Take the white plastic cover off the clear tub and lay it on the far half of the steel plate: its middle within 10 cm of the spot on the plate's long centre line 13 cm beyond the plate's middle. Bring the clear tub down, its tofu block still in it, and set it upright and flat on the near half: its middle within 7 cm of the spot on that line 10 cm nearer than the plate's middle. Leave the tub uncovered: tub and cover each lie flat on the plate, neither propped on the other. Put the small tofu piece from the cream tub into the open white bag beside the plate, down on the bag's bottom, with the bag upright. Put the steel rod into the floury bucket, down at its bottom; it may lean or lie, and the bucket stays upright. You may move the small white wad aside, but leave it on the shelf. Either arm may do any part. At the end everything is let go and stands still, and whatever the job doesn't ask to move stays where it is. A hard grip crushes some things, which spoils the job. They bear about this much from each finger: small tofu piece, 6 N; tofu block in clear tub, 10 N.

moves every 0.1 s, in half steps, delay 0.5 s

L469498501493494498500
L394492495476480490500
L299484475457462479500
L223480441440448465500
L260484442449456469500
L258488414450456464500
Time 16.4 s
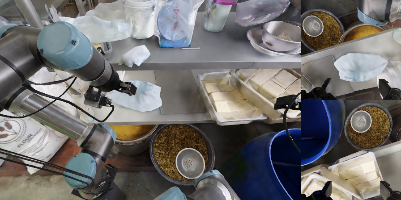C551 R621605322512589545405497532088 L472604345514587547405499530087

L304492413460466470500
L361494430472476477500
L411496451481484485500
L452498472489492491500
L475498486494496495500
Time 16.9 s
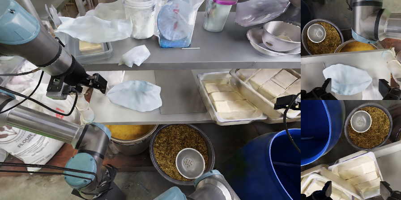C551 R621605322512589545405497532088 L442602340517594529402515508087

L488500493
L493500498
hold
hold
hold
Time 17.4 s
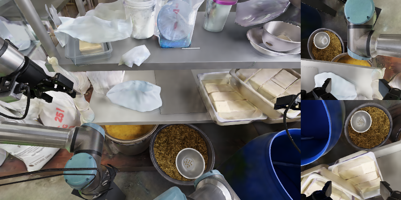C551 R621605322512589545405497532088 L425601331524595519403525496087

hold
hold
hold
R501500502
R497498505
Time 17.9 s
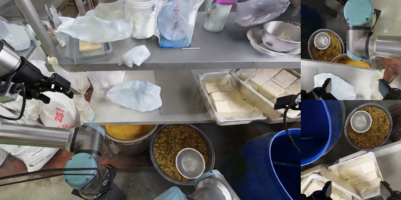C551 R621605323512589545405497532088 L424601331524595519403525495087

R495494512500502500500
R493490521500506500500
R491486532502508499500
R488480543502510499500
R482476553504512501500
R475472565506514500500
R468466576508516500500
R459462587511518501500
R449458596513520502500
R437454606516522504500
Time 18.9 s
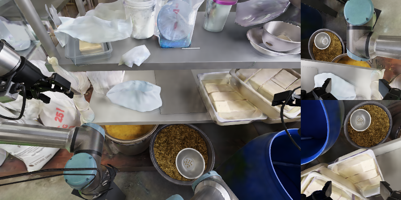C551 R619603327513588545406496535088 L424601331524595519403525495087

R423450614520522505500
R408446622523524506500
R391442627528524509500
R373438630531524514500
R355434632536524517500
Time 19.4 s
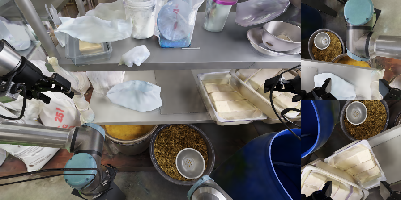C551 R613598339517586548410494543088 L424601331524595519403525495087

R335432629540524522500
R315432624541522526500
R298430615542522531500
R283430605544520537500
R268430590543518542500
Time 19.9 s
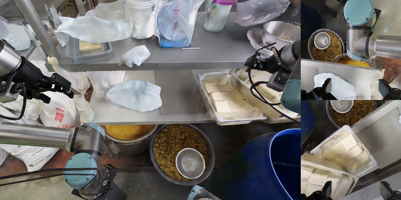C551 R598590358520580557416484552088 L424601331524595519403525495087

R257430575543516548500
R311448551533512536500
R305448538533510541500
R299450525531510543500
R280446516532508551500
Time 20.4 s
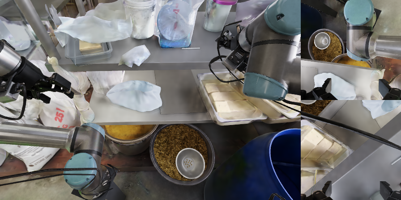C551 R569579375516569571427460556088 L424601331524595519403525495087

R266444503531508556500
R262446490530506560500
R266448476526504561500
R277452463524502560500
R291456454521500557500
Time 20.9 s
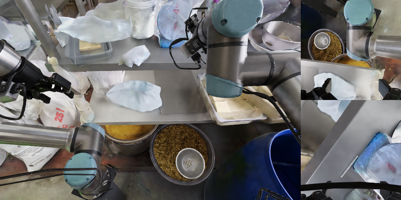C551 R538571382507557582442436550088 L424601331524595519403525495087

R308462449518500553500
R331466447514498550500
R351472447511498545500
R378478452509498537500
R403482459505498530500
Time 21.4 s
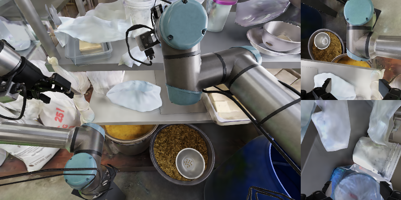C551 R503563380493545589467415540088 L424601331524595519403525495087

R431488470504500522500
R457492481502500514500
R474496491502500508500
R486498496
R493498498
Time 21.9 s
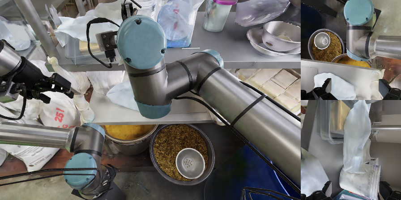C551 R480559372483536592487407534088 L424601331524595519403525495087

hold
hold
hold
hold
hold
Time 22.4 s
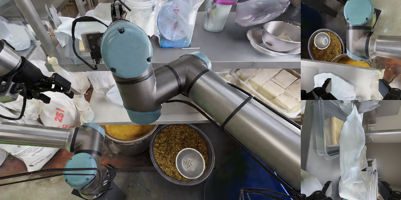C551 R475558370481534592493406533088 L424601331524595519403525495087

R492516531
R478556596
R467598659
R468610676
R476592640
R486564594
R494536552
R497518526
R499508513
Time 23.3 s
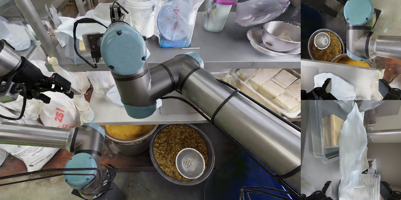C551 R472565382481534592493406533088 L424601331524595519403525495087

R502504506
R501502504
hold
hold
hold
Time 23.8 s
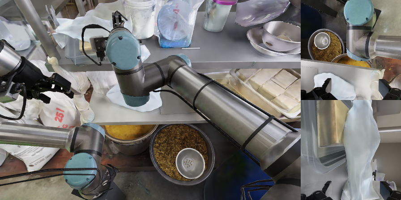C551 R470573393481534592493406533088 L424601331524595519403525495087

hold
R501498498498502501460
R501498498498502501460
R499498498500502500460
hold
R499498498500500500460
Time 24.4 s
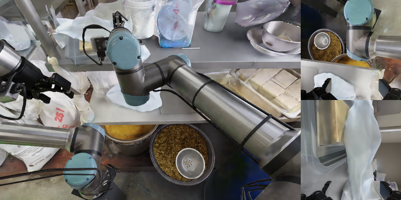C551 R470573394481534592493406533088 L424601331524595519403525495087

R499498498500500500460
R500500500500500500460
R500500500500500500460
R500500500500500500460
R500500500500500500463
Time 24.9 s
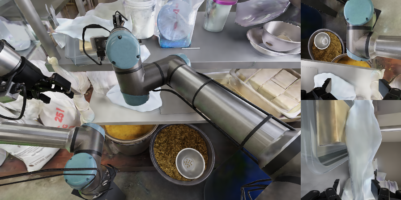C551 R470573394482534592493406534048 L424601331524595519403525495087

R500500500500500500463
R500500500500500500463
hold
hold
hold
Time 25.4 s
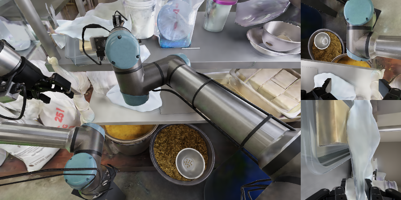C551 R470573394482534592493406534037 L424601331524595519403525495087

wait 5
R512448499507498502490
R536352489518498503490
R549302484524500505490
R547324484520500505466
R535372486516500504470
R522426491509500502471
R511462495504500501471
R506480498502500499471
R504490499
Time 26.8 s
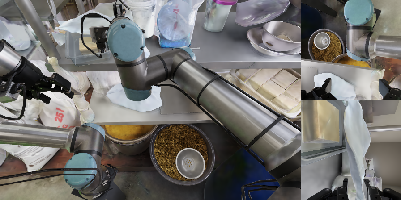C551 R473557393481528594494404527030 L424601331524595519403525495087

R502496499
hold
hold
hold
hold
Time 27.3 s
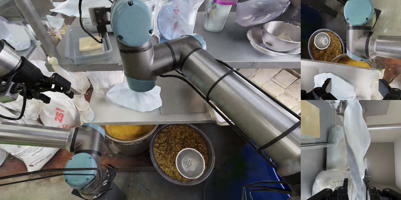C551 R476548391480524595495403524030 L424601331524595519403525495087

R504502501
R519498494500498500490
R542496488498494501490
R569492474498490499490
R596488458498484499490
R618490439497480497490
R631494414497476497490
R639502389497474497490
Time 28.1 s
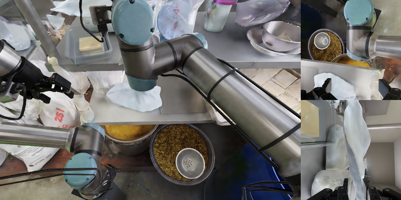C551 R477547391480524595495403524030 L424601331524595519403525495087

R635512363498470499490
R627524340500468500490
R608536321502466501490
R588550308504466501490
R563564301507466502490
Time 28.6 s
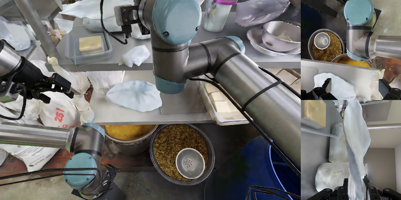C551 R494545383471526592491403524030 L424601331524595519403525495087

R538576302509466504490
R517586308512466505490
R498592321514468504490
R482596339516470504490
R474594360516474504490
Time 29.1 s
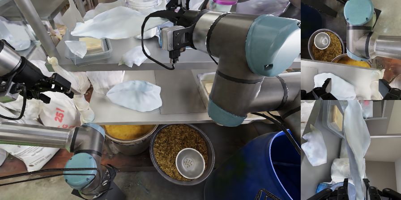C551 R512549357456525586487403522030 L424601331524595519403525495087

R468590382516478504490
R468580405514480504490
R473568429511484503490
R479550450509488502490
R487534470507492502490
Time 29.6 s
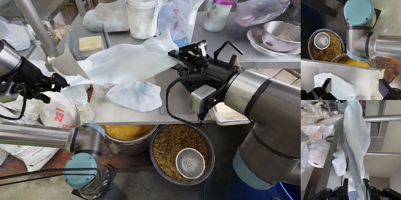C551 R513562330442519579486402513030 L424601331524595519403525495087

R491520484
R496512493
R497506497
hold
hold
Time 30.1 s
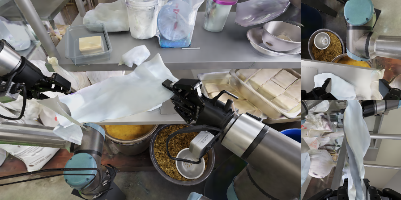C551 R509572318435513575487401505030 L424601331524595519403525495087

R507510510496502501490
R527534542487506506490
R556574584475512514490
R587626629460518520490
R614682663448526528490
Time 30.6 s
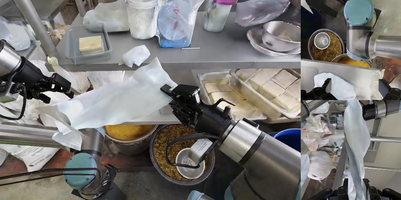C551 R509573317434511574487401504030 L424601331524595519403525495087

R597658634457522523490
R606698636448526528490
R610734627442530529490
R587694598453524524490
R590728586446528528490
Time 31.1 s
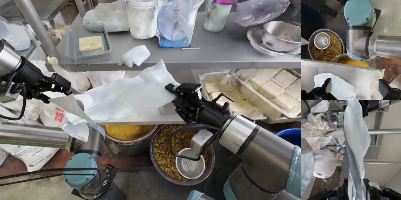C551 R516583328437516576494401516030 L424601331524595519403525495087

R586746567442530529490
R565698546453524524490
R561708530451526525490
R551700512452526522490
R542686502454524522490
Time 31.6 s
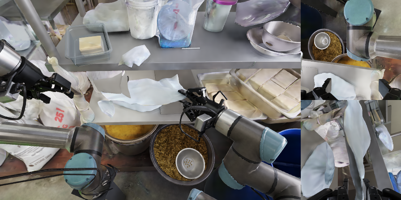C551 R531614347444529578511409541030 L424601331524595519403525495087

R532652497463520517490
R521602494474514512490
R513562494485508506490
R508532498492504502490
R504516499
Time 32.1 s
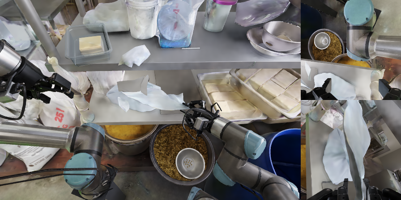C551 R541645353450542576529425560030 L424601331524595519403525495087

R502508501
R502504501
hold
hold
R504500505
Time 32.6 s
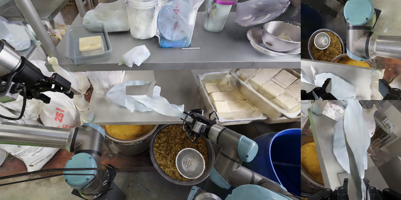C551 R543658352453547574536434565030 L424601331524595519403525495087

R513496523499500498490
R527490550499500496490
R543486583498502492490
R559482618497502490490
R574482654496504487490
R586486688496504485490
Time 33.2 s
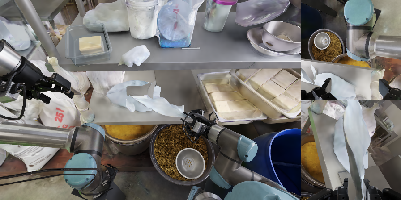C551 R544658352453548574536434566030 L424601331524595519403525495087

R592492717495504483490
R593500742496504480490
R570502692497504484490
R567512703497504482490
R563522717497506482490
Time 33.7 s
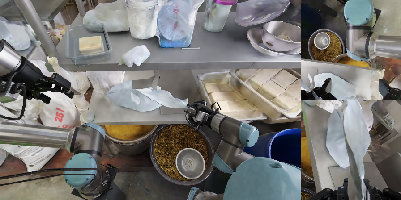C551 R552656368456551574534433566030 L424601331524595519403525495087

R562534742496506480490
R546530695497504484490
R541540705499504484490
R531550708499506484490
R525562722501506481490
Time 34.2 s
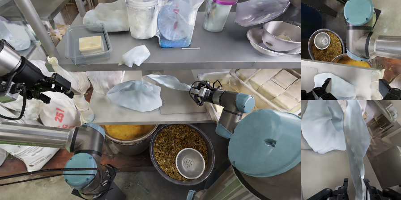C551 R565657400463557574529432567030 L424601331524595519403525495087

R518572726501506481490
R509578716501506481490
R499580698501506481490
R494576673499506484490
R489570643501506487490
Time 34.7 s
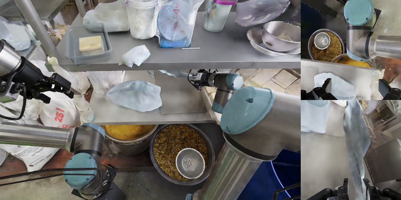C551 R572663433471561574525430567030 L424601331524595519403525495087

R487558612501504489490
R488544581502504493490
R492528550
R494516529
R496508514
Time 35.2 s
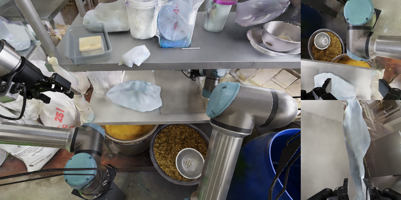C551 R573674463479563575520428566030 L424601331524595519403525495087

R496502507
R497500503
hold
hold
hold
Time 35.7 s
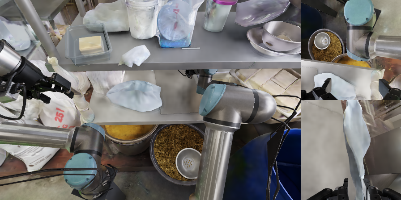C551 R572680473482563575519427566030 L424601331524595519403525495087

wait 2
R501510502
R502522506
R500530508
R501540510492500502540
R501544510487500504540
R500538508485500504540
R500546506480500504540
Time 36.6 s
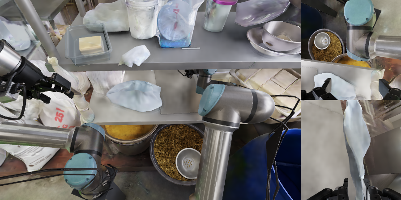C551 R571680473482563576519427565030 L424601331524595519403525495087

R498550507476500505536
R498534507483500505520
R499534496485500504505
R499532484488500503500
R499534475490500503500
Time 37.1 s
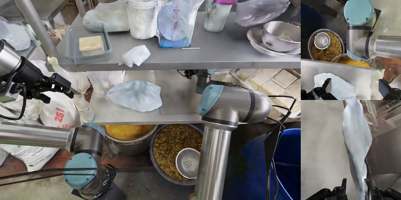C551 R571686475481566573520430569051 L424601331524595519403525495087

R501534466492500502500
R502526472494500502500
R504512470
R503502466
R503496460
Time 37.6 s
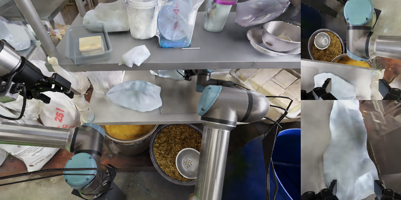C551 R571691474480572567521436574071 L424601331524595519403525495087

R504492455
R503490453
R504490455
R502490458
R503484462
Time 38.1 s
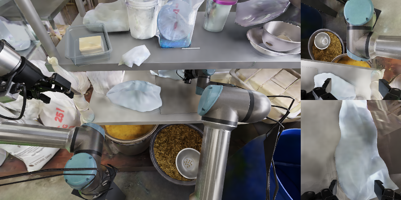C551 R571695469479573565522439576071 L424601331524595519403525495087

R502476464
R502470464
R502466464
R502462464
R502462464
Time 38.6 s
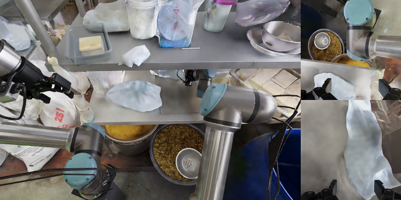C551 R571694463479573565522439576071 L424601331524595519403525495087

R503464468
R503472476
R504482484
R504488491
R503492495
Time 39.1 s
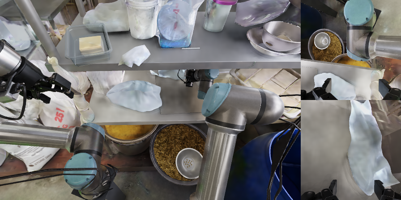C551 R571690457479573565522439576071 L424601331524595519403525495087

R503494497
R502494499
R502496499
hold
hold
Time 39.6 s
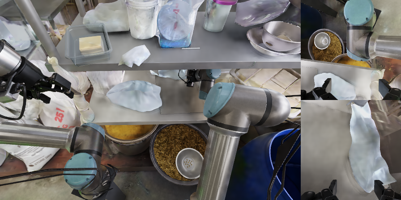C551 R571687454479573565522439576071 L424601331524595519403525495087

hold
hold
hold
R501502502499500498500
R505500503500502494500
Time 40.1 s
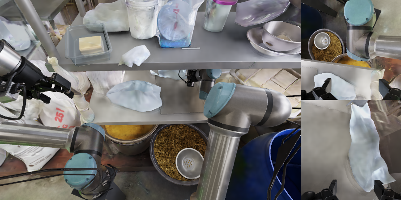C551 R571686454479573565521438576071 L424601331524595519403525495087

R509500504500506485500
R516496506500510477500
R521492507499514469500
R529482506501518460500
R535472505501522452500
R540460501503526445500
R544444495504530441500
R545430489505532438500
R544414481506536436500
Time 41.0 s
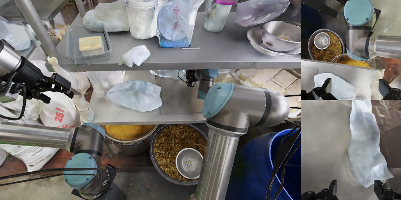C551 R574686455490575565518437575071 L424601331524595519403525495087

R542398471506538436500
R537386462508538435500
R532376453509538437500
R524372447510538441500
R516370441511536445500
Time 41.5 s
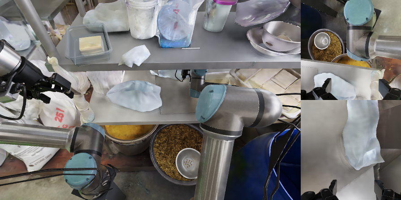C551 R580680454522572565510432572071 L424601331524595519403525495087

R509374439510534449500
R503382439510532455500
R500396444510528462500
R496414451508524471500
R496436464507516479500
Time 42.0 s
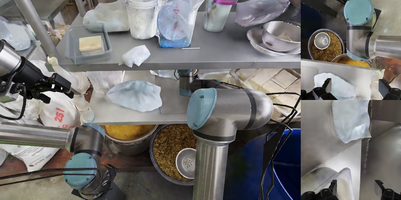C551 R586663448556557560500427568071 L424601331524595519403525495087

R495458476504510486500
R496474487504506493500
R496486493
R497492497
R498494499
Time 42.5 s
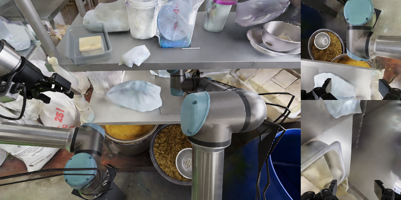C551 R586647440575540553495425566071 L424601331524595519403525495087

R498496499
hold
R501500502498500501500
R507506510496502499500
R518516520490504501500
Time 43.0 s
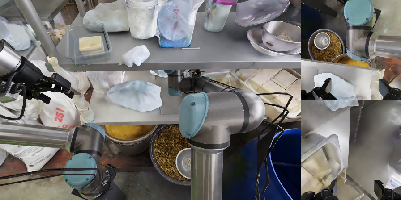C551 R586644438577537551494424565071 L424601331524595519403525495087

R532528530482506501500
R547546540475508501500
R562556549468510503500
R574566554462512505500
R586574552456516505500
R597578549452518506500
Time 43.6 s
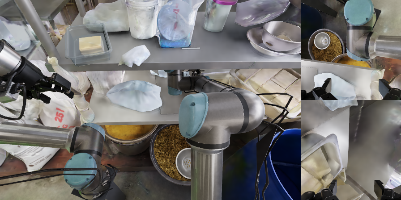C551 R587644439578538550494425566071 L424601331524595519403525495087

R605582540450520506500
R611584530446520507500
R616582519444522508500
R618580505445522510500
R618576491445522510500
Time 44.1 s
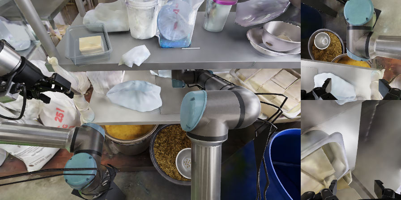C551 R597652447580547537500438579071 L424601331524595519403525495087

R615570479446522509500
R609564468449522511500
R601556460451522510500
R592548457455520509500
R580540454459518508500
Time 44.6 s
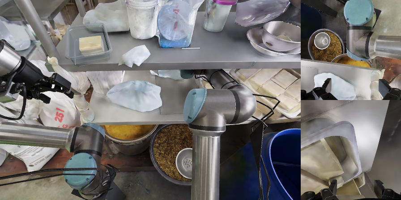C551 R613663451581557514511462592071 L424601331524595519403525495087

R568534455465516508500
R555528461471514506500
R539522470478510504500
R525518480487506504500
R515514487490504503500
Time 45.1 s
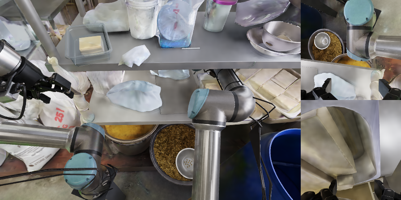C551 R628671446578561490523487596071 L424601331524595519403525495087

R510512491
R507510494
R505510496
R503508497
R502506499
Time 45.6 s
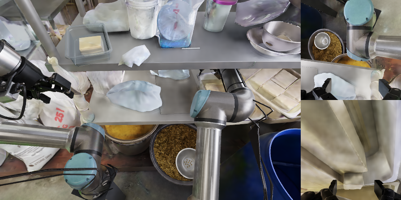C551 R635673442576561479528499596071 L424601331524595519403525495087

hold
hold
hold
hold
hold
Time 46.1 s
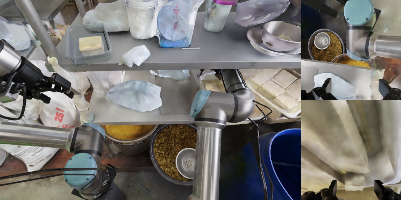C551 R635674441575562477529501596071 L424601331524595519403525495087

R517504495501506496500
R560514483497518488500
R599526469494528479500
R610528462491530478500
R589522468493524481500
R558516477494516487500
R533508486498508492500
R517504493
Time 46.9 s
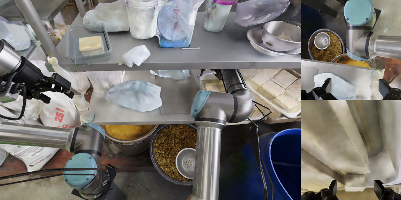C551 R639675440576560473533500594071 L424601331524595519403525495087

R513502494
R511502495
R511502495
R511502495
R511502495
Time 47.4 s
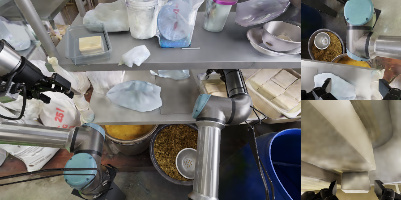C551 R649678437577553465542499591072 L424601331524595519403525495087

R511500495
R511500495
R511500495
R511500495
R511500495
R509500495
R507502496
R505502496
R505504496
R504504499
R502506499
R500508500
R500500500
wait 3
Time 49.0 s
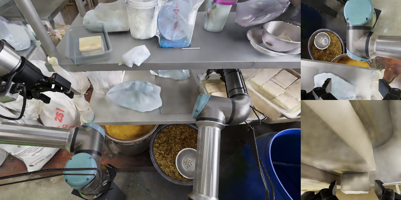C551 R649678437577552464542499591072 L424601331524595519403525495087

hold
hold
hold
R500504500
R498506501501500502500
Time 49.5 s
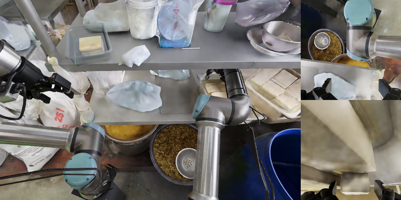C551 R649678437577552464542500591072 L424601331524595519403525495087

R498508501
R497508503501500504500
R496508501
R500506500
hold
R506502498
R507500496
R507498496
R509498495
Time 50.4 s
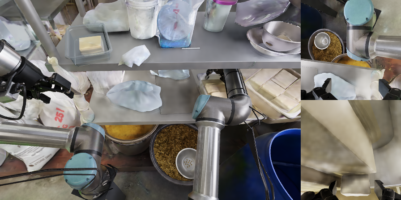C551 R649679437577553464542500591072 L424601331524595519403525495087

R509498495
R509498495
R507498496
R505498496
R505498496
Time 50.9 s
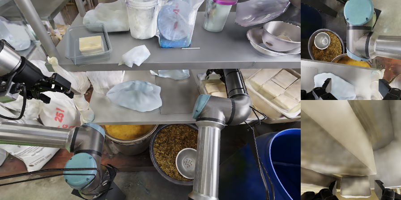C551 R649680437577554464542500591072 L424601331524595519403525495087

R505498496
R505498496
R505498496
R505498496
R505498496
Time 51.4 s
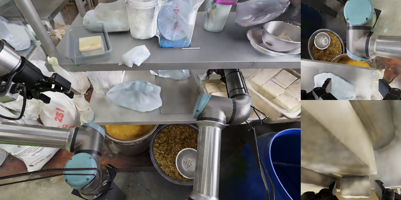C551 R650680436577554464542500591072 L424601331524595519403525495087

R505498496
R505498496
R505498496
R505498496
R505498496
R507498496499502502494
R509498495499502502494
R509496495499504502494
R510498497
R512498497
R510498497
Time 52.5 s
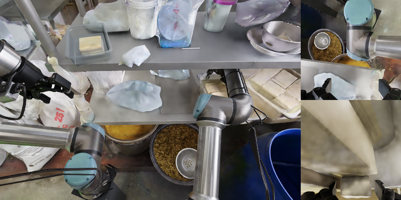C551 R650680436577554465542500591072 L424601331524595519403525495087

R508498498
R508498498
R508498498
R508498498
R508498498
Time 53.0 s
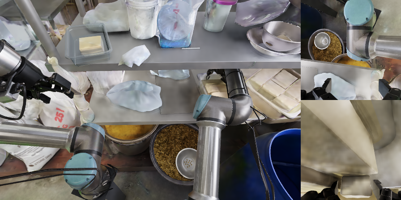C551 R650680436575554463543501590066 L424601331524595519403525495087

R508498498
R508498498
R508498498
R508498498
R508498498
R508498498500500500494
R508498498500500500494
R508498498500500500494
R508496498
R503494495
R500488492
R500488492
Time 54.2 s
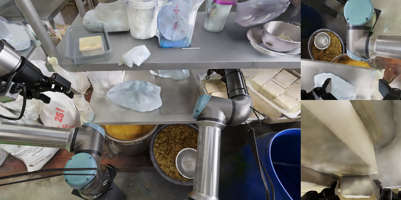C551 R650680436575554463543501590066 L424601331524595519403525495087

R500488494
R501490496
R501490498
R501490498
R501490498
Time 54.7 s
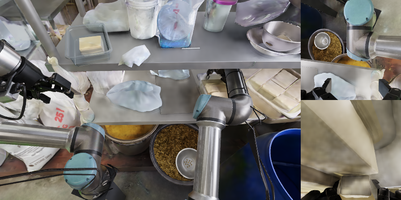C551 R649680436575554463543501590060 L424601331524595519403525495087

R502490499
R502490499
R502490499
R502490499
R502490499
R502490499
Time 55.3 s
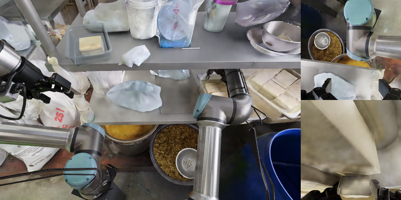C551 R649680435575554463543501590060 L424601331524595519403525495087

R502490499
R502490499
R502490499
R502490499
R502492501
R502492501
R502492501
R492486507502496499500
R463472517502484501500
R436458525502472501500
R428454523503470503500
R437466518502476501500
R457478510501484502500
R474486505500490500500
R487492504
R492496502
R494498502
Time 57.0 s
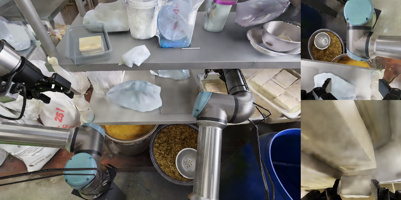C551 R643675438578556471534500594060 L424601331524595519403525495087

hold
hold
hold
hold
hold
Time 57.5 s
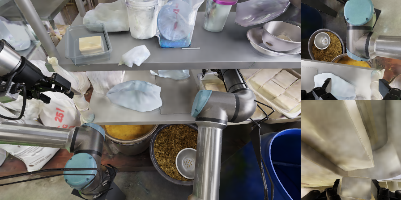C551 R640673438579556474530500595060 L424601331524595519403525495087

hold
hold
R499504502501486502500
R495504504501472504500
R493504504502460506500
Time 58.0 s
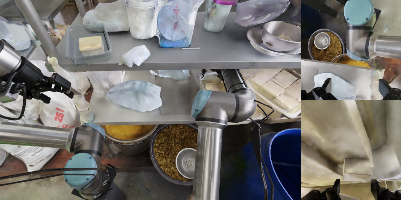C551 R639673438579555475530500595060 L424601331524595519403525495087

R489502505502450506500
R490504503502458506500
R492508500501468504500
R494510500501480502500
R496512499500488500500
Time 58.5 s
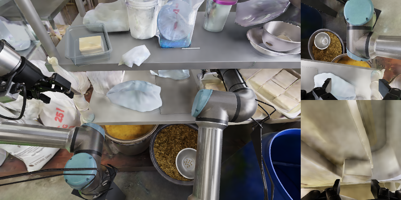C551 R639673439580556480524500597060 L424601331524595519403525495087

R498512501500492500500
R498512501
R498510501
R498510501
R498508501500496500500
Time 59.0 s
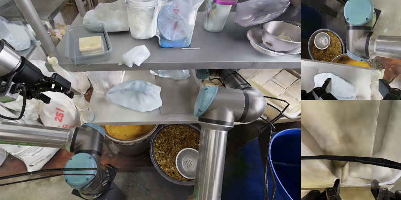C551 R638675439581558495506500600060 L424601331524595519403525495087

R498510501
R498510501
R500510500
R500510500
R499510498500498500500
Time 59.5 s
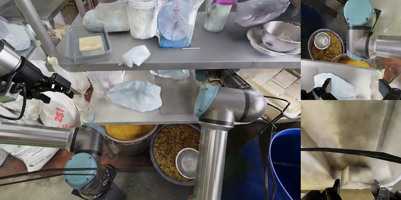C551 R638676439581558497504500600060 L424601331524595519403525495087

R499512498
R499514498499496502500
R498512501
R500512500
R500508500
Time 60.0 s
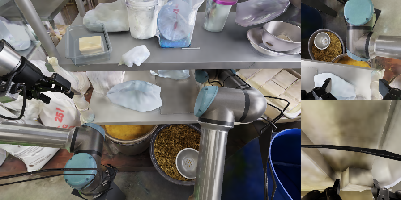C551 R638677440581558498503500600060 L424601331524595519403525495087

R502506499
R502504499
R501504498
hold
hold
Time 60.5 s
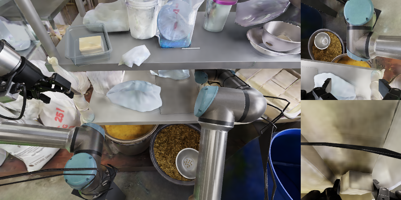C551 R637678440581559499501500600060 L424601331524595519403525495087

hold
hold
hold
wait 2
R501498502502500499485
R501498502502500499485
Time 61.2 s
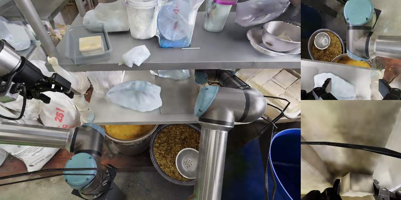C551 R637679439581559499501501600060 L424601331524595519403525495087

R501498502502500499485
hold
R500500500499500498495
hold
hold
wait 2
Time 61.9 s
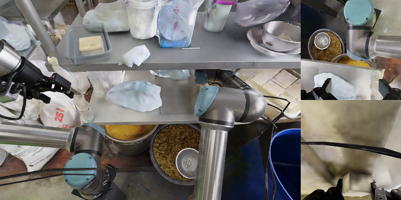C551 R637679440581559499501500600045 L424601331524595519403525495087

hold
hold
hold
hold
hold
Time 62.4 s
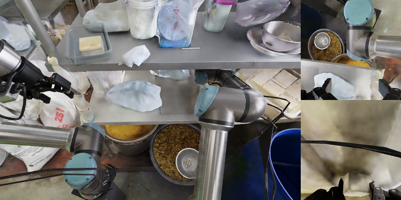C551 R638679439581558499501500600045 L424601331524595519403525495087

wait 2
R482480503501498502500
R452444506501494502500
R435424506501492502500
R443426506502494499500
R461442503
R478462502
R490476501
R496484501
R500488500
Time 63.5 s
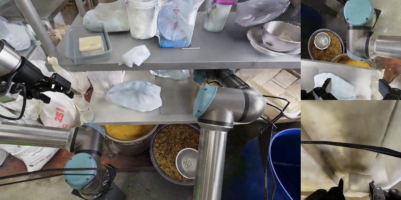C551 R632674440581559501499501600045 L424601331524595519403525495087

R500490500
R502492499
R502496499
hold
hold
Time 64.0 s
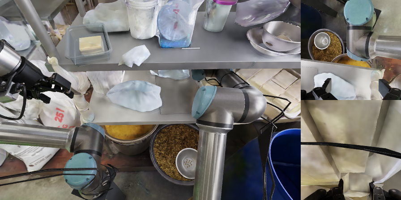C551 R629670440581559502498500600045 L424601331524595519403525495087

hold
hold
hold
hold
hold
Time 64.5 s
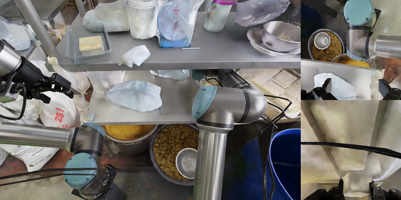C551 R630669440581559502498500600045 L424601331524595519403525495087

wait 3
R491502505500498500500
R468500513502492501500
R434498525506482500500
R390494538510472499500
R346486549515460500500
R305476554518450499500
R269468552522442498500
R242460545526436495500
R296464530520450496500
R285458519521448494500
R277452506523446493500
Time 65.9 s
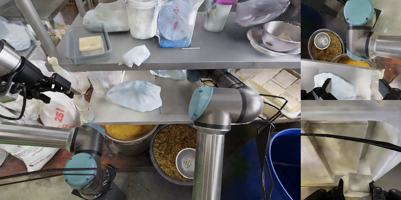C551 R616669445580558515485496599045 L424601331524595519403525495087

R259446495526442490500
R251440483528440490500
R262438469528442490500
R287442462524450491500
R324448459521458492500
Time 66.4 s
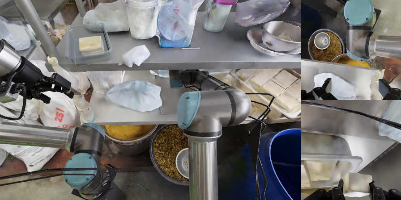C551 R582665451573553543457486589045 L424601331524595519403525495087

R370460467517470493500
R414470477511480495500
R450480485508488498500
R472486491504494499500
R486490496
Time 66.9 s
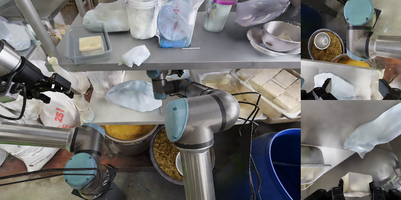C551 R548657448559543569433478571045 L424601331524595519403525495087

R491492498
R495494497
R496494499
R498496499
hold
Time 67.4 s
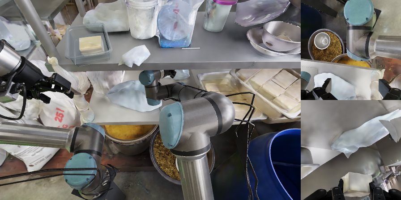C551 R538654445553538575427476564045 L424601331524595519403525495087

hold
hold
R489504499496494499500
R453514497486478496500
R401528487472454491500
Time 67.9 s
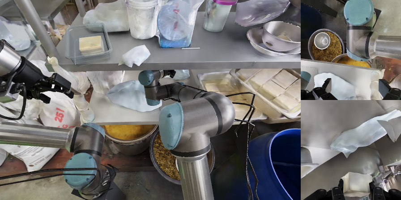C551 R537653445553538576427476564045 L424601331524595519403525495087

R344540470459428487500
R293550447451404483500
R263554421449390482500
R311542430461412486500
R315538414465412487500
R335532411470420490500
R363526421477434492500
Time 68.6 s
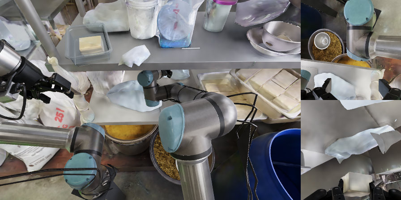C551 R524657443538546580414486549045 L424601331524595519403525495087

R402518441484452494500
R441512461491470496500
R469506478495484497500
R485504490498492499500
R493502496
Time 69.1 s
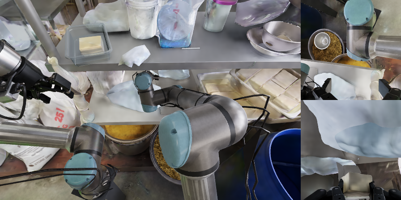C551 R495663431503561579400498505045 L424601331524595519403525495087

R498502499
hold
hold
hold
hold
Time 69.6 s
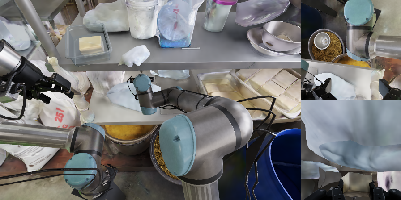C551 R488664426495564577400500493045 L424601331524595519403525495087

R502512501492500500500
R501524502483500499500
R501536502477500498500
R501538504475502499500
R501544502472502498500
R501550502470502498500
R501552502468500499500
R501550502470500498500
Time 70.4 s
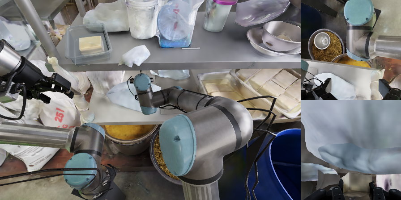C551 R487666426494567574400500492045 L424601331524595519403525495087

R501552504468500499500
R501552504468500497500
R503554503466500497500
R502546501470500498500
R502546501468500497500
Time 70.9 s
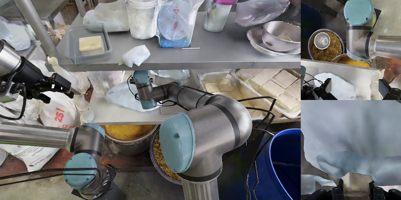C551 R487672426495578563400500492045 L424601331524595519403525495087

R502546501466502497500
R501548502463502496500
R500550500466502497500
R500552500468500499500
R502552499472500498500
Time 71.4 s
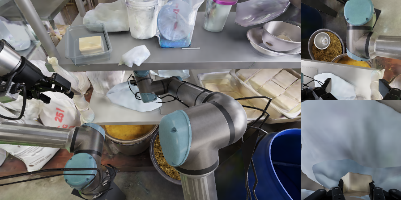C551 R487679426496587549400500492045 L424601331524595519403525495087

R502554499475500499500
R502550499479500498500
R502540499483500499500
R501532502489500499500
R501522502494500500513
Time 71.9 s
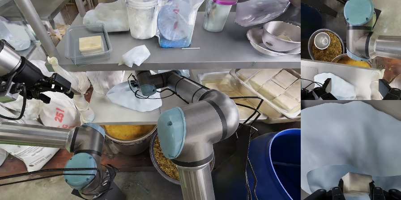C551 R487686426497594533400500492045 L424601331524595519403525495087

R501514502498500499513
R501510502498500501513
R501506502500500500513
R501506502500500500505
R502506501
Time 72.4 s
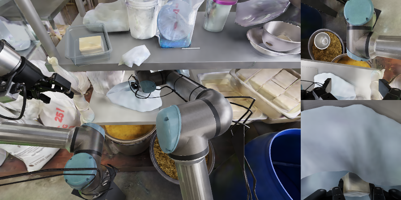C551 R487692426498597525400500492045 L424601331524595519403525495087

R502504501
R502504499
hold
hold
hold
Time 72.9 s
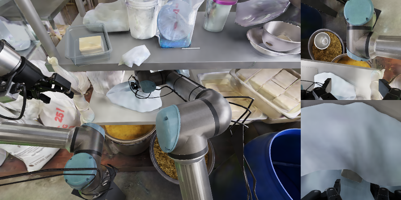C551 R487692426498597524400500492058 L424601331524595519403525495087

hold
R500486500504500501500
R501474502511500501500
R499462502515500502500
R499448502519500501500
R496444501521500502500
R496452501519500501500
R496450501523500502500
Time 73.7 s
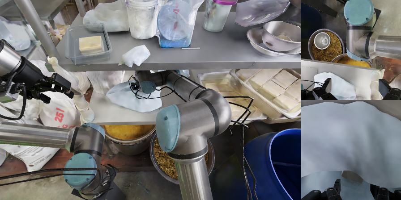C551 R488693426498597525400500492058 L424601331524595519403525495087

R498450501530500502500
R498448501532500503500
R498446499537500504495
R498444499537500504495
R498442499538500503495
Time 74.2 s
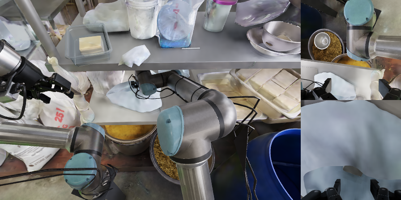C551 R488687427497594534400500492058 L424601331524595519403525495087

R498450499532500503490
R498448499530500502490
R498448499530500502492
R497444497530500502492
R497448497530500502495
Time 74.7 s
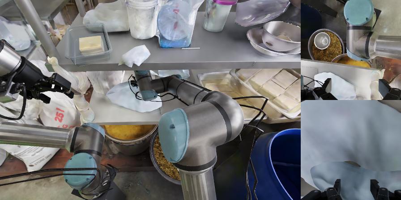C551 R488680427496587550400500492055 L424601331524595519403525495087

R497446497530500504490
R497444497532500503491
R498442499532500503491
R498446499530500502491
R498458499523500502500
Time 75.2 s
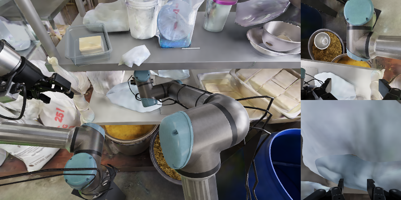C551 R488673427496578562400500493045 L424601331524595519403525495087

R498470499515500502500
R496480499509500502500
R496486499
R496488499
R498490499
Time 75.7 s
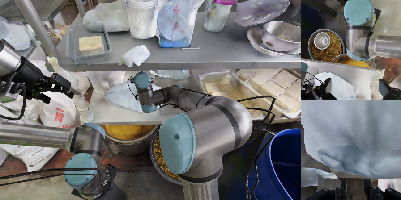C551 R488666426495567574400500493036 L424601331524595519403525495087

R498492499
R498494499
hold
hold
hold
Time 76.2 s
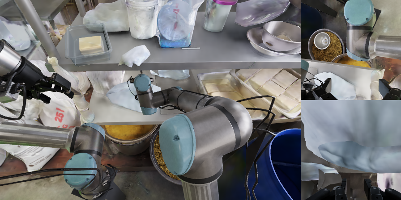C551 R488665426494565576400500493036 L424601331524595519403525495087

hold
hold
R490486488502500501500
R457444452510502507500
R416382395522506519500
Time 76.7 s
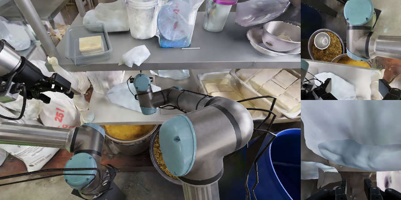C551 R487664426494564576400500493036 L424601331524595519403525495087

R374312322535510534500
R389334341532508530500
R377288277538510545500
R412340326529508535500
R409298258536508552500
R437344310527506542500
R441304240532506561500
R462350297525504549500
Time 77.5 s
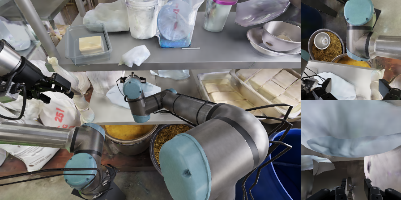C551 R473643407490553584401488496036 L424601331524595519403525495087

R478320231528502567500
R492364292521502552500
R517344243522500569500
R522384304516500554500
R546372270516498568500
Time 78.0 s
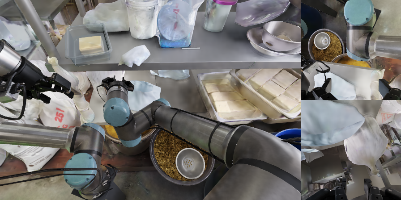C551 R461616374482534592407465495036 L424601331524595519403525495087

R569378263513496575500
R560406312511496561500
R569418328508496558500
R560442370505496544500
R545460410503498532500
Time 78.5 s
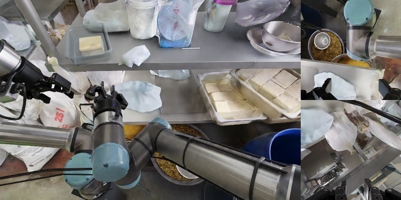C551 R461594340475517595422439491036 L424601331524595519403525495087

R530476445502498520500
R516488470501500510500
R509496487
R503498495
R501500498
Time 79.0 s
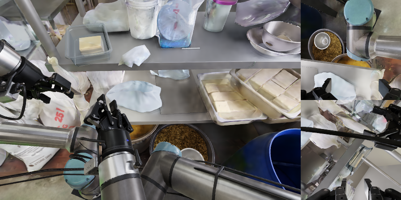C551 R470580313470504595444418486036 L424601331524595519403525495087

hold
R497500503
R488498510498498501500
R475496520494498500500
R456492536489496499500
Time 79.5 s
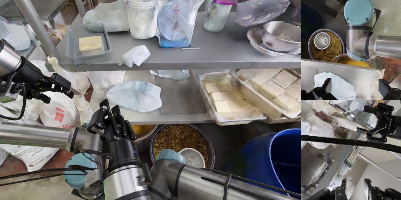C551 R473579310470502595448416485036 L424601331524595519403525495087

R440488551485496498500
R425486565481494499500
R413484579477494498500
R405484590472494498500
R402484601466494499500
R403486609463496500500
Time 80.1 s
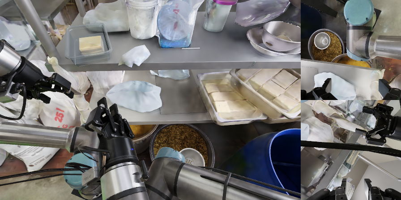C551 R469578312469505595448416487036 L424601331524595519403525495087

R406488615456496500500
R416490618452498501500
R424492620447502503500
R438496616443504506500
R451498612442508507500
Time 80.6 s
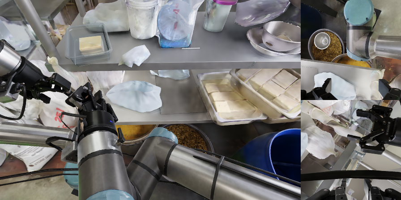C551 R456575324466518592448415497036 L424601331524595519403525495087

R466500604440510507500
R480502595438512508500
R492502586436516510500
R505502576436518510500
R514502563439520511500
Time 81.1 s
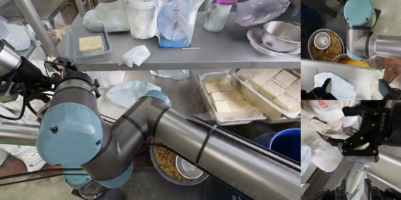C551 R444574342465541584449416519036 L424601331524595519403525495087

R523502552441522511500
R528500540443522510500
R532498530446522509500
R533498522451522510500
R532498516457520508500
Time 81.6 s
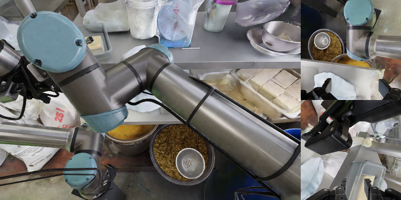C551 R441574355468564570455425549036 L424601331524595519403525495087

R530498510462518507500
R525498507471514506500
R518498505478512504500
R512500505486508502500
R507500504492504500500
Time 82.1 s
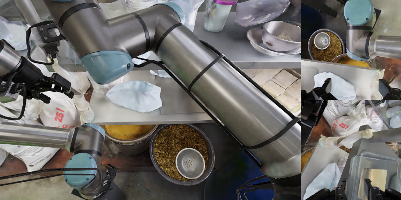C551 R446573359471580553466440572036 L424601331524595519403525495087

R503502503
R503502503
R501502504
R501502504
hold
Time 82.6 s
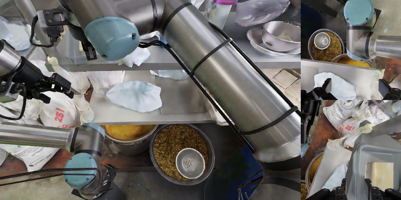C551 R449573360472585545472448581036 L424601331524595519403525495087

hold
hold
hold
hold
hold
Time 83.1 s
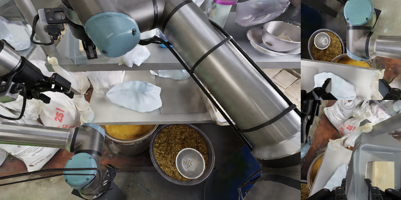C551 R449573360473586544472450582036 L424601331524595519403525495087

R491524513
R477570536
R470596546
R472586541
R482562530
R490536517
R496520509
R497510505
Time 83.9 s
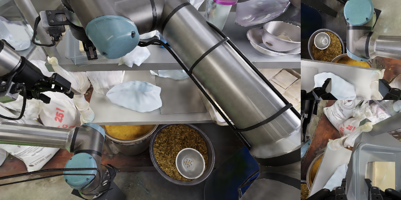C551 R447577363473586544472449582036 L424601331524595519403525495087

R499506502
hold
hold
hold
hold
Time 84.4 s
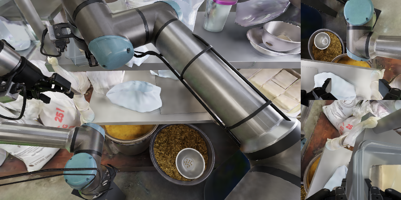C551 R445584367473586544472449582036 L424601331524595519403525495087

hold
R501498498500500500464
R501498498500500500464
R501498498500500500464
R500498500
R500498500501500502475
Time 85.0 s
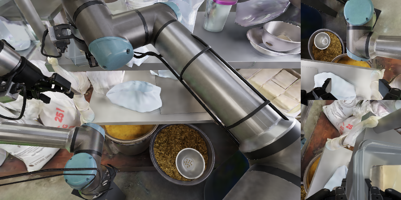C551 R445585367473586544472449582036 L424601331524595519403525495087

R500498500501500502491
hold
hold
hold
hold
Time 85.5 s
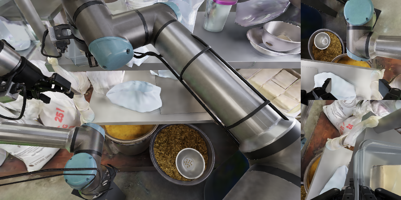C551 R445585367473586544472450582004 L424601331524595519403525495087

hold
hold
hold
R500486500
R500474500
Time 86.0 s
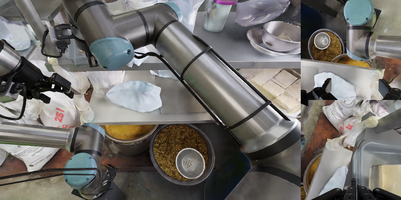C551 R445585367472585544472449582004 L424601331524595519403525495087

R500464500
R500456500
R500454500
R500452500
R498464501
R499476502
R499486502
R498492501
R500496500
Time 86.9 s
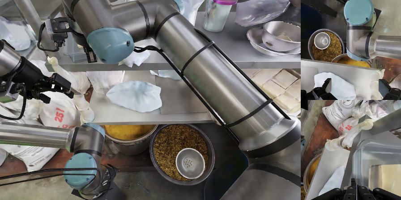C551 R445579366472586544472449582004 L424601331524595519403525495087

hold
hold
hold
hold
R504498501
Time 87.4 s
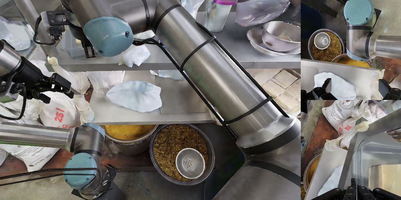C551 R445576367472586544472449582004 L424601331524595519403525495087

R518494499499496496496
R541486498496490495496
R567476495496482493496
R594464487494474493496
R619452478493466492496
R639446468491460492496
R654440455492454494496
R662434441493450496496
R664430427494446500496
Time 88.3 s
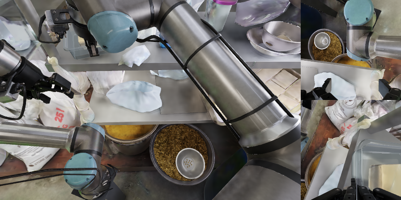C551 R450575366472587541467451581005 L424601331524595519403525495087

R660426414497444503496
R651424404500444508496
R640424395503446512496
R624424389506448515496
R609426387509450518496
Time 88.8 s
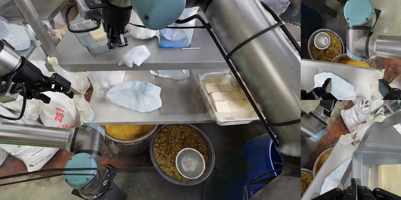C551 R472566361468590531448456573005 L424601331524595519403525495087

R591430390512454519496
R574436397514460519496
R558442406516466518496
R543450419515472516496
R531460435513478515496
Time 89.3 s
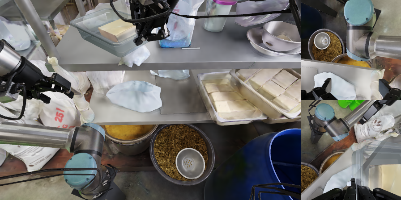C551 R494555346456588520431453556005 L424601331524595519403525495087

R522470452510484512496
R512482469507490508496
R507490481504494505496
R501494489
R500498494
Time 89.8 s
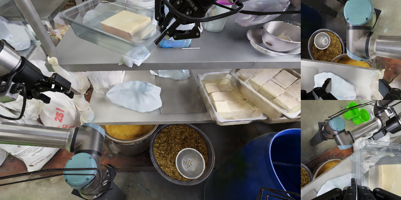C551 R504546332445582517427443538005 L424601331524595519403525495087

R499498496
hold
R503504497
R516518491500504500496
R537540483499508498496
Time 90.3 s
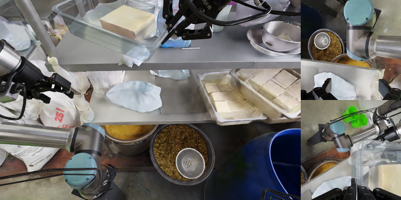C551 R506544329442580517427440534005 L424601331524595519403525495087

R559566473499512496496
R578596461496516495496
R595626447496520493496
R602656435493522492496
R603684424493524492496
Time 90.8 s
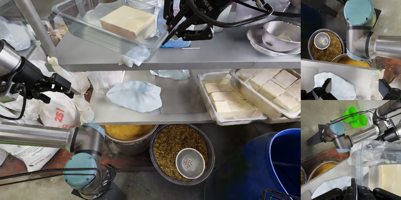C551 R507545328442580517428440534005 L424601331524595519403525495087

R599708419491526492496
R592726415492526494496
R567680437494520495496
R557684438494520495496
R548686442495518497496
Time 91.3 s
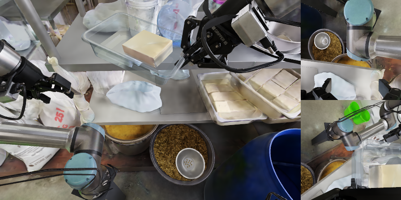C551 R520561321446582521429443542005 L424601331524595519403525495087

R544694444493518498496
R539690449493518498496
R531668458493516498496
R522628469495512497496
R515586481498508499496
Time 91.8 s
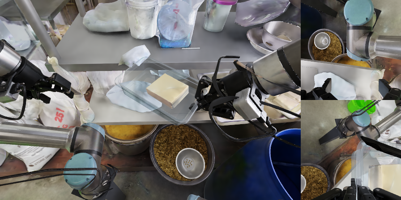C551 R531591310451584524433446552005 L424601331524595519403525495087

R509550489
R505526494
R503514497
R502506499
hold
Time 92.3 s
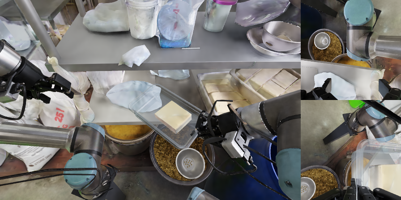C551 R536615303454585525437448559005 L424601331524595519403525495087

hold
R503502503
R510502514498502499496
R519506530498504499496
R533510551497508497496
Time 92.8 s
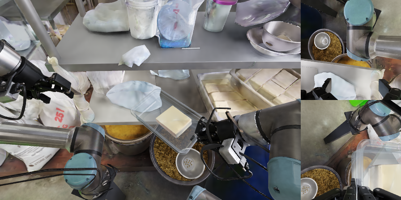C551 R537618302454585526438448559005 L424601331524595519403525495087

R544516573495510497496
R556524592494514495496
R566532612494518495496
R571544631494522493496
R576556649494524493496
R576568663494528493496
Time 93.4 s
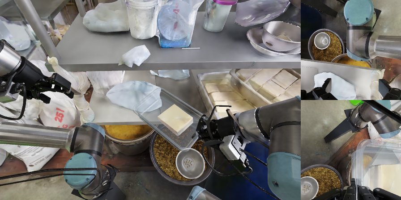C551 R540619306456586526439450561005 L424601331524595519403525495087

R575582674494530493496
R571594679496532493496
R564608684498534494496
R553620684498536494496
R544632681501538496496
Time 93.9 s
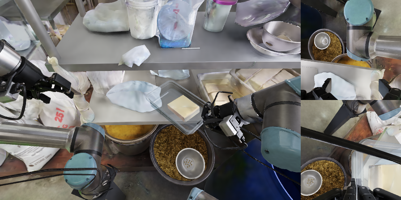C551 R550625325461588528444453569005 L424601331524595519403525495087

R534642675501538498496
R523648666504538499496
R513654654504538501496
R503656641504538501496
R495654626507536502496
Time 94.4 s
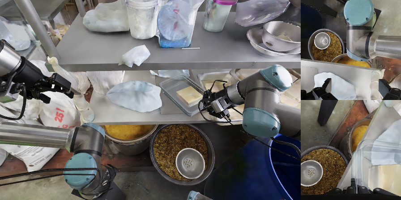C551 R561640352469589533456456578005 L424601331524595519403525495087

R488650610507534502496
R482644595507532504496
R477634579507530504496
R475622565507528504496
R475608551507524504496
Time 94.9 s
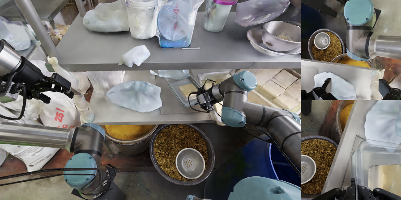C551 R564663376477589539472455585005 L424601331524595519403525495087

R478592540506520505496
R481572528506516505496
R485552521503512503496
R489534514502508501496
R494520508
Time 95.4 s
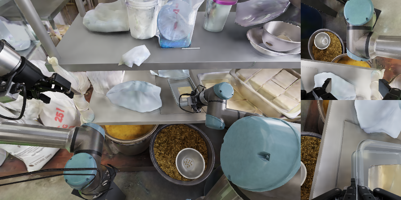C551 R561683389482587546486451586005 L424601331524595519403525495087

R495510506
R497504503
hold
hold
hold
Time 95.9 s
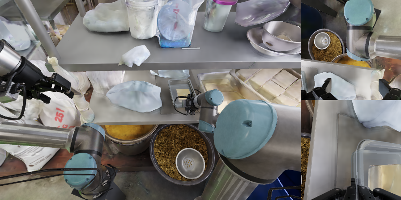C551 R559692392484586549493450586005 L424601331524595519403525495087

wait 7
R501512502
R501524504
R500536506
R500538506
R499534504
R499526502
R500518500500500500528
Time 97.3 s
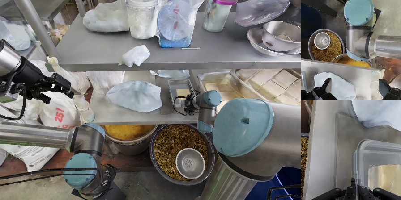C551 R559693393484586549494449586005 L424601331524595519403525495087

R500512500500500500528
R499508498500500500528
R499506498498500501528
R499506496498500501518
R499506496
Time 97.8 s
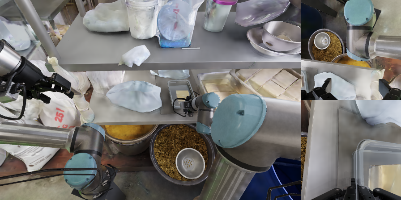C551 R559698394484585550494449586005 L424601331524595519403525495087

R499504496
hold
hold
hold
hold
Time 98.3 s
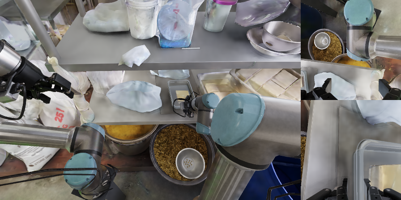C551 R559698394484585550494449586033 L424601331524595519403525495087

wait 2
R503488495
R505478490
R506468484
R509460481
R508458479
R510456476
R510456476
R510456476
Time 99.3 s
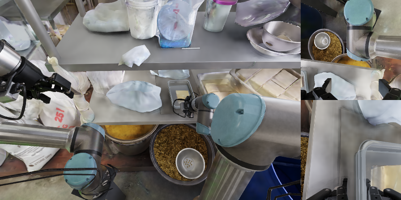C551 R559698393484586549494450586033 L424601331524595519403525495087

R508456477500500500493
R505456476500500500493
R503456476500500500493
R503456476
R503456476
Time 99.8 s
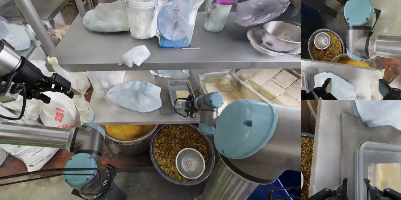C551 R560692389484586549494449586033 L424601331524595519403525495087

R503456474
R503456474
R503458476
R503468482
R503478489
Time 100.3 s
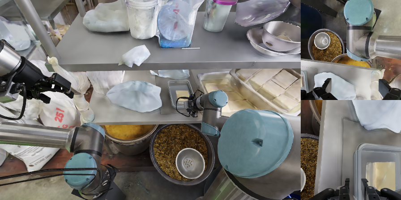C551 R560685386484586549494450586025 L424601331524595519403525495087

R502486493
R501492498
R502496499
hold
hold
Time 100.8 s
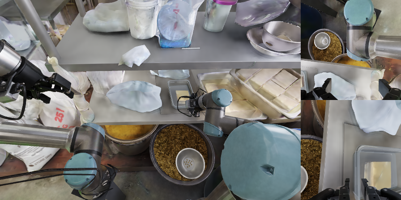C551 R561680382484586549494450586025 L424601331524595519403525495087

hold
hold
R500500500
R502492499498498501500
R503482497497498503500
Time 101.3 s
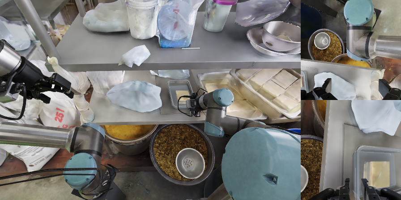C551 R561678382484586549494449586025 L424601331524595519403525495087

R507468494495496504500
R508448491493496506500
R511432486490494509500
R511416480489494512500
R511400472487494514500
R510386462485494515500
R507372452484494517500
R504360441485494519500
R496350430485494521500
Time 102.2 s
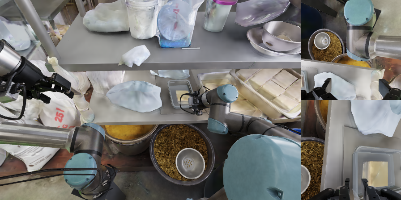C551 R562672380480587545493453588025 L424601331524595519403525495087

R491344417486494523500
R483340407488494522500
R477338398488494524500
R469340392490496524500
R463344388490496524500
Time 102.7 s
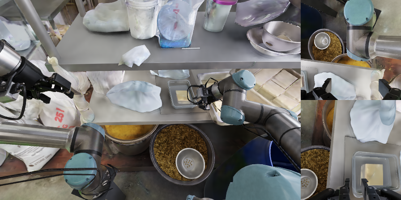C551 R563655374471588538494459591025 L424601331524595519403525495087

R457352388492498523500
R454362391492498521500
R453374395493498521500
R454390405495500518500
R457406417496500516500
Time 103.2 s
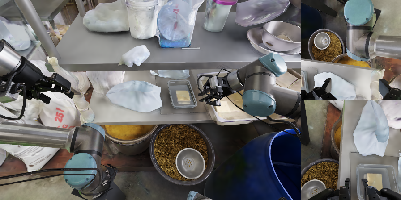C551 R560631360460586531496465594025 L424601331524595519403525495087

R463426431498500513500
R473446450498500509500
R482464466
R490478480
R495488489
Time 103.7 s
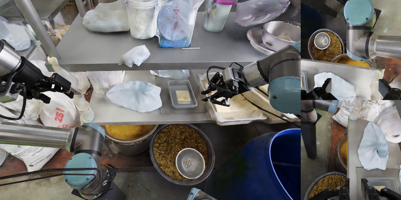C551 R554612344450582527499468595025 L424601331524595519403525495087

R496494495
R497496497
hold
hold
hold
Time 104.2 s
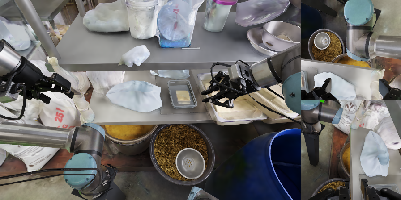C551 R551606338447581527500469595025 L424601331524595519403525495087

R501496504
R504482513499500502500
R507464531495498506500
R511442553492498509500
R515422575487498512500
R518406597484496515500
R521398617482496518500
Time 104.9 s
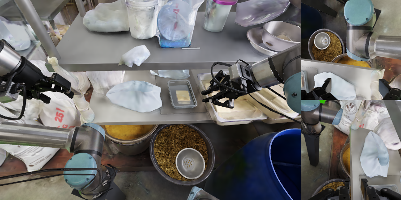C551 R551605338447581527500469595025 L424601331524595519403525495087

R522396633479496521500
R521402646477496521500
R520412655475496522500
R517428658475496522500
R514444656475496522500
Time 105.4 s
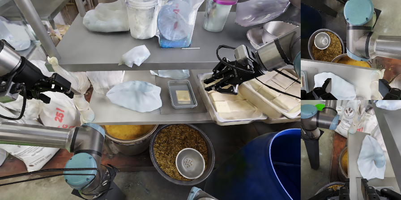C551 R553594348443579522501474597025 L424601331524595519403525495087

R508462650476496519500
R505478638476496519500
R501494625478498517500
R498504607481498514500
R495510585484498511500
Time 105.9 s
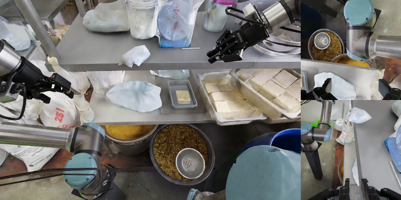C551 R556579370434574511501486599025 L424601331524595519403525495087

R495512562488498508500
R497510540491498505500
R498508523
R499506513
R500506506
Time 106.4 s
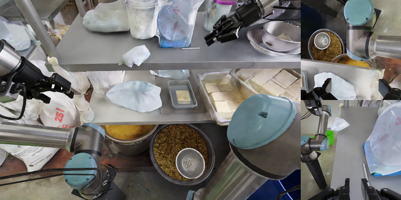C551 R556576389427569503500497600025 L424601331524595519403525495087

R499504504
R501504504
R501504502
hold
hold
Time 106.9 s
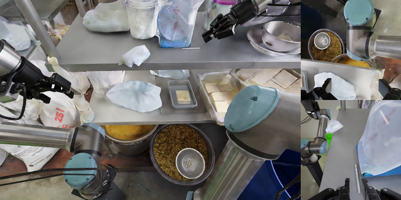C551 R556577394426567500500500600025 L424601331524595519403525495087

hold
hold
R497510503
R491516505
R490522507502498499500
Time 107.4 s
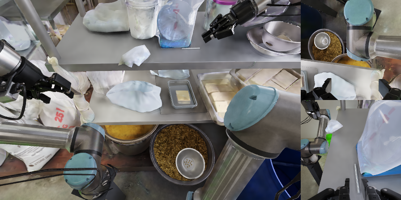C551 R556578394426567499499501600025 L424601331524595519403525495087

R487522506
R485520506
R487520506502496501500
R487516506
R490514503
R490514503
R492514502
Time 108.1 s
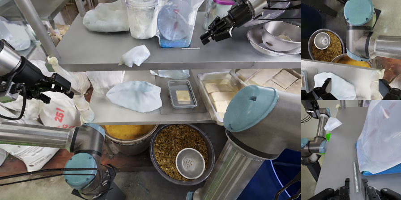C551 R555581395426567499499501600025 L424601331524595519403525495087

R494512500
R494510500
R494508500
R494506500
R496506499
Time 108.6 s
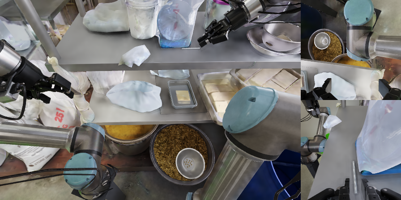C551 R553584396426567498497500600025 L424601331524595519403525495087

R496504499
R496504499
R496504499
R496504499
R496504499
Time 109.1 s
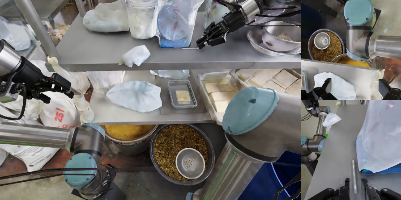C551 R552586396426567498497500600025 L424601331524595519403525495087

R496502499
R496502499
R496502499
R498502499
R498502501
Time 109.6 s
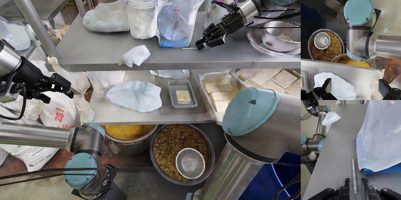C551 R552588396426567498497500600025 L424601331524595519403525495087

R498502501
R498502501
hold
hold
hold
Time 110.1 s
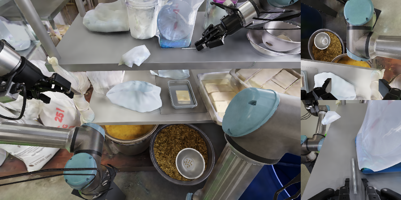C551 R552588396426567498497500600025 L424601331524595519403525495087

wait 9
R499504498
R499506498
R499506498498498499475
R499506498498498499475
R499506498498498499475
R499504498
R502500499500500500486
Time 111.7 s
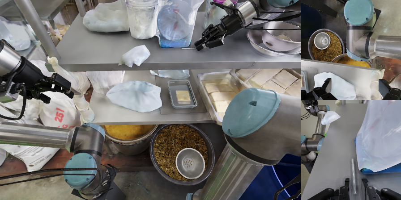C551 R551588396425567499497499600025 L424601331524595519403525495087

hold
hold
hold
hold
hold
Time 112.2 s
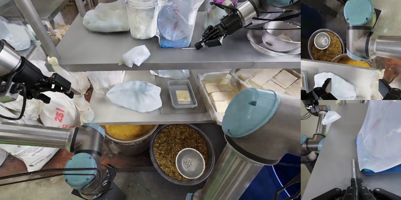C551 R551588396426567498497500600005 L424601331524595519403525495087

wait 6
R502476477499506504496
R498430428500520515496
R492390378500534523496
R486380365501540527496
R487406389502532520496
R489438426502522514496
R494466458502512508496
R496482480501506504496
R499490490
R501494496
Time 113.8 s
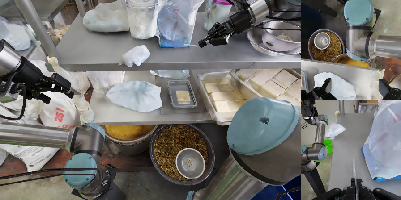C551 R550577383420560508510500600005 L424601331524595519403525495087

R501496498
hold
hold
hold
hold
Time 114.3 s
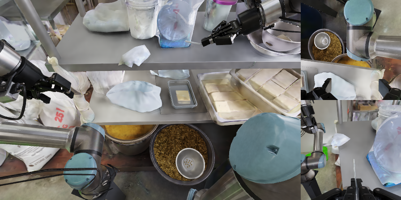C551 R550573378419557512515500599005 L424601331524595519403525495087

R460482491504494501496
R366436454514478506496
R249378394527460513496
R267384399525462514496
R317408416520470511496
R281386370523462516496
R334412394516472512496
R293386346521462517496
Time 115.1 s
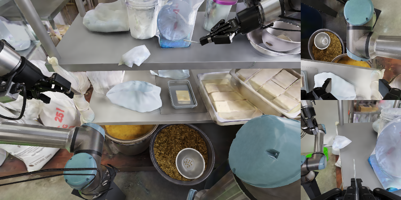C551 R541569375418556510511497599005 L424601331524595519403525495087

R343412377517472514496
R358418377516472512496
R406444413511480509496
R440464443508488506496
R467480466503492503496
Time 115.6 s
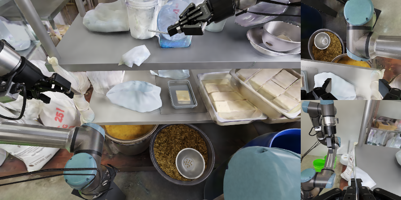C551 R509552358413549501493486599005 L424601331524595519403525495087

R482490482
R491494490
R494498495
hold
hold
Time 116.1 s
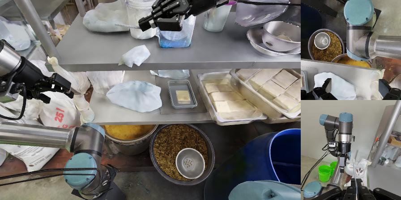C551 R492543344411544494483479596005 L424601331524595519403525495087

hold
hold
hold
hold
hold
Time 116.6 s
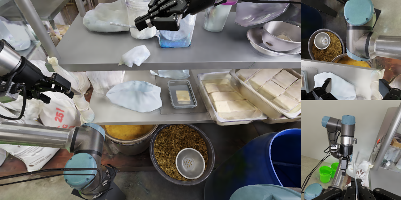C551 R491542343411544493482479596005 L424601331524595519403525495087

hold
L506496500501500498500
L521488502502502491500
L543472506503504482500
L570454511507506473500
L596432516508508462500
L618410518511510451500
L633388520512510442500
L641366520514510433500
L641348520514510427500
L632332518514510425500
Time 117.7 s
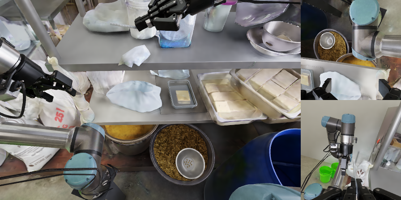C551 R491542343411544493482479596005 L430597332532593520406533497087

L621322517513510423500
L604318514513510423500
L587318512512508426500
L569326509511506430500
L552340508508506435500
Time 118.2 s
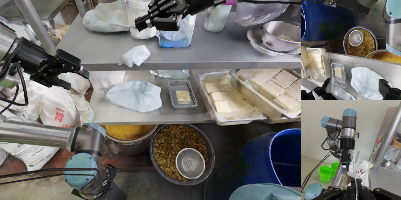C551 R491542343411544493482479596005 L450579335562575523422562505087

L538360508507504444500
L524386505506504455500
L516418504505502467500
L509448504502500479500
L507470502501500489500
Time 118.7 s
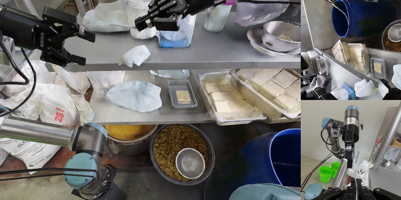C551 R491542343411544493482479596005 L464552337586545524452587513087

L504486501
L504494501
hold
hold
hold
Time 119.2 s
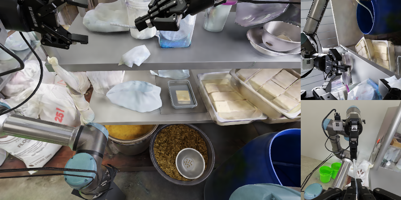C551 R491542343411544493482479596005 L467538337594526523470594515087

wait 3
L509502502500500500484
L518504503500500500484
L524506505500500500484
L528508504
L528508504500500500475
L528508504500500500484
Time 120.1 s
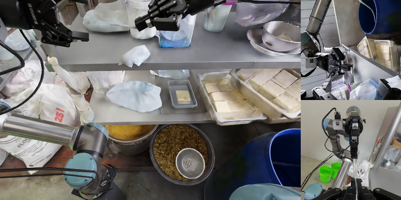C551 R491542343411544493482479596005 L467537337594526523470594515087

L526506505500500500484
L526506505500500500484
L524506503500500500491
L522506504
L518506503
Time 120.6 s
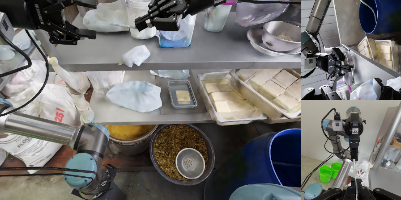C551 R491542343411544493482479596005 L471537338594526523471594515071

L515506502500500500484
L515506502500500500484
L513506502500500500484
L513506502
L511504501500500500491
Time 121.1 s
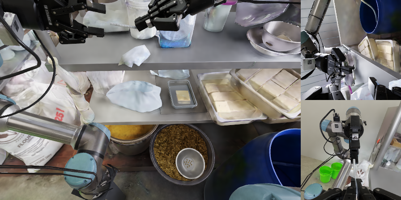C551 R491542343411544493482479596005 L474538339594525523471594515055

L511504501
L511504501
L511504501
L511504501
L509504502
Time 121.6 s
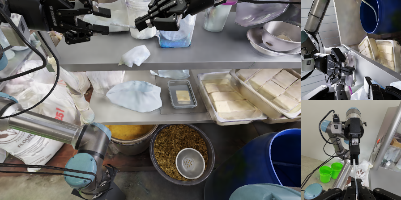C551 R491542343411544493482479596005 L476538339594525523471594515039

L509504502
L509504502
L509504502
L509504502
L509504502
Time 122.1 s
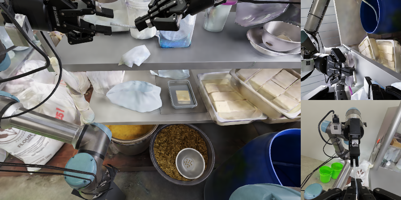C551 R491542343411544493482479596005 L478538339594525523471595515039

L506504500501500502460
L506504500501500502460
L504504499501500502460
L502504499
L502502499500500500469
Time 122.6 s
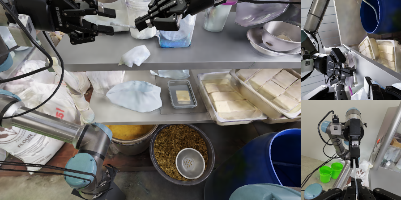C551 R491542343411544493482479596005 L479539340594525523471595515039

L500502500500500500484
L500502500500500500493
L500502500500500500493
L500502500500500500493
hold
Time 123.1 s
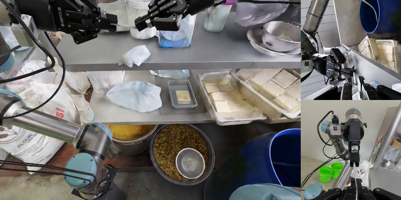C551 R491542343411544493482479596005 L479539340594526523471594515006

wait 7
R500498500500500500536
R500498500500500500536
R500498500500500500536
R500500500500500500536
R500500500500500500525
R500500500500500500510
hold
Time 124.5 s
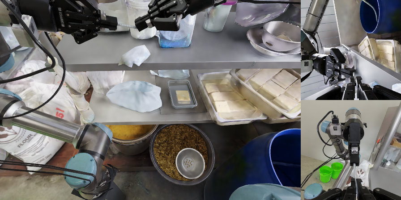C551 R491542343411544493482479596005 L480539340594525523471594515006

hold
hold
hold
hold
hold
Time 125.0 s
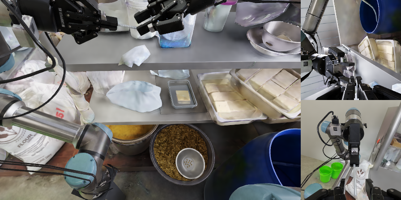C551 R491542343411544493482479596041 L479539340594526523471594515006

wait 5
R509500502
R531500506499502498500
R562498507
R598496507501502496500
R628492503
R643486492
R648480480
R639474470501500502500
R619472465
R591476469499498504500
R558482479
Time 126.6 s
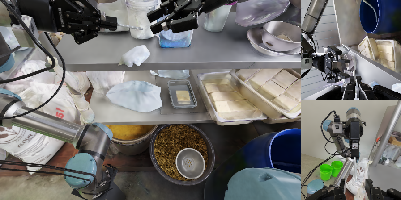C551 R504541344411546494482479596041 L479539340594526523471594515006

R535490486
R519494493
R510498497
R506500498
hold
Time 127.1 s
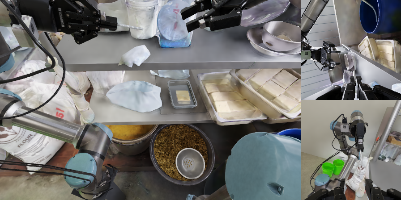C551 R522538340411545493482479596041 L479539340594525523471594515006

hold
hold
hold
hold
hold
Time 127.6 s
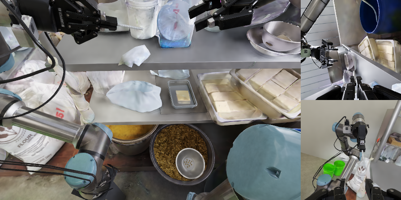C551 R524537339411544493482479596041 L479539340594525523471594515006

L501496502502500501493
L502486506508498506493
L506468513517494514493
L511448522528490523493
L516428533537486535493
L525414545546484545493
L536404558552484558493
L547400576555484567493
L559402595556484578493
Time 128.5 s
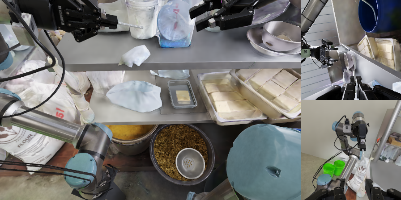C551 R524537339411544493482479596041 L480537340593528526467593519006

L566412618554486586493
L570426642550490594493
L569446667543494598493
L563470688535496600493
L551494706525500601493
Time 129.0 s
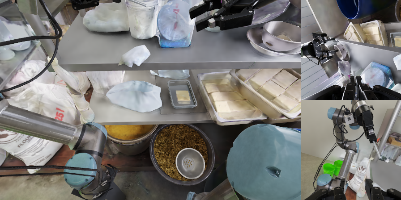C551 R524537339411544493482479596041 L485523348580543542442572537006

L534518719516502599493
L515540725506506594493
L496560722498508588493
L478572712494508579493
L466578693489508570493
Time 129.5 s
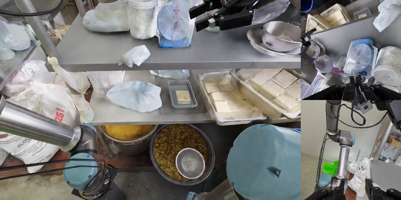C551 R524537339411544493482479596041 L495514371551563559415525546006

L459576666488508558493
L458568635488508545493
L464554598489506532493
L474536562493504521493
L485520534495502512493
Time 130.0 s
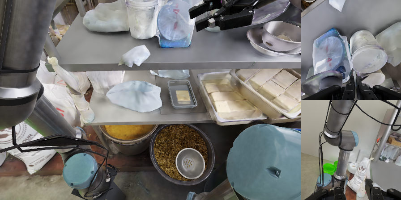C551 R524537339411544493482479596041 L497521404519578559414483549006

L492510517498500507493
L496504507
L497502503
hold
hold
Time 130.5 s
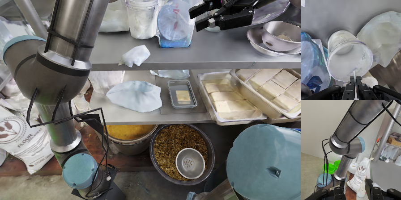C551 R524537339411544493482479596041 L492529421504584555421470553006

hold
hold
hold
L499546519488504508493
L491650557456508521493
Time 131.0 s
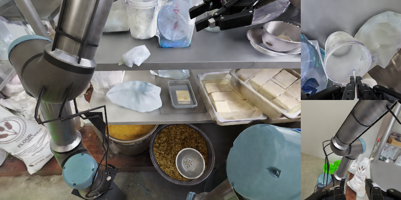C551 R524537339411544493482479596041 L491530422503584554421469553006

L476748588426514532493
L477728578433512528493
L468718570434510523493
L475648545454506513493
L483594526469504507493
L489552514482502503493
L495526506492502500493
L499512502
L501506502
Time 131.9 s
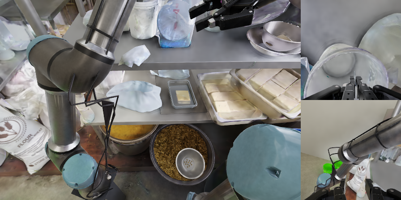C551 R524537339411544493482479596041 L488560433492596526428477566006

hold
hold
hold
hold
L499496498
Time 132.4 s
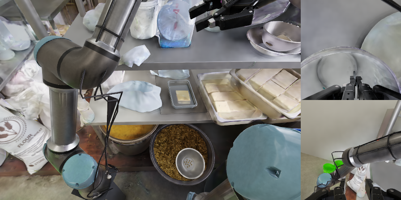C551 R524537339411544493482479596041 L487567434491598519429481568006

hold
hold
hold
hold
hold
L500502500499500502514
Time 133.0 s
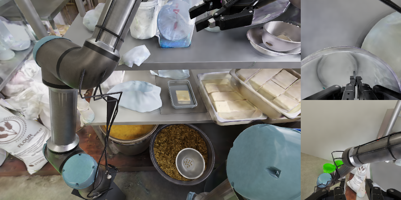C551 R524537339411544493482479596041 L487567434492598519429481568006

L500502500499500502507
L500502500498500501507
L501504502500500500507
L501502502500500500505
hold
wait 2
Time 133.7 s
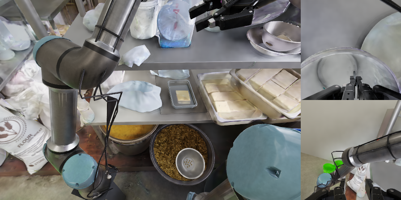C551 R524537339411544493482479596041 L487567434491598519429481568008

hold
hold
hold
hold
hold
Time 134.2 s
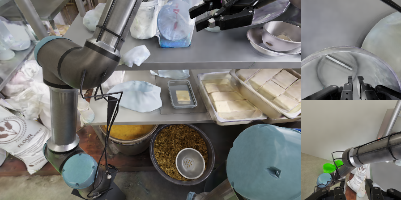C551 R524537339411544493482479596041 L487567434491598519429481568013

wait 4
L511456488513498496500
L529354456546494487500
L537254419575488472500
L532274424569488474500
L521280421564488469500
L509348443543492477500
L504404463527494484500
L500446479514496492500
L501474489507498496500
L501488496
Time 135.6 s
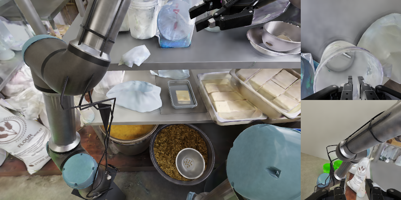C551 R524537339411544493482479596041 L491542426499590544424470558013

L501494498
hold
hold
hold
hold
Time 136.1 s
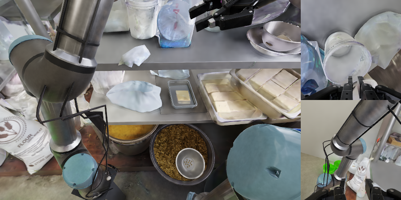C551 R524537339411544493482479596041 L491530422503584554421469553013

hold
hold
hold
hold
hold
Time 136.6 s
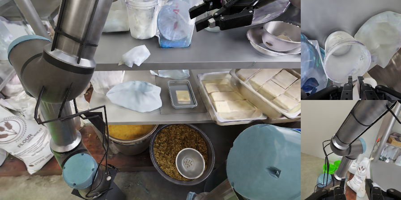C551 R524537339411544493482479596041 L491529422503584554421469553013

hold
hold
hold
hold
hold
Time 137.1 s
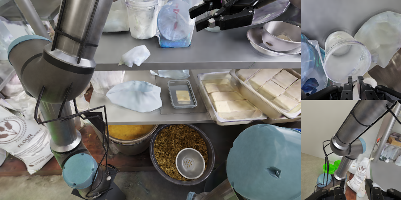C551 R524537339411544493482479596041 L491530422503584554421469553013

hold
hold
hold
hold
hold
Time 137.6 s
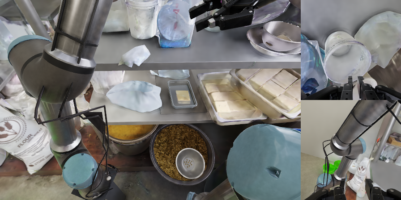C551 R524537339411544493482479596041 L491530422503584554421469553013

done
